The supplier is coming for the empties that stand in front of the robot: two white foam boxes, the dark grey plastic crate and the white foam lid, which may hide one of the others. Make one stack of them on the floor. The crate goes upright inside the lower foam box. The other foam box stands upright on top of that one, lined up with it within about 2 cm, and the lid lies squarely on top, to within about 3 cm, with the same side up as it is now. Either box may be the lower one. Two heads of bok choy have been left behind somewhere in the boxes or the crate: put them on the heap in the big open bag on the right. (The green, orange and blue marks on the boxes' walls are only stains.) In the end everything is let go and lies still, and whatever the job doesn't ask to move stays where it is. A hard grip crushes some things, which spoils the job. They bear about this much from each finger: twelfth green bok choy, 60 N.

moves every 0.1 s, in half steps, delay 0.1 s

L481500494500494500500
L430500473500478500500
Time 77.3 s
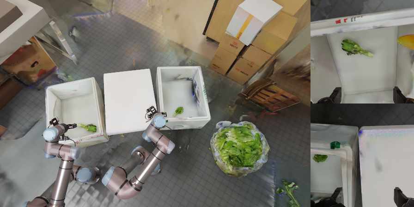C566 R508835373497587549401502490088 L336840349491589545401497487088

L364500441500456500500
L305500401498436501500
L272500367498424501500
L318500383498438501500
L334498377498440500500
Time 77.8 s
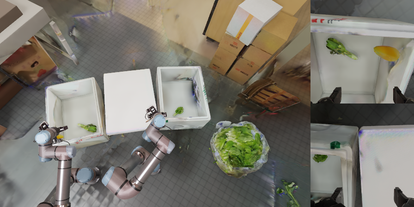C566 R508835373497587549401502490088 L312840338479589540408496461088

L374498397500452500500
L415498425500466500500
L448500451500478500500
L473500473500488500500
L487500487
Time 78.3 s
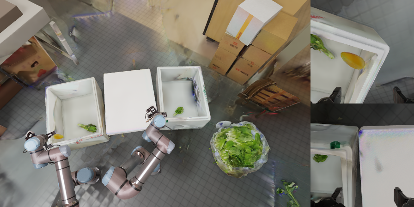C566 R508835373497587549401502490088 L297840326472589535417496444088

L494500492
L497500495
hold
hold
hold
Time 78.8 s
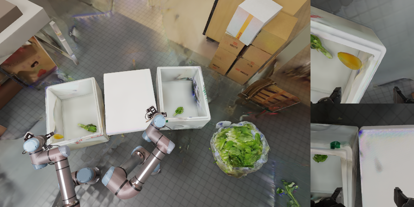C566 R508835373497587549401502490088 L296840325471589535418496442088

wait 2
R497498503
R488496509496494501500
R470490522491488502500
R450484538487480501500
R426480553481472502500
R398480569477466501500
R368482582472458498500
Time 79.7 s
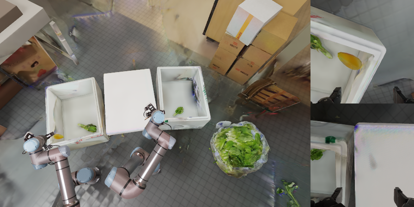C566 R502833378492590543402500481088 L297840325472589535418496443088

R335488593468452495500
R300498599465446492500
R264510597464442487500
R306514574472454487500
R278526563473450483500
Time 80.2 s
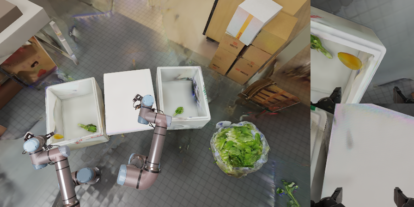C566 R475832392486596524410498456088 L297840325472589535418496443088

R248538550474448480500
R295534534479458483500
R255548521480454479500
R225562499481450477500
R273552494486460480500
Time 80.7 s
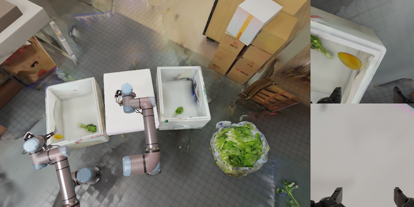C566 R441838398491599509423499436088 L297840325471589535418496443088

R244566471487456476500
R225578446487452474500
R279564451490462479500
R265574426493460478500
R265580408495460476500
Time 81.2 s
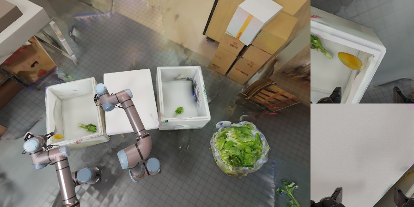C566 R403848393502600502440502420088 L297840325471589535418496443088

R315566422496468481500
R316570410498468481500
R331568405500470484500
R347562407500472484500
R378552422501478488500
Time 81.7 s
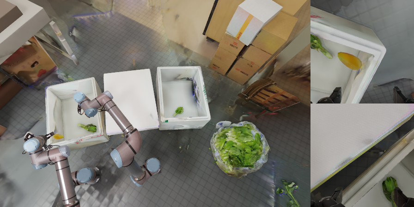C566 R375858380512599501455507411088 L297840325471589535418496443088

R418536446500484492500
R452522468499492494500
R475512484
R487506493
R495502497
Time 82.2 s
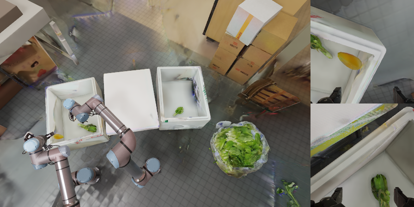C566 R365862373515599502461508408088 L297840325471589535418496443088

hold
hold
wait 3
R485520503500498500500
R445574506499494496500
R394650506496490491500
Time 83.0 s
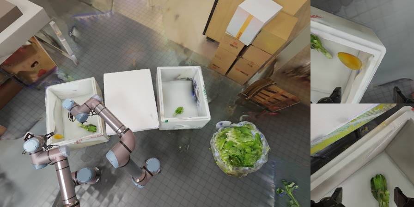C566 R364864373516599502461508408088 L297840325471589535418496443088

R348728499495484485500
R369700496495488486500
R360736484495486485500
R401676483496490489500
R401690475497488487500
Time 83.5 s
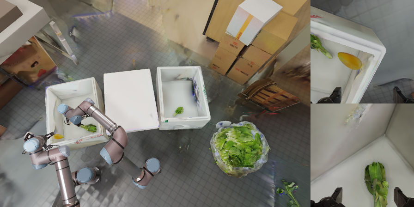C566 R344894373523597501468508406088 L297840325471589535418496443088

R420664475498490489500
R441624480498492491500
R462582485499496496500
R479546491
R491522496
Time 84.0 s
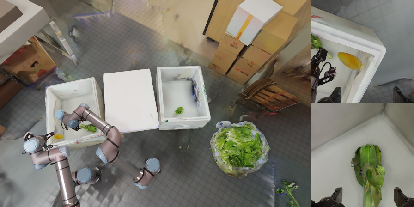C566 R335913370527596501472509404088 L297840325471589535418496443088

R496510499
R498504500
hold
hold
hold
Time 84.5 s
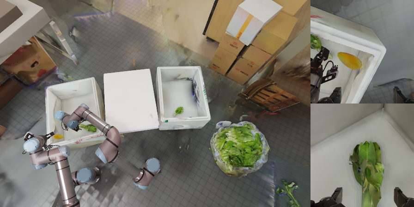C566 R334914370527596501472509404088 L297840325471589535418496443088

hold
R506526499
R519574496
R528598494
R526584496
R519556498
R512530501
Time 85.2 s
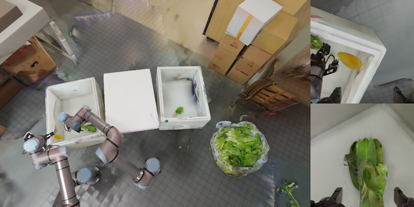C566 R337926369527596500472508404088 L297840325472589535418496443088

R506512501
R503502503
R501498502
R501496502
R501496502
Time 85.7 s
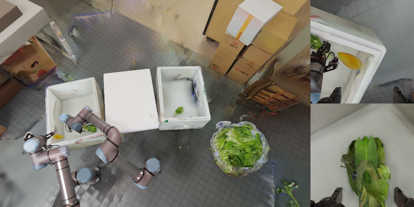C566 R337928369527596501472508404088 L297840325472589535418496443088

R501496502
hold
hold
hold
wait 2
R499500498500500500460
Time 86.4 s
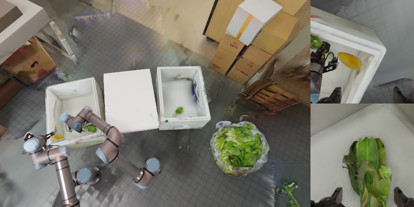C566 R338927369527596501472509404088 L297840325472589535418496443088

R498500500500500500460
R498500500500500500460
hold
R498500500500500500460
R500502498500500500460
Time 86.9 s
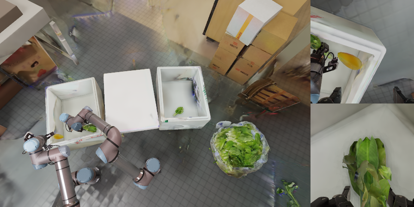C566 R338927369527596501472509404048 L297840325472589535418496443088

R500504498500500500460
R500504498500500500460
R500504498500500500460
R500504500500500500462
R500504500500500500463
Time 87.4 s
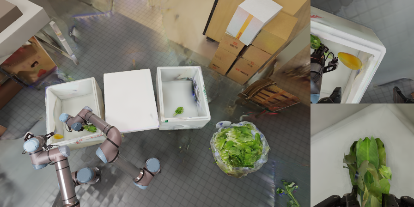C566 R337927369527596501472509404036 L297840325472589535418496443088

R500504500500500500464
R500504500500500500464
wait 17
R502486499
R502440499
R505374495500498498490
R512296491
R525224481504498499490
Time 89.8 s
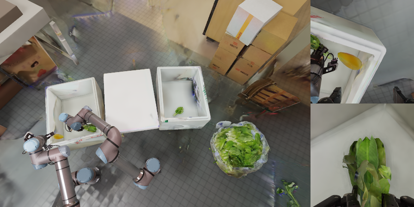C566 R338919369528596501473509404036 L297840325472589535418496443088

R525268481
R542242471505498497490
R559230458
R549284464
R561278457504498499490
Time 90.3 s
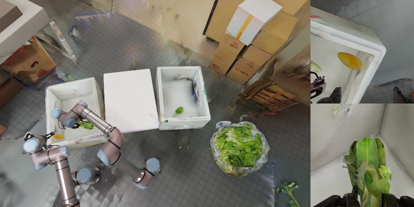C566 R343881365529596503474511404036 L297840325472589535418496443088

R564300453
R559332458
R544378469
R529422480
R517454490
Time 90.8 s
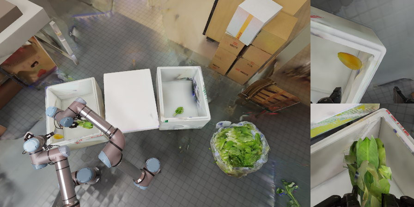C566 R351857359530595504474512404036 L297840325472589535418496443088

R510474494
R505482497
R502488499
R502494499
hold
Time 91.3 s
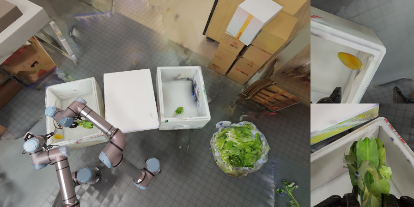C566 R352854359529596504474512404036 L297840325472589535418496443088

hold
R500504502
R498506501
R498506501
R498506501
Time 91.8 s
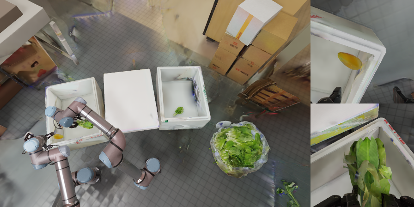C566 R352854359529596505474512404036 L297840325472589535418496443088

R498504501
R500504500
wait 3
R508496510
R531484536502506500490
R566464577503512503490
R617440624505520503490
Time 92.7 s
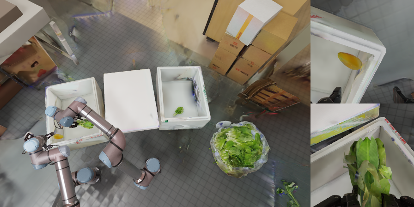C566 R354854361530595504473512404036 L297840325472589535418496443088

R671416665509530506490
R648428639507526504490
R695414660509532504490
R649434617507524504490
R706416638509530504490
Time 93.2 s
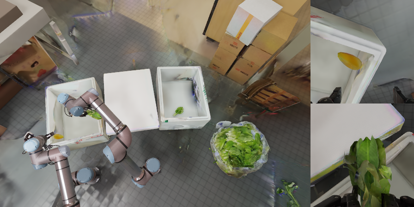C566 R376843383528596504460515410036 L297840325472589535418496443088

R663434604507524504490
R728414623509532504490
R680432591507526504490
R751412604512536503490
R698430575510528502490
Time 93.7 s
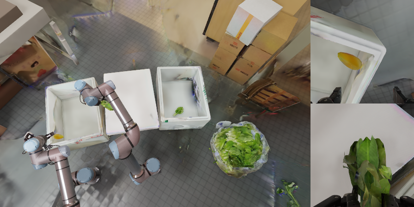C566 R405833400527596503447517417036 L297840325472589535418496443088

R767412579512538501490
R709432555510528500490
R776416548513538499490
R715434530510530500490
R778420516513540499490
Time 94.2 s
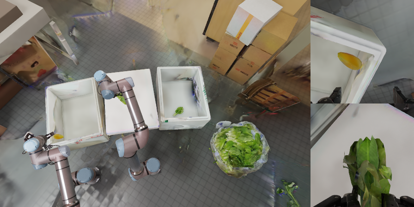C566 R441821411527596504433522429036 L297840325472589535418496443088

R715438505509530498490
R770424485511540496490
R706442480509530498490
R755430457511538496490
R692446459509530496490
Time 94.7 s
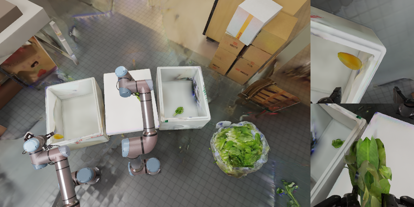C566 R477812410529596503422525443036 L297840325472589535418496443088

R731438433512538494490
R753434403512544493490
R705446414510536494490
R712444393510538492490
R701448379508538492490
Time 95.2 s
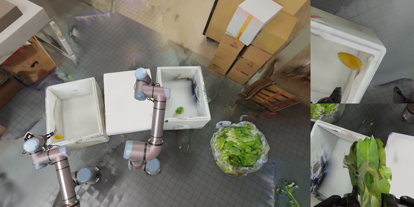C566 R511803400532595502413530461036 L297840325472589535418496443088

R693450367508540492490
R674454364508538492490
R641462379506534491490
R600472406504524493490
R562482436503516495490
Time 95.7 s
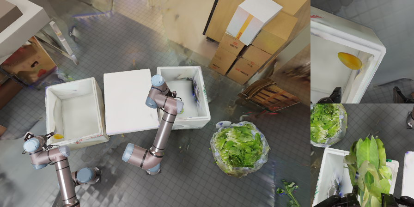C566 R537797382536593499409535479036 L297840325472589535418496443088

R535490463503510497490
R517494479
R509496490
R504496493
R503496497
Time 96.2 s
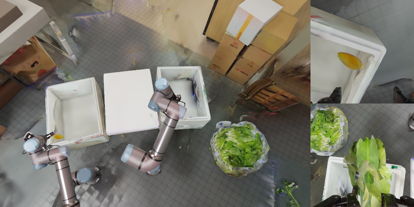C566 R541796377537593499408536483036 L297840325472589535418496443088

R501496496
hold
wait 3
R511504507498502501490
R543516520497508503490
R596536537495518505490
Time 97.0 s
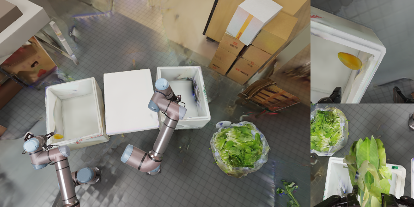C566 R542795377537593499408537484036 L297840325472589535418496443088

R664562555494530509490
R738592562491544510490
R706580548494536509490
R763606535493546511490
R701584520496534509490
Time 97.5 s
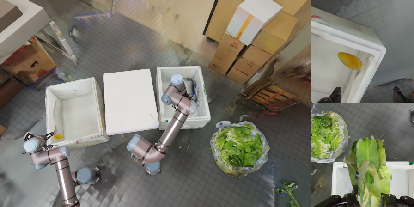C566 R569805385532594489405532498036 L297840325472589535418496443088

R767618499495546513490
R707594493496534509490
R782636461495548513490
R720610463495536511490
R792656418494550515490
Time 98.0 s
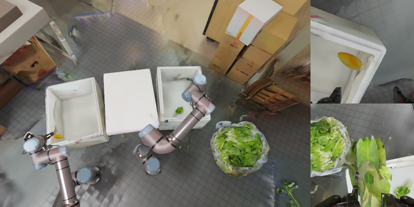C566 R605821384524595480406527518036 L297840325472589535418496443088

R726624430497538512490
R670594441498528508490
R722636394499538512490
R672608413498530508490
R746668344499546514490
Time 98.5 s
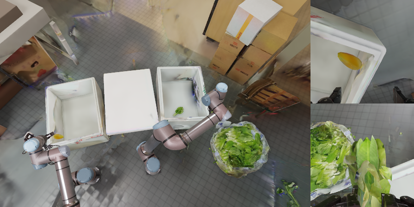C566 R638839372514596475409522536036 L297840325472589535418496443088

R693636370500536510490
R643606396500528508490
R679646343500538510490
R636616374500528508490
R682670300501542513490
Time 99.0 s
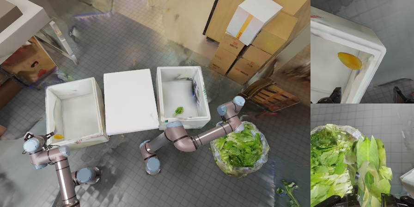C566 R665859353504596473416518552036 L297840325472589535418496443088

R641638338502532511490
R660676283503542513490
R618636330502532511490
R625662291502536511490
R588622342502528509490
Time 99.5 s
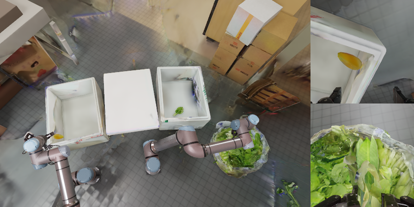C566 R687881325494596474427513567036 L297840325472589535418496443088

R587638319502530509490
R574634322502530509490
R561616346503524507490
R540584388503518505490
R524554432501510502490
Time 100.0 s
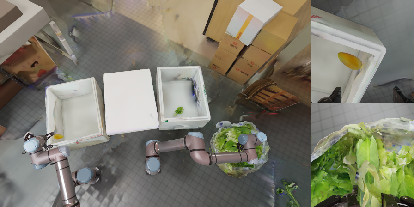C566 R699900300486596476437510577036 L297840325472589535418496443088

R513530464501506502490
R506516483
R504510493
R502508499
R500506500
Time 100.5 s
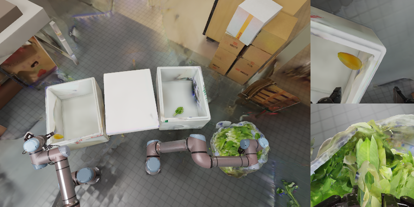C566 R700903295485596477439509579036 L297840325472589535418496443088

R500504500
hold
hold
hold
R500500502500500500540
R500500502500500500540
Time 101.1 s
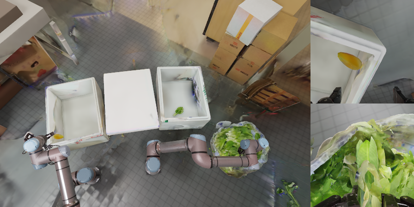C566 R700904295484596478439508579036 L297840325472589535418496443088

R500500502500500500540
R500500502500500500540
R500500500500500500540
R500496500500500500534
R500496500500500500519
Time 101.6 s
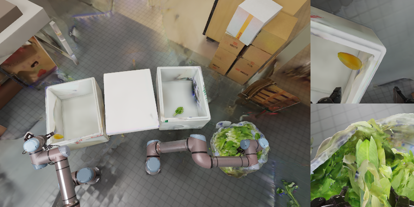C566 R700904295484596478439508579076 L297840325472589535418496443088

R500498500500500500512
R500498500500500500511
R500500500500500500505
hold
hold
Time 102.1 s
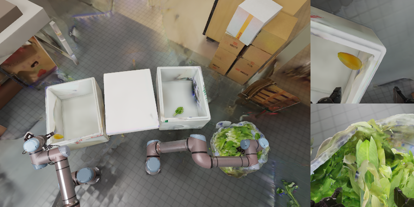C566 R700904295484596478439508579087 L297840325472589535418496443088

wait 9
R486482534500498498500
R447438623503496497500
R376374742506494493500
R384376725506496493500
R401402678505496495500
R336368735508496494500
R365396684507496496500
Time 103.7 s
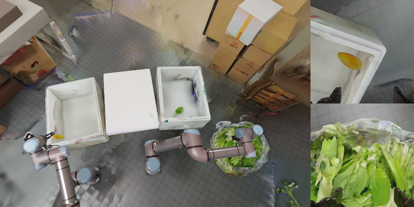C566 R687890323487597480438508578087 L297840325472589535418496443088

R388416646505498497500
R305376709509496496500
R339402664507496497500
R366420633505496497500
R282388675509496498500
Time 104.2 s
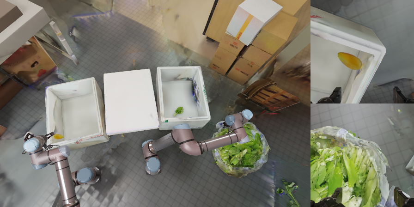C566 R663874351490598483436507577087 L297840325472589535418496443088

R323412635506496499500
R238382671508496500500
R289408627506496499500
R257402626508496500500
R317428587506496499500
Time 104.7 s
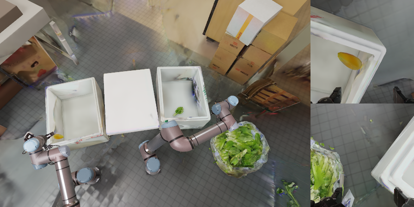C566 R633859373491599486435504576087 L297840325472589535418496443088

R338440569
R389460544
R431474525
R460484513
R478492505
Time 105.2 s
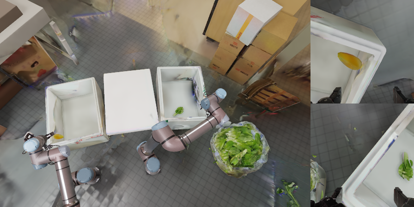C566 R614852382491599488434503575087 L297840325472589535418496443088

R489494502
R494496501
R496498501
hold
hold
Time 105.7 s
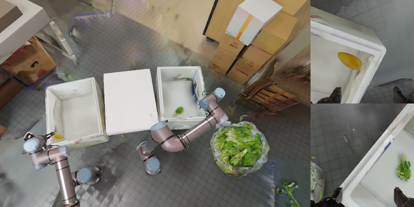C566 R612852382491599488434503575087 L297840325472589535418496443087

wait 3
R491528521500500502500
R459602570495500503500
R405704634490502506500
R409694625490502506500
R349766654486502507500
R377708613488502506500
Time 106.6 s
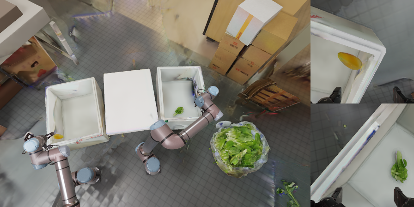C566 R603872396489598485434504575087 L297840325472589535418496443087

R324756619486502505500
R359696584489500504500
R330716575487500503500
R371660550489500502500
R380642538491500502500
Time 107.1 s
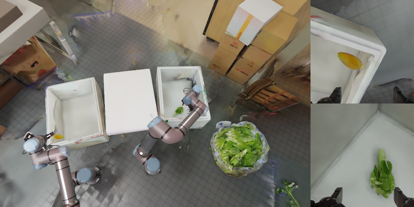C566 R580904411487597479434507575087 L297840325472589535418496443087

R419596522494500501500
R448562512
R471536508
R485520503
R493510503
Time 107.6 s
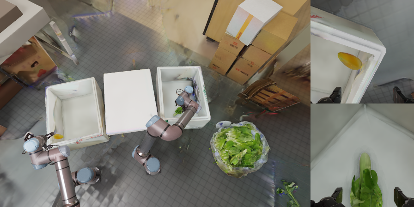C566 R570916414486596477434509575087 L297840325472589535418496443087

R498506501
hold
hold
hold
R502496499
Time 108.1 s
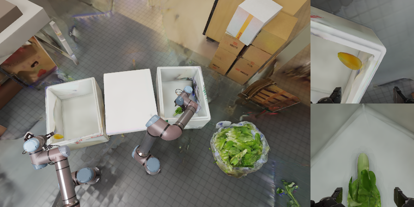C566 R570917414486596476434509575087 L297840325472589535418496443087

R502496499
R502496499
R502496499
R502496500
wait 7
R495528495
R486576482
R479602475
R481592477
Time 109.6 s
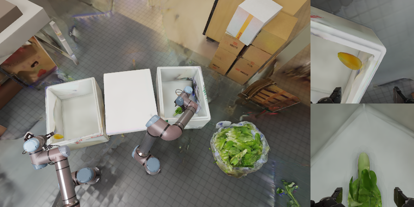C566 R569920413487596477434509575087 L297840325472589535418496443087

R484570482
R490542489
R494524492
R495514495
R497510497
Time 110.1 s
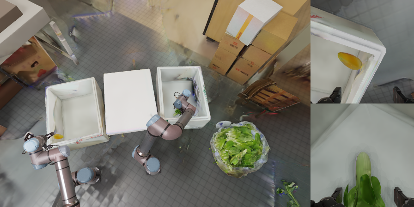C566 R568928411487596477434509575087 L297840325472589535418496443087

R497508497
R498504500
hold
hold
hold
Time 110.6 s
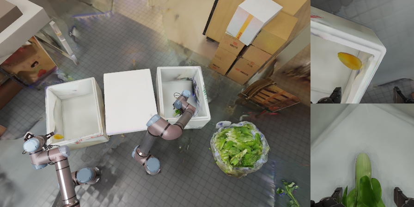C566 R567929411486596476434509575087 L297840325472589535418496443087

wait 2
R502498500500500500460
R502498500500500500460
R502498500500500500460
hold
R500500500500500500460
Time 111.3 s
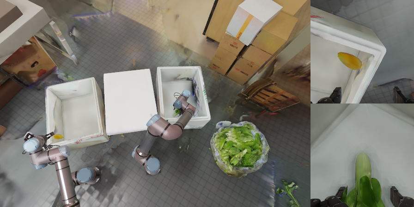C566 R567928411486596477434509575064 L297840325472589535418496443087

R499498498500500500460
R495496497500500502460
R495496497500500502460
R495498497500500500460
R497498497500500500460
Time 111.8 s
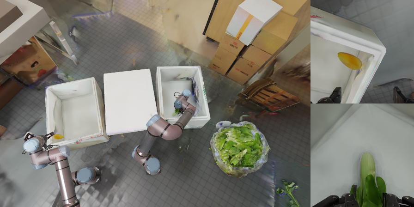C566 R567927411486596476434509575040 L297840325472589535418496443087

R499498498500500500461
R499498498500500500461
R499500498500500500461
hold
hold
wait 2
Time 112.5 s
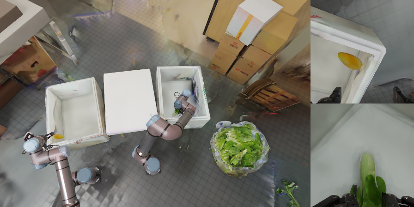C566 R567927410486596476434509575039 L297840325472589535418496443087

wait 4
R512480503
R542430506504500501490
R583354505510498500490
R625268494515496499490
R607294492515496499490
R619244472516496500490
R584306473513498499490
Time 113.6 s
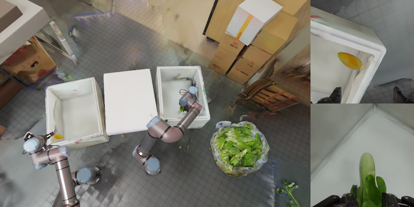C566 R581903410486597481433505574039 L297840325472589535418496443087

R589262451513496499490
R583238433515496497490
R565286441511496496490
R553290432511496496490
R536334441509496498490
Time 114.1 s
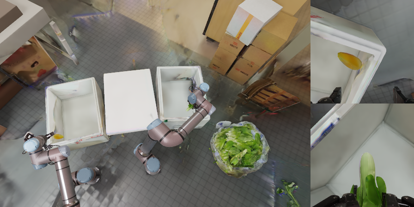C566 R593868403488598488432501573039 L297840325472589535418496443087

R523382456507498497490
R513424470
R506458485
R504478493
R501488496
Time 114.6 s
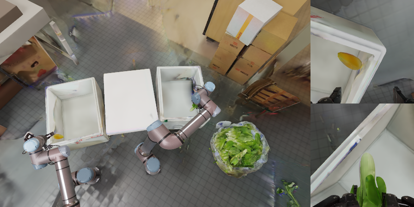C566 R596854398489599490431499573039 L297840325472589535418496443087

R500494498
hold
hold
R500504502
R500504502
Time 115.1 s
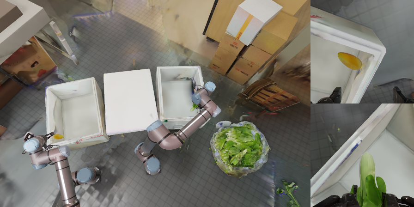C566 R596853397489599491431499573039 L297840325472589535418496443087

R500504502
R500504502
R500504502
R500504500
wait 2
R536502486
R629500442496504499490
R748502369491508496490
R732498376491508496490
R683498395493506496490
R734502335491508496490
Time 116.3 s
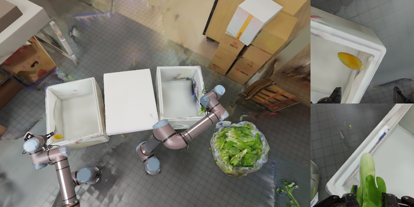C566 R620854386490599488433502574039 L297840325472589535418496443087

R679502367493506496490
R743508288489510495490
R688506326490508498490
R707510281490508498490
R651508330492506500490
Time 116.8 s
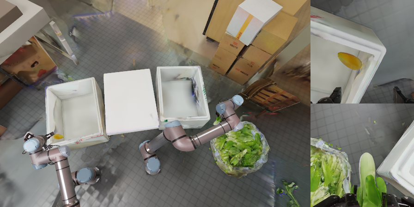C566 R650855361491598484436507577039 L297840325472589535418496443087

R628508341494506501490
R583504390496504501490
R552502428
R528500459
R515498479
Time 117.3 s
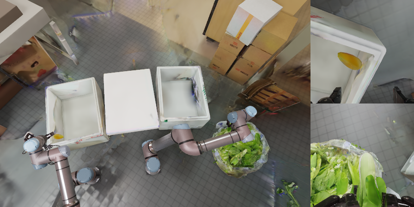C566 R666857343490598481438508578039 L297840325472589535418496443087

R507498489
R504496493
R503496497
hold
hold
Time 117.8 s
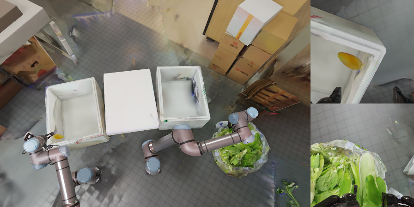C566 R667856341490598481438509578039 L297840325472589535418496443087

hold
hold
R516528485
R556598445498500501490
R598690389495502505490
R590678396495502505490
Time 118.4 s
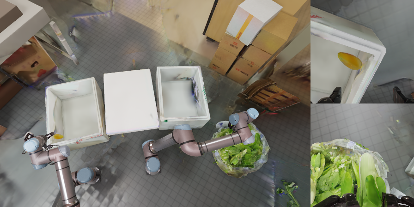C566 R670862338490598481438509578039 L297840325472589535418496443087

R599734357494502509490
R569680389494502507490
R565706369496502507490
R548682382496502507490
R534640409
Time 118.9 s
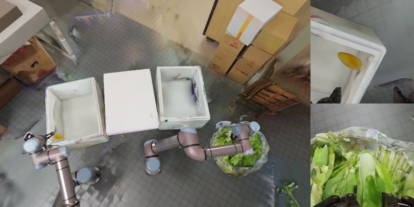C566 R683893319486597478439509578039 L297840325472589535418496443087

R518594439
R508552467
R502528484
R500514492
R499508496
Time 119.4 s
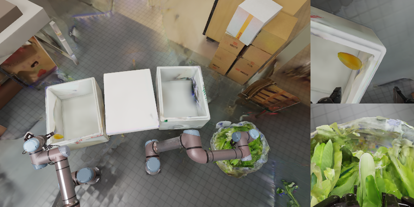C566 R686904312485596477439509579039 L297840325472589535418496443087

R500504498
hold
hold
hold
hold
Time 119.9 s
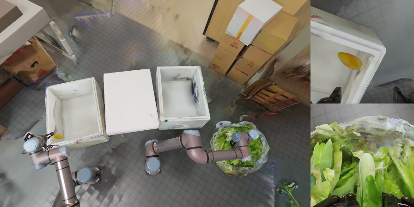C566 R686905311484596477439508579039 L297840325472589535418496443087

R500498502500500500540
R500498502500500498540
R500498502500500498540
R500498502500500498540
R500498502500500500540
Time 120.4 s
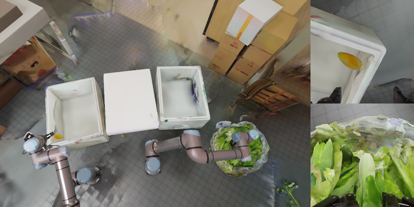C566 R686905311484596477439509579056 L297840325472589535418496443087

R500496502500500500532
R500498500500500500517
R500498500500500500509
R500498500500500500508
hold
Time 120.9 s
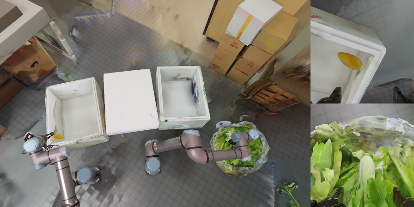C566 R686904312484596477439509579088 L297840325472589535418496443087

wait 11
R485484505501496502500
R446442518506488512500
R393388535511478521500
R343342548517472531500
R317324552520468536500
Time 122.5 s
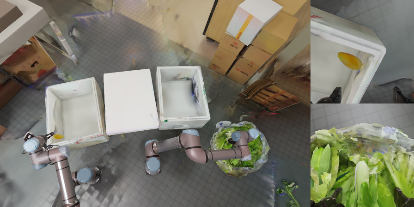C566 R678896314481596479434503575087 L297840325472589535418496443087

R351360541516476528500
R376388531513480524500
R420430518509488514500
R452458511506492510500
R474478506503496505500
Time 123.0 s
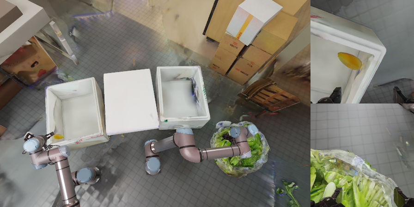C566 R659878319471594484427489567087 L297840325472589535418496443087

R487490503
R493496503
R496498501
hold
hold
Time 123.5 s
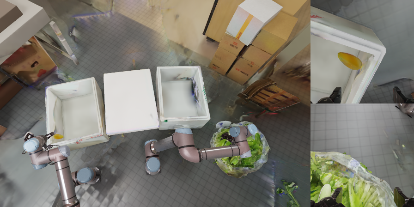C566 R657876320470594484426488567087 L297840325472589535418496443087

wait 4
R494500499501500502500
R472502496504498507500
R438504492508496516500
R394504488514496526500
R347506485522494538500
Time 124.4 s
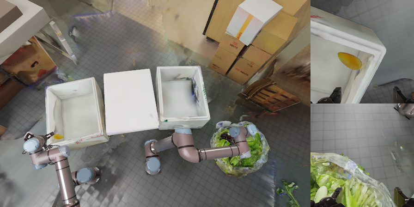C566 R653877319466593486426483565087 L297840325472589535418496443087

R302504487530494548500
R260500489538496556500
R223494497547498562500
R278494500538500550500
R260488510543502551500
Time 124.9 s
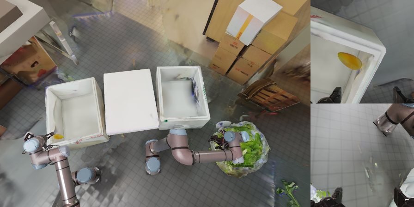C566 R620877318442582500433453558087 L297840325472589535418496443087

R241482520547506554500
R292484519539506542500
R265478529546510548500
R246474541552514549500
R297478535542512541500
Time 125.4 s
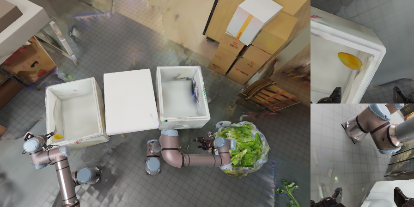C566 R585874321424563519450426546087 L297840325472589535418496443087

R276472546547518544500
R269470559551522545500
R253466572555528546500
R307474560545524537500
R314474565545528535500
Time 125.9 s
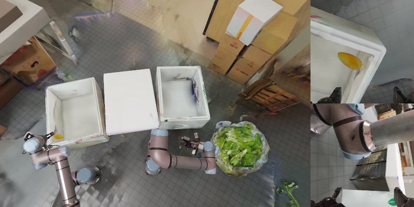C566 R550870329416536540474407527087 L297840325472589535418496443087

R325478570544530533500
R330480575544534533500
R343482576540534530500
R364486571535532527500
R394490559528528521500
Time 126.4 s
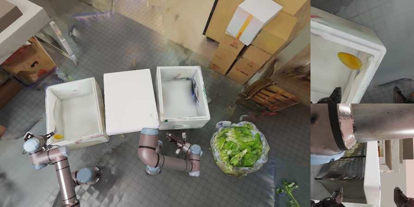C566 R524867339420511558493401509087 L297840325472589535418496443087

R424494544521522515500
R452496528514514511500
R474498516509508506500
R488498509503504503500
R495500505
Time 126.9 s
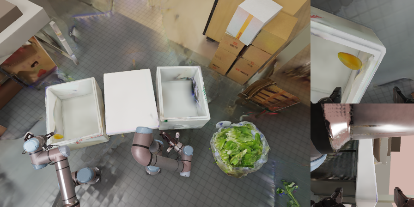C566 R515866345425501566500400500087 L297840325472589535418496443087

hold
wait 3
R484498517
R446500553
R407500583
R395502588
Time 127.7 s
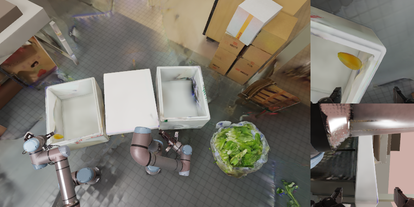C566 R511866349425500566500400500087 L297840325472589535418496443087

R414502568
R442502544
R468502523
R485502511
R493500504
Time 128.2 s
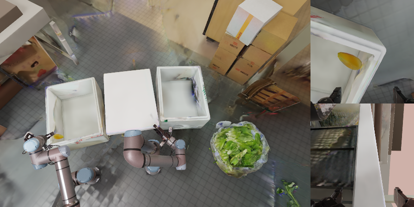C566 R501866357425500566500400500087 L297840325472589535418496443087

hold
hold
hold
hold
hold
R502500500500500500460
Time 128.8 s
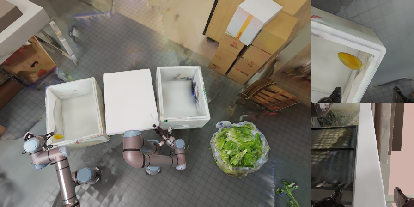C566 R501866357425500566500400500087 L297840325472589535418496443087

R502500500500500500460
R502500500500500500460
hold
R500500500500500500460
R500500500500500500460
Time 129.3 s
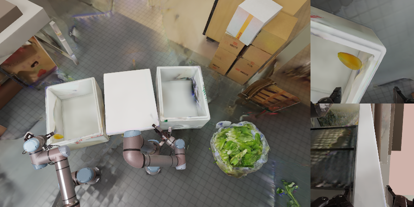C566 R501866357425500566500400500048 L297840325472589535418496443087

R500500500500500500460
R500500500500500500460
R500500500500500500460
R500500500500500500460
R500500500500500500460
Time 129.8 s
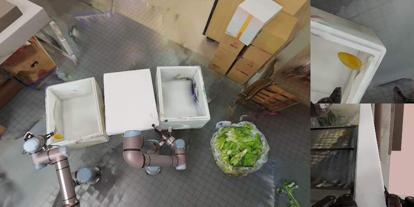C566 R501866357425500566500400500047 L297840325472589535418496443087

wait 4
R500488500
R500476500
R500468500
R498460500
R498456500
R498452500
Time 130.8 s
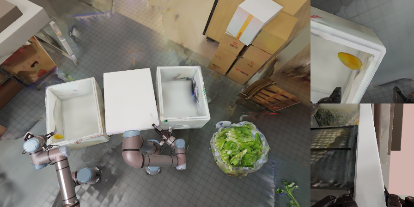C566 R501863357425500566500400500047 L297840325472589535418496443087

R500450500
R500456500
R500456500
R500456500
R498456500
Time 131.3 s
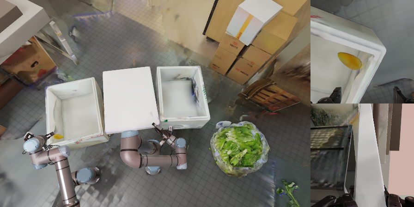C566 R501856357425500566500400500047 L297840325472589535418496443087

R498466500
R498476500
R498486500
R500494500
hold
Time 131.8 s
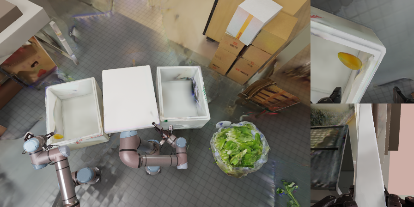C566 R501852357425500566500400500047 L297840325472589535418496443087

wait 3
R512498501
R544486504500502500490
R597468508502504500490
R659454513502506500490
R722450519502508500490
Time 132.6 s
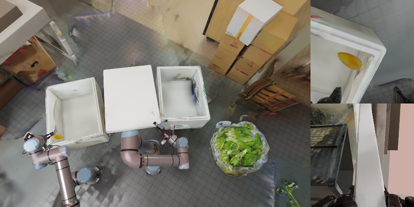C566 R508849358425500567500400500047 L297840325472589535418496443087

R776456523502510500490
R727472520500508500490
R754490522500508500490
R772512524500508500490
R720516518500506500490
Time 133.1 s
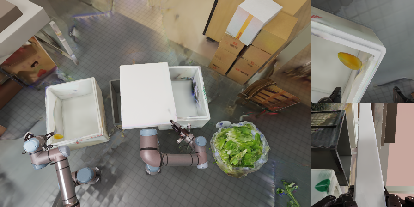C566 R544844361428500570500400500047 L297840325472589535418496443087

R738536521502508500490
R739556521502508500490
R739570523502508500490
R719576522500506500490
R671568517
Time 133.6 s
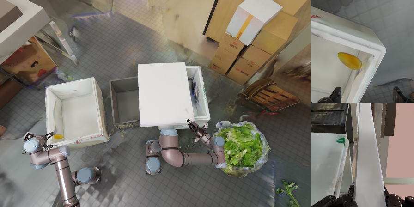C566 R580850364431499573500400499047 L297840325472589535418496443087

R612550512
R566532507
R534518506
R516510504
R508506502
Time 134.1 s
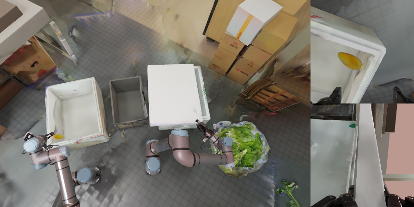C566 R594856365432499573500400499047 L297840325472589535418496443087

R504502501
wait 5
R498502500
R500506500
R500508500
R500510500502502500490
R500512500
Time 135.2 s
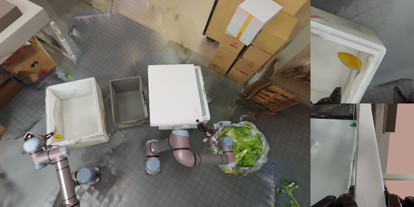C566 R595857365432499573500400499047 L297840325472589535418496443087

R500512500
R500510500
R502508500
R502508500
R502510499
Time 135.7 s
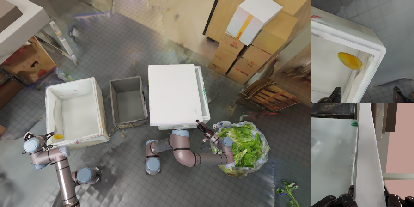C566 R595858366432499574500400499047 L297840325472589535418496443087

R502510499
R502510499
R502510499
R502510499
R500510500
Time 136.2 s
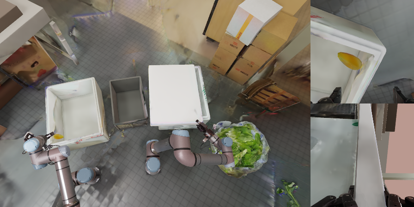C566 R595859366433499574500400499047 L297840325472589535418496443087

R500508500500500500521 L500500500500500500460
R500506500500500500521 L500500500500500500460
R500506500500500500521 L500500500500500500460
R500504498500500500521
R500504498500500500521 L500500500500500500469
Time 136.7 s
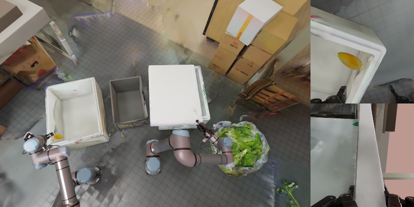C566 R595860366433499574500400499062 L297840325472589535418496443058

R500502498500500500506 L500500500500500500484
L500500500500500500494
L500500500500500500494
hold
hold
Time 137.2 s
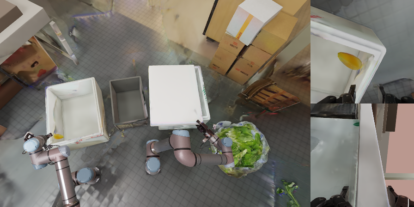C566 R595860365433499574500400499068 L297840325472589535418496443041

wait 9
R507498497500496490500
R529494490496486464500
R564486480492476428500
R607470472486466392500
R644450466480462368500
R662432466476464365500
R646430473478472384500
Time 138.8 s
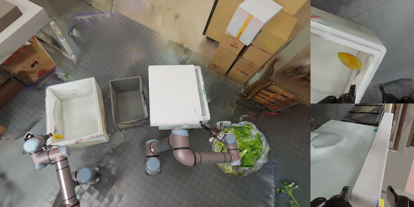C566 R608857362430535562456410501068 L297840325472589535418496443041

R607442480484482418500
R568458489489490450500
R536474494494496474500
R517484498497498487500
R508490500499498494500
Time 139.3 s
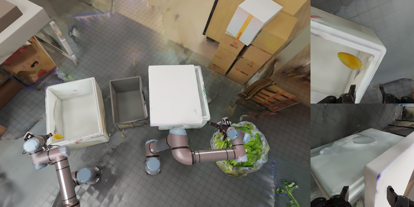C566 R621851359442561554429430502068 L297840325472589535418496443041

R502494499
R500496500
hold
hold
hold
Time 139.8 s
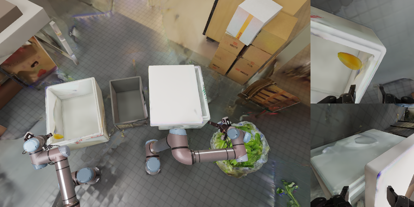C566 R622850359443562554427432501068 L297840325472589535418496443041

R501504506499500498500
R507512522497500493500
R515522549493498486500
R523534579491496477500
R531542614489492469500
R535548648491492461500
R534548678492492453500
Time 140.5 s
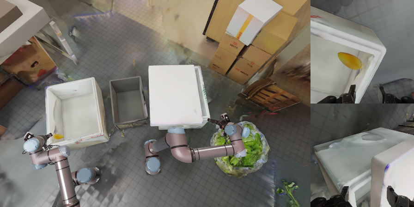C566 R625853370449570550420440502068 L297840325472589535418496443041

R530542706496492448500
R519532724500494447500
R507518734504494448500
R492506734510496449500
R481496723513496454500
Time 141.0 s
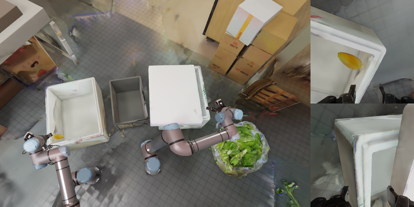C566 R628858402469582547406465499068 L297840325472589535418496443041

R471488703515496460500
R469486669514498468500
R472488627511498478500
R479494581507500487500
R487500548504500493500
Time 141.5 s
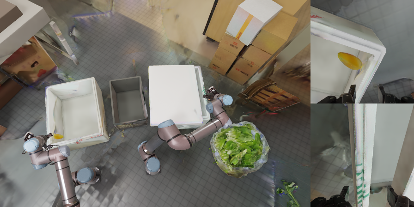C566 R624855428483583553402483496068 L297840325472589535418496443041

R494504525
R497506512
R499508504
R500510502
R500510500
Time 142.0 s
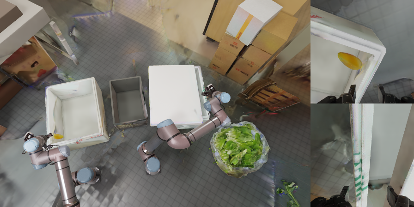C566 R624855431485583554401485496068 L297840325472589535418496443041

R500508500
R500504500
hold
hold
hold
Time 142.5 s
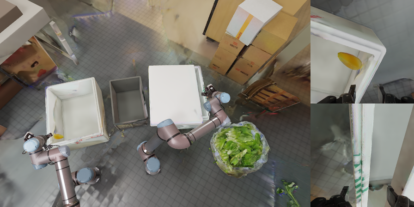C566 R623856431485583553401484496068 L297840325472589535418496443041

hold
L504498517500502500500
L520494562499508498500
L549492633496514493500
L592494711494522490500
L585496688494520490500
L635504741492526490500
L611506684494520492500
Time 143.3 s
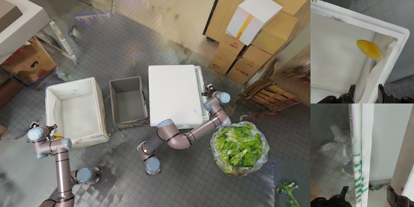C566 R624856431485583553401484496068 L306839347478591534413498450041

L673518736492526492500
L643518681494520492500
L716536727490526491500
L675530672493520494500
L754552707489526493500
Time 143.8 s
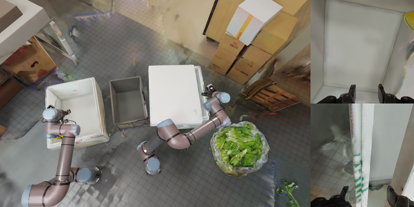C566 R624856431485583553401484496068 L330842379486593533408500461041

L702544654493520496500
L774566673489526495500
L715554626493520496500
L776574630490524498500
L712558593492518498500
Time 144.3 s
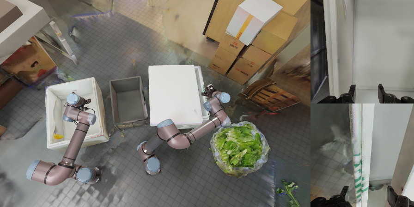C566 R624856431485583553401484496068 L364850403492595529404500472041

L750572589492520498500
L689556561494514499500
L699562553494514499500
L667554539494512499500
L623540527496510499500
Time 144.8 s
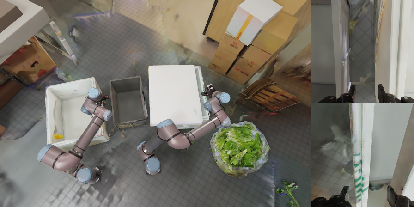C566 R624855431485583553401485496068 L396859414495596526402500481041

L580526517498506500500
L545514509
L522508503
L512504503
L506502501
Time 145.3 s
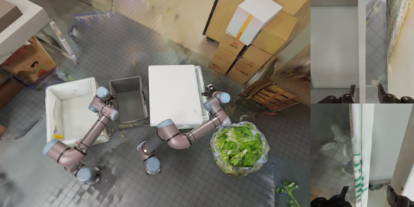C566 R624855431485583553401485496068 L406862416496597526401500483041

hold
hold
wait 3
L501538502
L505610503
L506648501
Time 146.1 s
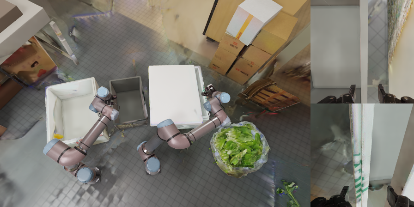C566 R624855431485583553401485496068 L407865417496596526401501483041

L506632499
L503596497
L501556496
L501530496
L500516498
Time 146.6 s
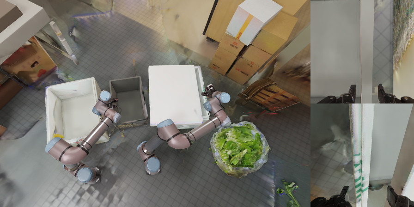C566 R624855431485583553401485496068 L407880417496596526401500483041

L500508498
L500504498
hold
hold
hold
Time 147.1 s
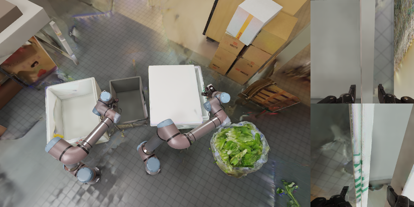C566 R624855431485583553401484496068 L408881417496597526401500483041

hold
L498498500500500500460
L500498500500500500460
L500498500500500500460
hold
L500498502500500500474
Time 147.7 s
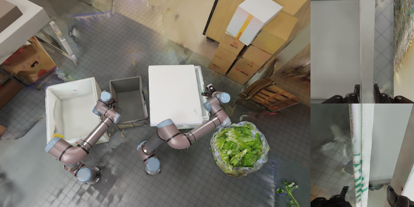C566 R624855431485583553401484496068 L408882416496597526401500483016

L500498502500500500484
L500498502500500500485
L500498502500500500485
hold
hold
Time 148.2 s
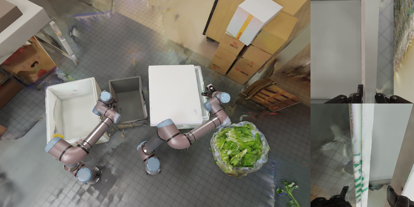C566 R624855431485583553401484496068 L407881417496597526401500483016

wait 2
L496490499500500498490
L492480498501500496490
L488472497
L486462497501498494490
L484454496502498492490
L484454496502498492490
L490462498502500492490
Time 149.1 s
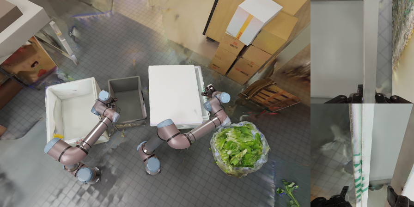C566 R624855431485583553401484496068 L406877416498597525402502482016

L492472498
L496482499
L498488500
L500490500
L500492500
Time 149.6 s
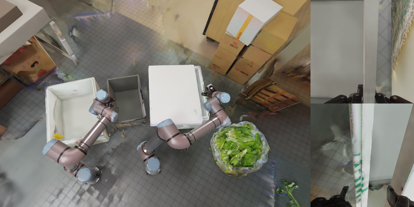C566 R624855431485583553401484496068 L404875416500597526402505483016

L502494500
hold
hold
hold
hold
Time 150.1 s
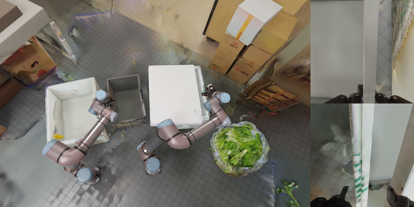C566 R624855431485583553401484496068 L405873416501596526402505483016

hold
L500494502
L498468508
L494428517500498498490
L486380523
L477334528501498494490
L466292523500500492490
L454260512500500492490
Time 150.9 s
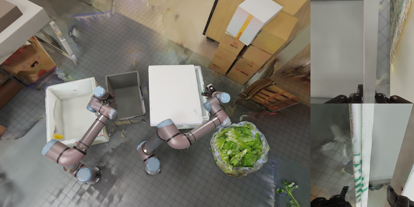C566 R624855431485583553401484496068 L403857419502596527402507482016

L441238497500500490490
L451296491501500494490
L442292474502500492490
L434294456502500492490
L428286440502500492490
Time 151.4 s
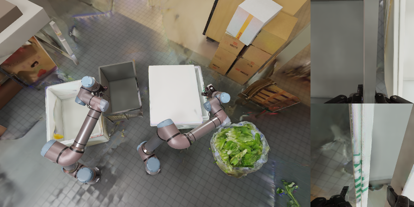C566 R624855431485583553401484496068 L396822418506596528402511482016

L423290425502498492490
L426310419502498492490
L436344423
L451388437
L467430457
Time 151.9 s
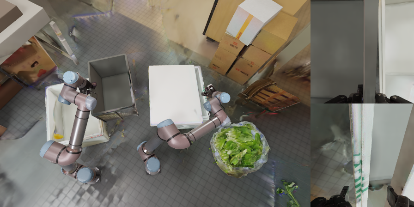C566 R624855431485583553401484496068 L385793408510595529403515482016

L481462475
L491484488
L495494495
hold
hold
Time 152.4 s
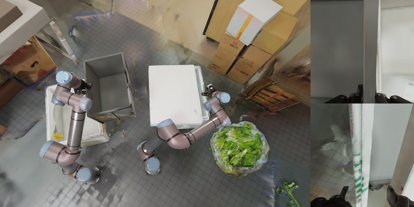C566 R624855431485583553401484496068 L383788404510595529403516482016

L500504502
L500504502
L500504502
hold
hold
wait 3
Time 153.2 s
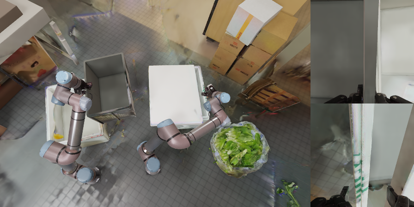C566 R624855431485583553401484496068 L383789405510595529403516482016

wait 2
L479500501
L421506502500500502490
L337516501499498506490
L244526487498496510490
L274522484498496508490
L219528461498494510490
L289522463499496506490
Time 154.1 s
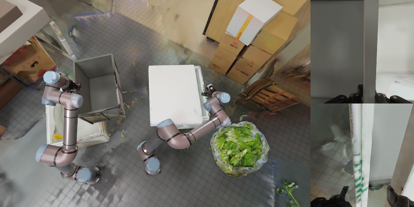C566 R624855431485583553401484496068 L355792404506596528403512480016

L240528435498494508490
L304522444499496506490
L261528415498494508490
L246530391496494507490
L296524407497494505490
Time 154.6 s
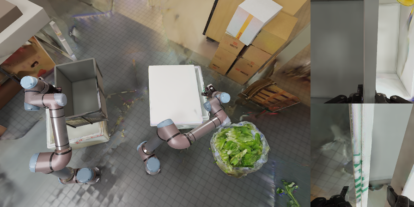C566 R624855431485583553401484496068 L320796395502596527403508477016

L306524399497496505490
L352518414
L398512437
L436506458
L467502476
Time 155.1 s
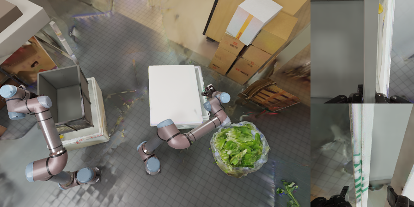C566 R624855431485583553401484496068 L295799383499597526403506475016

L484500488
L494500492
L497500495
hold
hold
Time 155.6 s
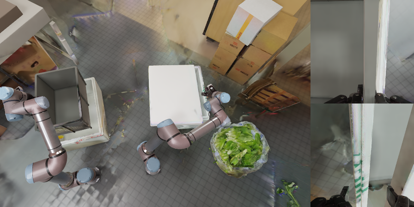C566 R624855431485583553401484496068 L293799381499597526403506475016

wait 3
L501512504
L501522506500498500490
L498534508
L498542510
L498542508
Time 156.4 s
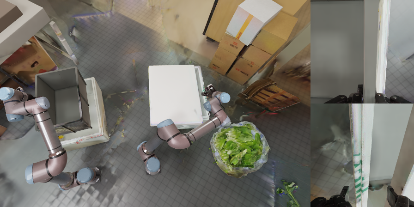C566 R624855431485583553401484496068 L293802382499597526403506475016

L498544508
L498544508
L497546505500498502490
L497548505
L497550505
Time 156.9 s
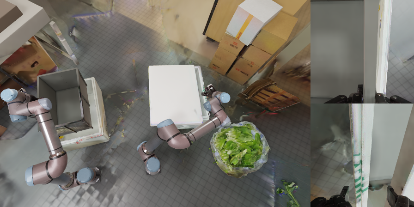C566 R624855431485583553401484496068 L292809383499597526404506474016

L499550506
L499550506
L499548506
L499548506
L499548504
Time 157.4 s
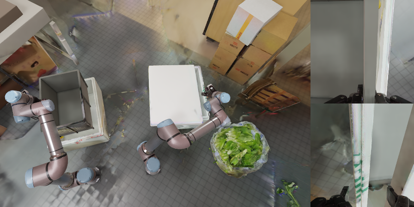C566 R624855431485583553401484496068 L292816384498597526404505474016

L500550502
L500550502
L500550500
L500550500
L500550500
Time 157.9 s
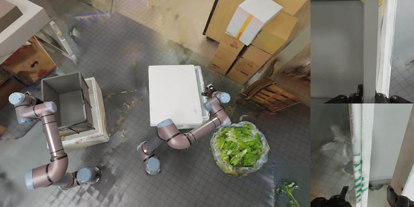C566 R624855431485583553401484496068 L292824384498597526404505474016

L500550500
L500540500
L500540500
L500540500
L500544500
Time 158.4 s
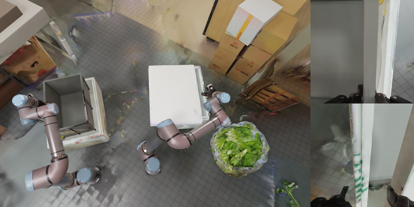C566 R624855431485583553401484496068 L292830384498597526404505474016

L500546502
L500548502
L500548502
L500550500
L500550500
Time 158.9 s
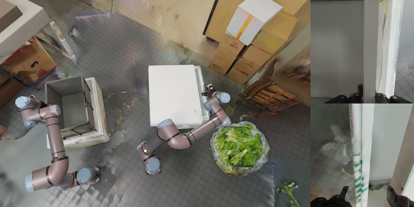C566 R624855431485583553401484496068 L292837384498597526404505474016

L500540500
L500540500
L500540500
L500542500
L500546500
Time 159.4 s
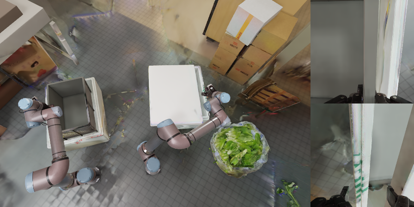C566 R624855431485583553401484496068 L292844384498597526404505474016

L500548500
L500550500
L500550500
L500550500
L500538502
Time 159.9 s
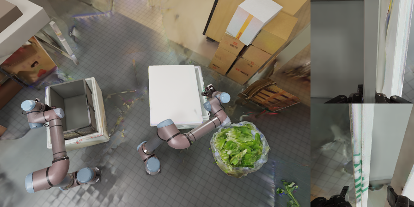C566 R624855431485583553401484496068 L292851384498597526404505474016

L500538502
L500540502
L500544500
L500548500
L500550500
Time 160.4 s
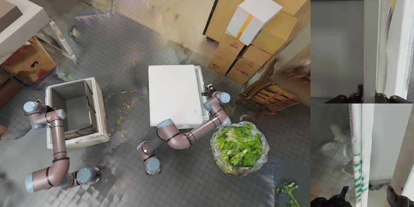C566 R624855431485583553401484496068 L292857384498597526404505474016

L500552500
L500552502
L500554502
L500554502
L500554502
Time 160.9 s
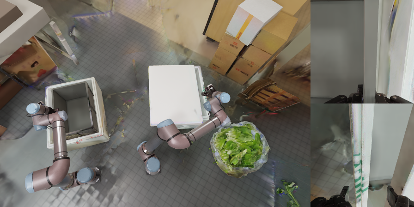C566 R624855431485583553401484496068 L292864384498597526404505474016

L500554502
L500554502
L500550500
L500538500500500500521
L500526500500500500521
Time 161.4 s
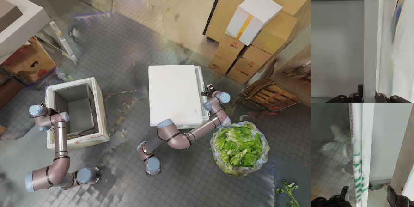C566 R624855431485583553401484496068 L292871384498597526404505474016

L500516502500500500521
L500510502500500500521
L498508500498500500511
L498508500
L498506500
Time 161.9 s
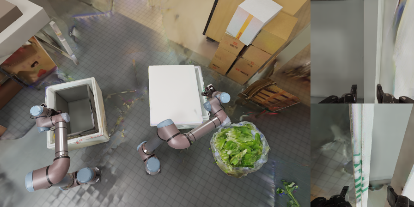C566 R624855431485583553401484496068 L292873384498596526404505474037

hold
hold
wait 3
L500484500
L500474500
L500462500
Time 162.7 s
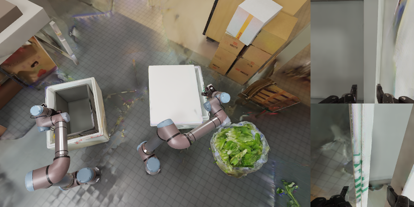C566 R624855431485583553401484496068 L292873384498597525404505474036

L502454500
L502460500
L502458500
L502458500
L502454500
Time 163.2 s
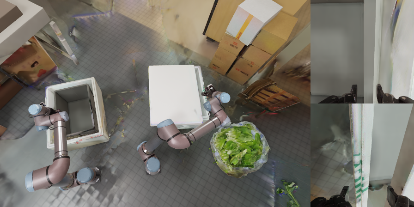C566 R624855431485583553401484496068 L292867384498597525404505474036

L502450500
L502460500
L502460500502500500469
L502460500502500500469
L502468500502500500469
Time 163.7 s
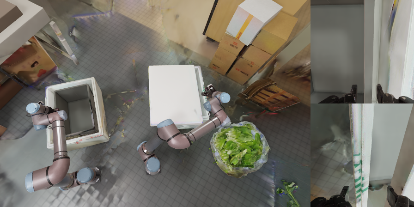C566 R624855431485583553401484496068 L292862384498597525404505474036

L502476500
L504484501502500500485
L504490501
L504494501
L502498500
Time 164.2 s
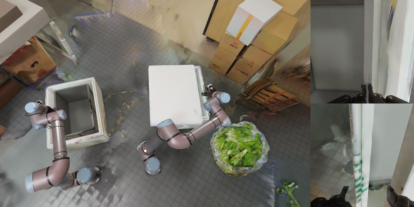C566 R624855431485583553401484496068 L292859384498597526404505474006

hold
hold
hold
hold
hold
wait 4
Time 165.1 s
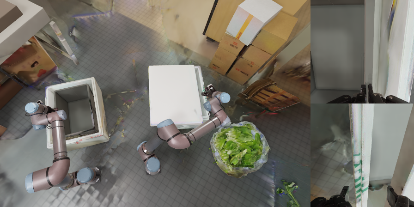C566 R624855431485583553401484496068 L292859384498596526404505474006

L493496496500498498500
L474482488501490494500
L443462472505476487500
L407436451509462478500
L369408426513446470500
L337380396519432461500
L314354366525420456500
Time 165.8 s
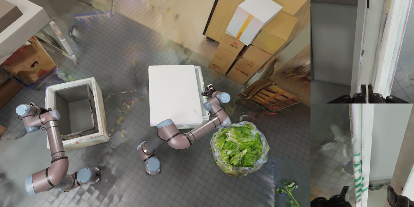C566 R624855431485583553401484496068 L280850377503595530411516458006

L350380387521436464500
L341364362523430462500
L337348335528424459500
L372376363524438469500
L365356331529430464500
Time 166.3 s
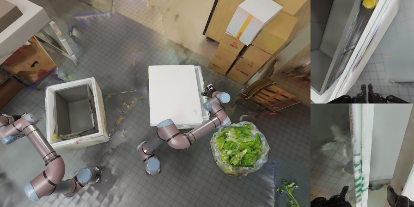C566 R624855431485583553401484496068 L255830356508589544438539432006

L365340304535426463500
L394368340529440472500
L394352313534434471500
L404344295536432469500
L428374335528446476500
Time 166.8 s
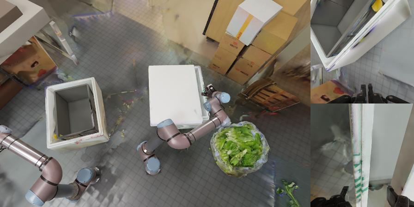C566 R624855431485583553401484496068 L237809331504580560471558424006

L435366321532444477500
L446368319532446479500
L456368319531446481500
L466382336529452482500
L477408371524464487500
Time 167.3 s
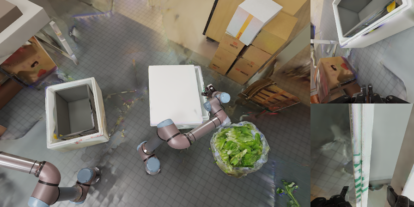C566 R624855431485583553401484496068 L228789303493569572500572431006

L487438415516476492500
L493464451509486496500
L498480475505492497500
L498490489
L499496496
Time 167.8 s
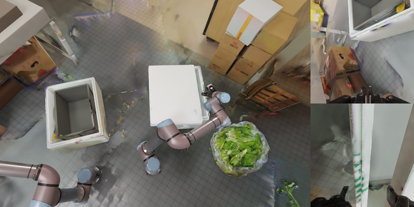C566 R624855431485583553401484496068 L226781293488564576510577436006

hold
hold
hold
hold
R501512504500500500485
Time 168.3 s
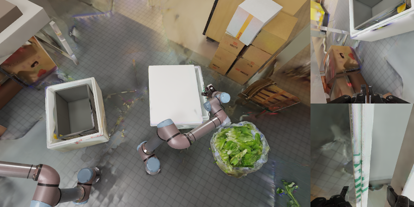C566 R624855431485583553401484496068 L226781293488564576511577437006

R500522510500500500485
R499534514500500500485
R498542518
R497546522500500500490
R496546524
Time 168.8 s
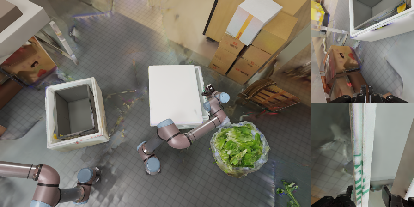C566 R623859433485583554401485496053 L226781293488564576511577437006

R498544524
R498542524
R499540522
R499536520
R498534518
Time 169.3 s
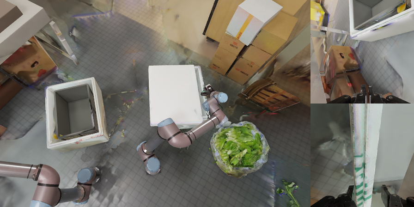C566 R623865436485583554401485496050 L226781293488564576511577437006

R498530516
R498528516
R499524512
R499522512
R500520510
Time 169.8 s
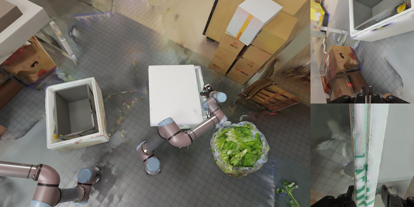C566 R623868438485583554401485496050 L226781293488564576511577437006

R500520510
R498518510
R498518510
R498516508
R498514508
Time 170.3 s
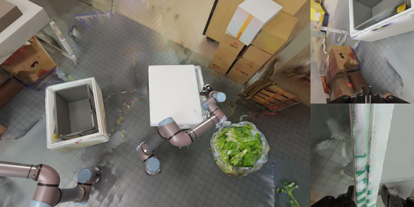C566 R623870440485583554401485496050 L226781293488564576511577437006

R501514506
R501514506
R501512506
R499512506
R499512506
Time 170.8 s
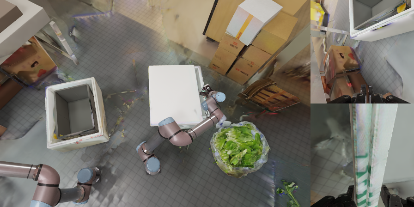C566 R623872440485583554401485496050 L226781293488564576511577437006

R499510506
R499512506
R499512506
R499512506
R499512504
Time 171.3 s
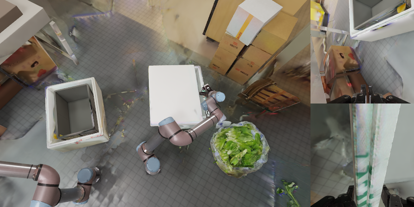C566 R623873441485583554401485496050 L226781293488564576511577437006

R499512504
R499510504
R499508504
R500506502
R500506502
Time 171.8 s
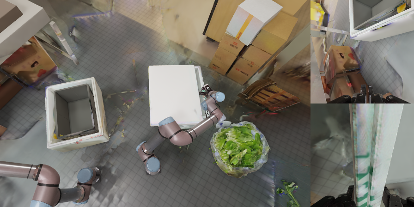C566 R623874442485583554401485496050 L226781293488564576511577437006

R500504502
hold
hold
hold
hold
hold
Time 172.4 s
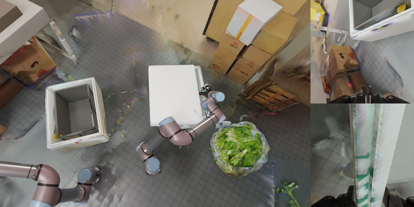C566 R623874442485583554401485496050 L226781293488564576511577437006

hold
R500498498500500500460
R500498498500500500460
R500498498500500500460
hold
R500498500500500500460
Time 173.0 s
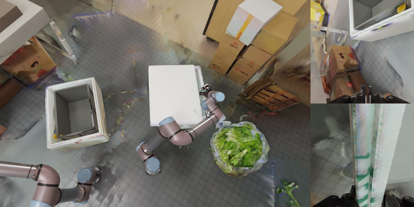C566 R623874442485583554401485496036 L226781293488564576511577437006

R500498500500500500464
R500500500500500500464
R500500500500500500464
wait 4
R500488500
R500476500
R500470500
R502460500
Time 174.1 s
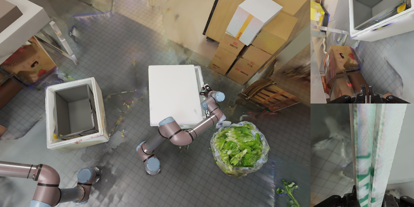C566 R623874442484583553401484496036 L226781293488564576511577437006

R502454500
R500456500
R500464500
R500476500
R500484502
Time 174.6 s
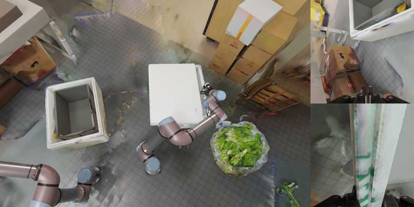C566 R623868442484583553401484496036 L226781293488564576511577437006

R500490502
R500492502
R500494502
R500494502
R500496502
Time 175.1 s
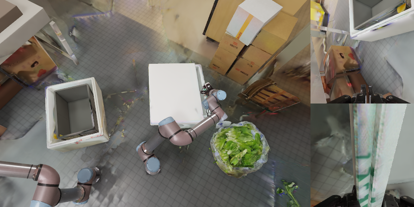C566 R623867442485583553401485496036 L226781293488564576511577437006

hold
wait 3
R486492509
R444466536498498500490
R380426573496496501490
R299380611494494501490
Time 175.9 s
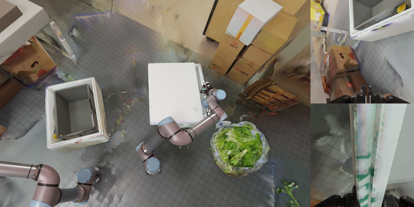C566 R619865445485583553401485495036 L226781293488564576511577437006

R319392597494496501490
R252356612494496499490
R307390580494496499490
R231352589494496499490
R290384564
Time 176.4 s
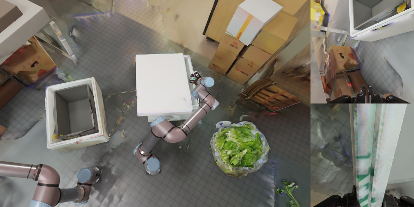C566 R588846460483585550401485493036 L226781293488564576511577437006

R206342563496496499490
R268376542
R187334530
R256372517
R318404507
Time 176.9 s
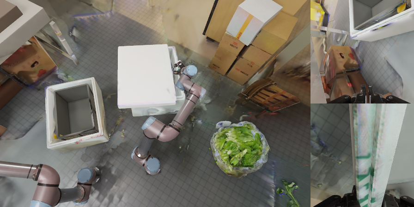C566 R547824469483586549402485492036 L226781293488564576511577437006

R256372488500496500490
R311402484
R224356458502496500490
R283386462
R229358430503498503490
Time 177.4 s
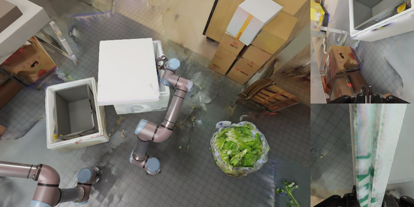C566 R513807466482586548402485490036 L226781293488564576511577437006

R294390440
R262372411503498503490
R324404428
R309396410503500503490
R321400405505500503490
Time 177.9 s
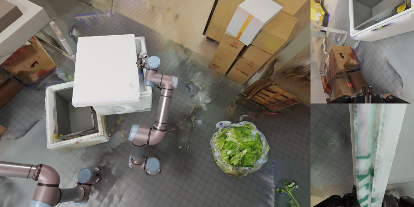C566 R480789456480584550402483489036 L226781293488564576511577437006

R350416414
R394438434
R436462458
R468480478
R486492491
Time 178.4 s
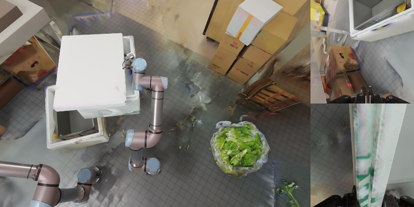C566 R462779446479583551402482489036 L226781293488564576511577437006

R495496497
hold
hold
hold
hold
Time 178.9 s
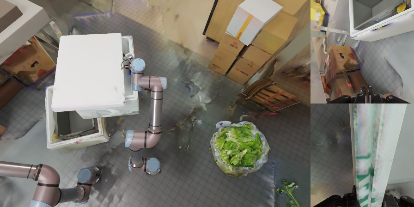C566 R461778445479583552402483489036 L226781293488564576511577437006

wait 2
R480506497500498500490
R426516485498496500490
R345528462498492500490
R256542429498488500490
R284534433498490500490
R234544399499486498490
R302532417500490498490
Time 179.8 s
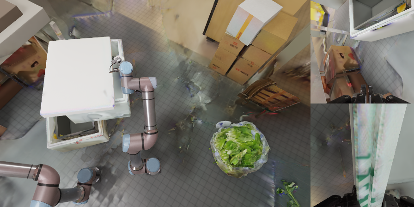C566 R435783438477584550403483485036 L226781293488564576511577437006

R257540380500488498490
R316530401502490500490
R277538364502488500490
R332528393502492500490
R310532363504490501490
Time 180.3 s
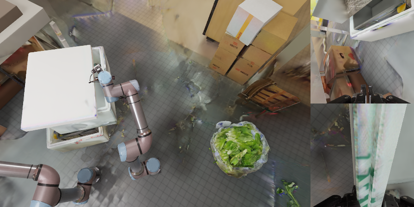C566 R403788422475584548404483479036 L226781293488564576511577437006

R318532355504490501490
R342528367504492501490
R386520399503494503490
R431512435
R463504465
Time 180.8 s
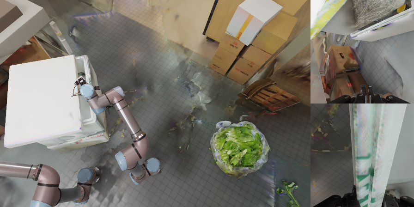C566 R380793404472583549405483475036 L226781293488564576511577437006

R484500482
R492500492
R497498495
hold
hold
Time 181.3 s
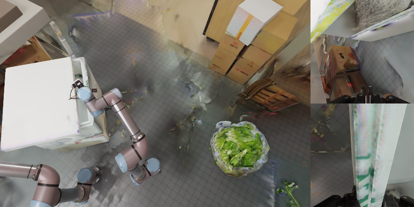C566 R378793402472583549405483474036 L226781293488564576511577437006

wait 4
R494510507499500498490
R488518509
R485522513499500496490
R483530512
R485532511
R488532509
R490530506
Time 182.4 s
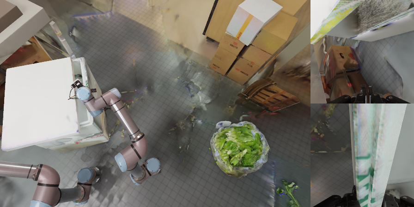C566 R376796403473583549405484474036 L226781293488564576511577437006

R493524504499500498518
R495516503499500498518
R496510501499500498518
R498508501500500500518
R498506501500500500518
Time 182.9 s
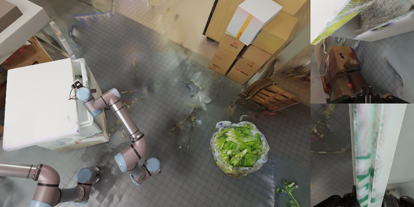C566 R375798403473583549405485474050 L226781293488564576511577437006

R498506501
R498506501
hold
hold
hold
hold
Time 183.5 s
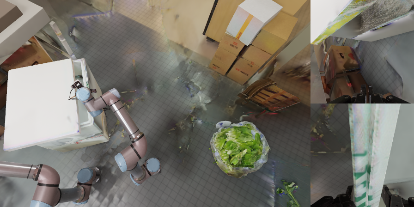C566 R375799404473583549405485474053 L226781293488564576511577437006

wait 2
R503488495
R506476491
R507466487
R509458486
R510456484
R510454484
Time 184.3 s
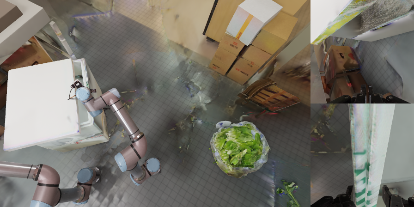C566 R376795402473583549405485474053 L226781293488564576511577437006

R507464487
R504474491
R503484495
R501492496
R500496498
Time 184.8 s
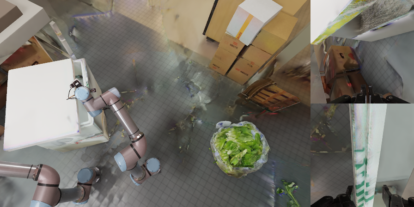C566 R377791401473583549405485474053 L226781293488564576511577437006

hold
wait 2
R552478496
R663430470
R763392430
R740400431
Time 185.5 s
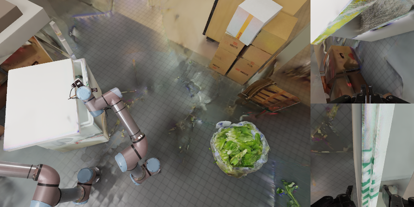C566 R387786399473583549405485474053 L226781293488564576511577437006

R681428439
R648446438
R594466456
R565478468
R538488480
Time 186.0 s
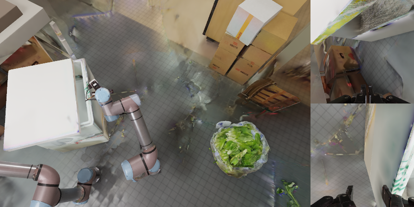C566 R413775390473583549405485474053 L226781293488564576511577437006

R519494488
R510498494
R505498497
hold
hold
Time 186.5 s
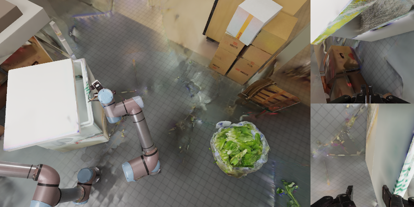C566 R415775389473583549405485474053 L226781293488564576511577437006

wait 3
L509500525498506500500
L534502590490520500500
L574506667480540499500
L615508730471556499500
L602510696475548500500
L618510696475550500500
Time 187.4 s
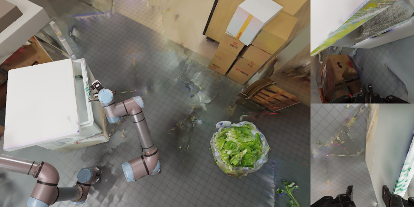C566 R415775389473583549405485474053 L235781313500570571500571430006

L605508656479542501500
L579506611485530501500
L552504570489520502500
L528504537494512501500
L512502519496506501500
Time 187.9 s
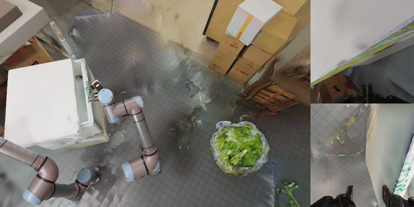C566 R415775389473583549405485474053 L248782331511576564487565425006

L504502509
L501502504
hold
hold
hold
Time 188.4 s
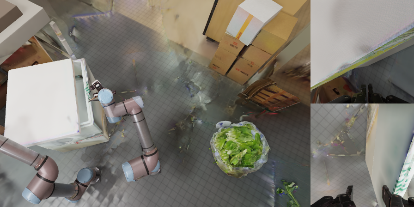C566 R415775389473583549405485474053 L248783332512577563485564424006

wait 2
L509504504
L521506509
L532510514
L541508516
L540510513502498500500
L541508518
L541504520
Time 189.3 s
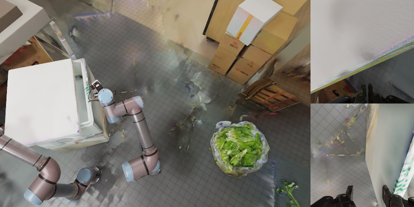C566 R415775389473583549405485474053 L253784335512577563486564425006

L542502524
L541500526
L539500526
L537500525
L534500522
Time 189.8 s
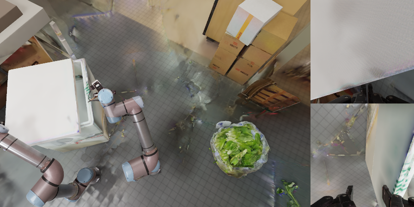C566 R415775389473583549405485474053 L258785338512576563486564425006

L532500520
L530498519
L525498516
L523498514
L522498513
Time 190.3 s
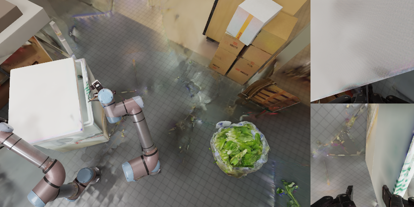C566 R415775389473583549405485474053 L262785341512576563486564425006

L520498513
L518498510
L516498510
L516498510
L515498508
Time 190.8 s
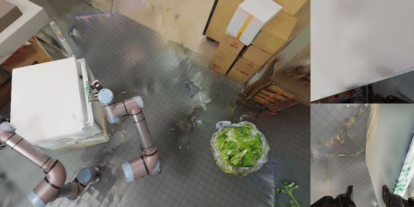C566 R415775389473583549405485474053 L265785343512576563486564425006

L513498507
L513498507
L511498507
L511498505
L509498504
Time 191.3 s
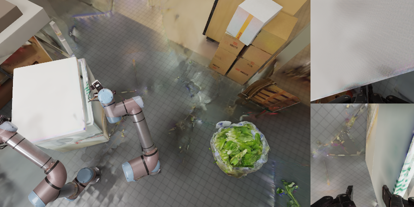C566 R415775389473583549405485474053 L266785344512577563486564425006

L509498504
L509498504
L509498504
L509498504
L509498504
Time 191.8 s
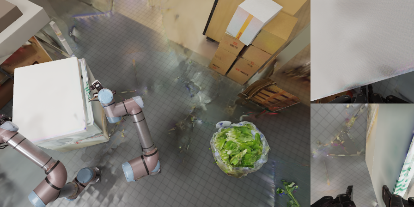C566 R415775389473583549405485474053 L267785345512577563486564425006

L509498504
L509498504
L509498504
L507498504
L506498501
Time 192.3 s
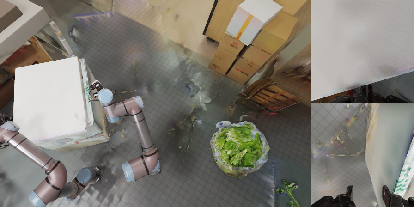C566 R415775389473583549405485474053 L268785346512577563486564425006

L504498501
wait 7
L503500503
L509500506
L512500509
L514500511
L514500511
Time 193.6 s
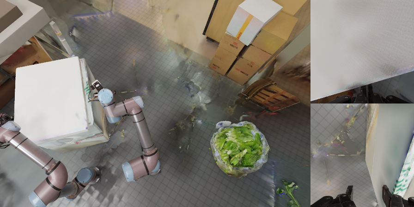C566 R415775389473583549405485474053 L270785347511576563486565425006

L514500511
L510500509
L510500509
L508500508
L508502508
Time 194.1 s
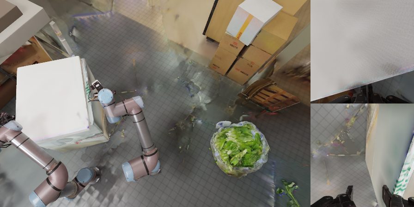C566 R415775389473583549405485474053 L272785348511576563486565425006

L509502506
L509500506
L507500506
L507500506
L507500506
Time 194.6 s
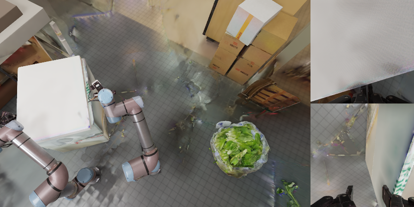C566 R415775389473583549405485474053 L273785349511576563486565425006

L507500506
L507500506
L507500506
L507500506
L507500506
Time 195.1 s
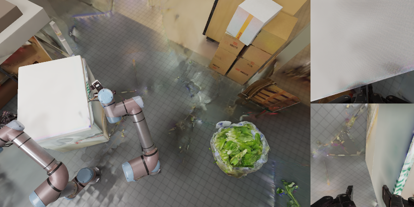C566 R415775389473583549405485474053 L274785350511576563486565425006

L505500505
L503500503
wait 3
L500496492
L499480469498502501500
L499456434493504503500
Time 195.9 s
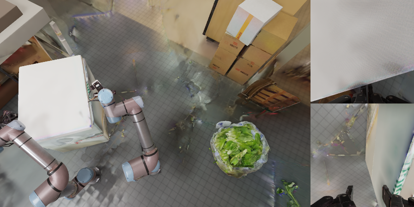C566 R415775389473583549405485474053 L275785350512577563486564425006

L502430394493508504500
L512414361491510504500
L526404336489512504500
L541404323489512504500
L555410328491512504500
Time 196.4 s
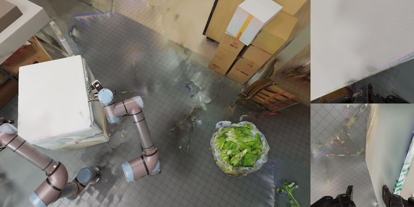C566 R415775389473583549405485474053 L276773332512580559481561423006

L559424345493512503500
L553444381496508501500
L537464422496506501500
L523480454
L511490478
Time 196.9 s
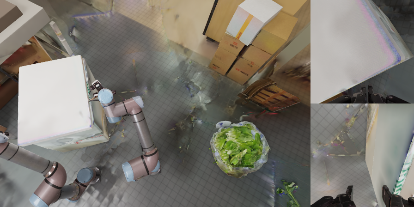C566 R415775389473583549405485474053 L284763313514582556477558422006

L503496488
L499500496
hold
hold
hold
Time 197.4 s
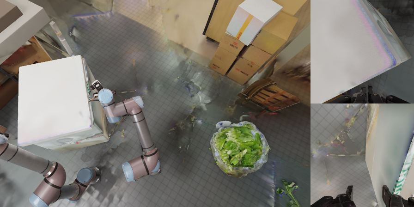C566 R415775389473583549405485474053 L284763311514582555476557421006

L513502499502502499500
L548504495502508499500
L598512486503516497500
L654524474505524497500
L700542461505532495500
L731564445507538496500
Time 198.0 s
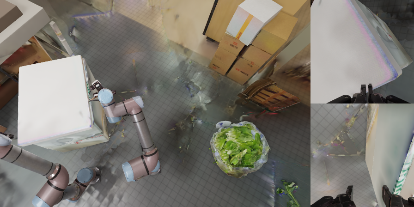C566 R415775389473583549405485474053 L297765309519581555472558424006

L740582433507540496500
L683570444507532496500
L668578441507530496500
L642578445505526495500
L614568453505522497500
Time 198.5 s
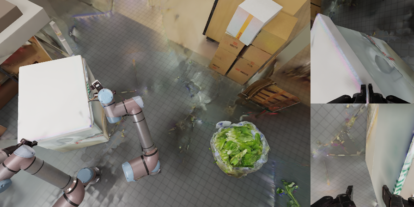C566 R415775389473583549405485474053 L327775301531579553460562432006

L580550467502516499500
L548532478502510499500
L527518490
L514508495
L507504497
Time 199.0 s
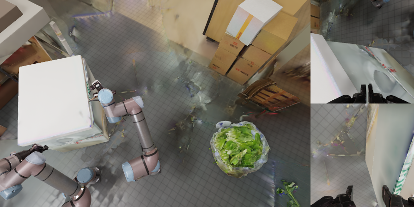C566 R415775389473583549405485474053 L336781297535578552457563435006

L504502499
hold
hold
hold
hold
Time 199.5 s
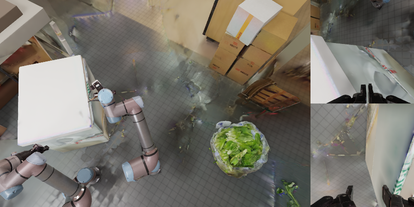C566 R415775389473583549405485474053 L337782297536577552456563436006

hold
L497504512
L497508522
L497512532
L496512528
L494510534
L492510535
L490510541
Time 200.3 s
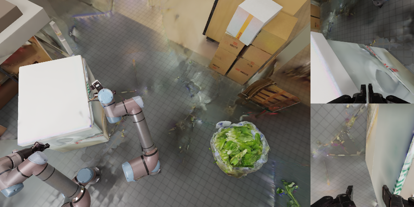C566 R415775389473583549405485474053 L336783301536577552457563436006

L490510543
L490510545
L487508546
L485506548
L483504547
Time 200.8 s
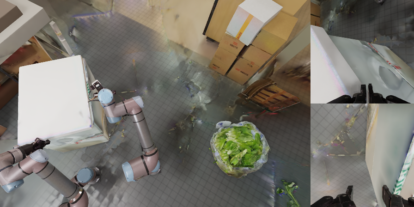C566 R415775389473583549405485474053 L335784307536577552456563436006

L485502538
L490502526
L492502517
L496502509
L497502505
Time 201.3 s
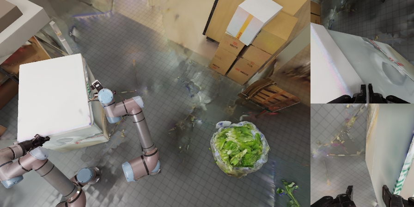C566 R415775389473583549405485474053 L333784312536577552456563436006

L498498491
L499492479
L499488467
L500484465
L498480463500500500532
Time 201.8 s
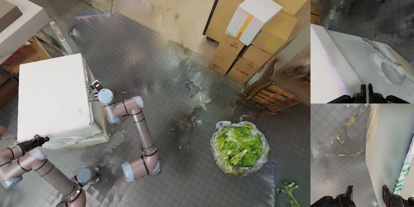C566 R415775389473583549405485474053 L333784310536578552457563436006

L497476462500500500532
L495474462500500500532
L493472459500500500531
L493470459500500500517
L493470461
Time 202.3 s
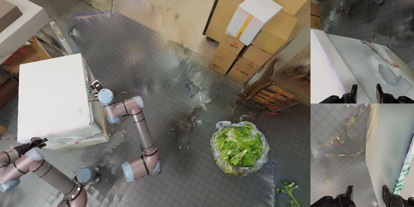C566 R415775389473583549405485474053 L332780304536578552456563436038

L493468461500500500524
L492468463500500500524
L490468463500500500524
L491470467500500500523
L493478476500500500509
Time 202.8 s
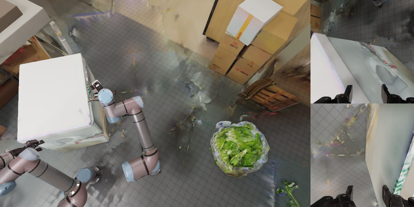C566 R415775389473583549405485474053 L331776299536578552456563436062

L497486485
L500492492
L501496494
L501496496
hold
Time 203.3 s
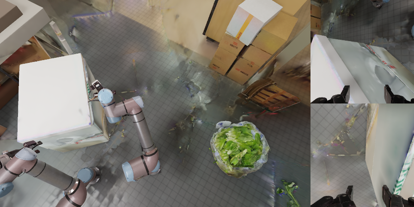C566 R415775389473583549405485474053 L330774297536578552456563436062

hold
hold
hold
hold
hold
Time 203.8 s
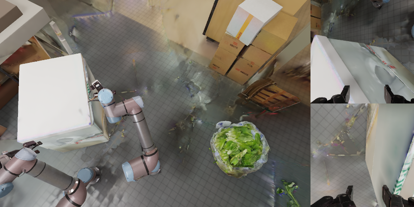C566 R415775389473583549405485474053 L330774296536578552456563436062

hold
hold
hold
hold
hold
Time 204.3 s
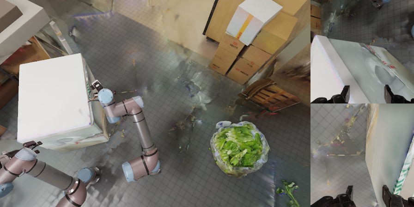C566 R415775389473583549405485474053 L330774297536578552456563436062

hold
hold
hold
hold
hold
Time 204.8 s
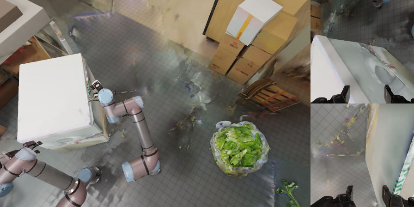C566 R415775389473583549405485474053 L330774297536578552456563436062

done
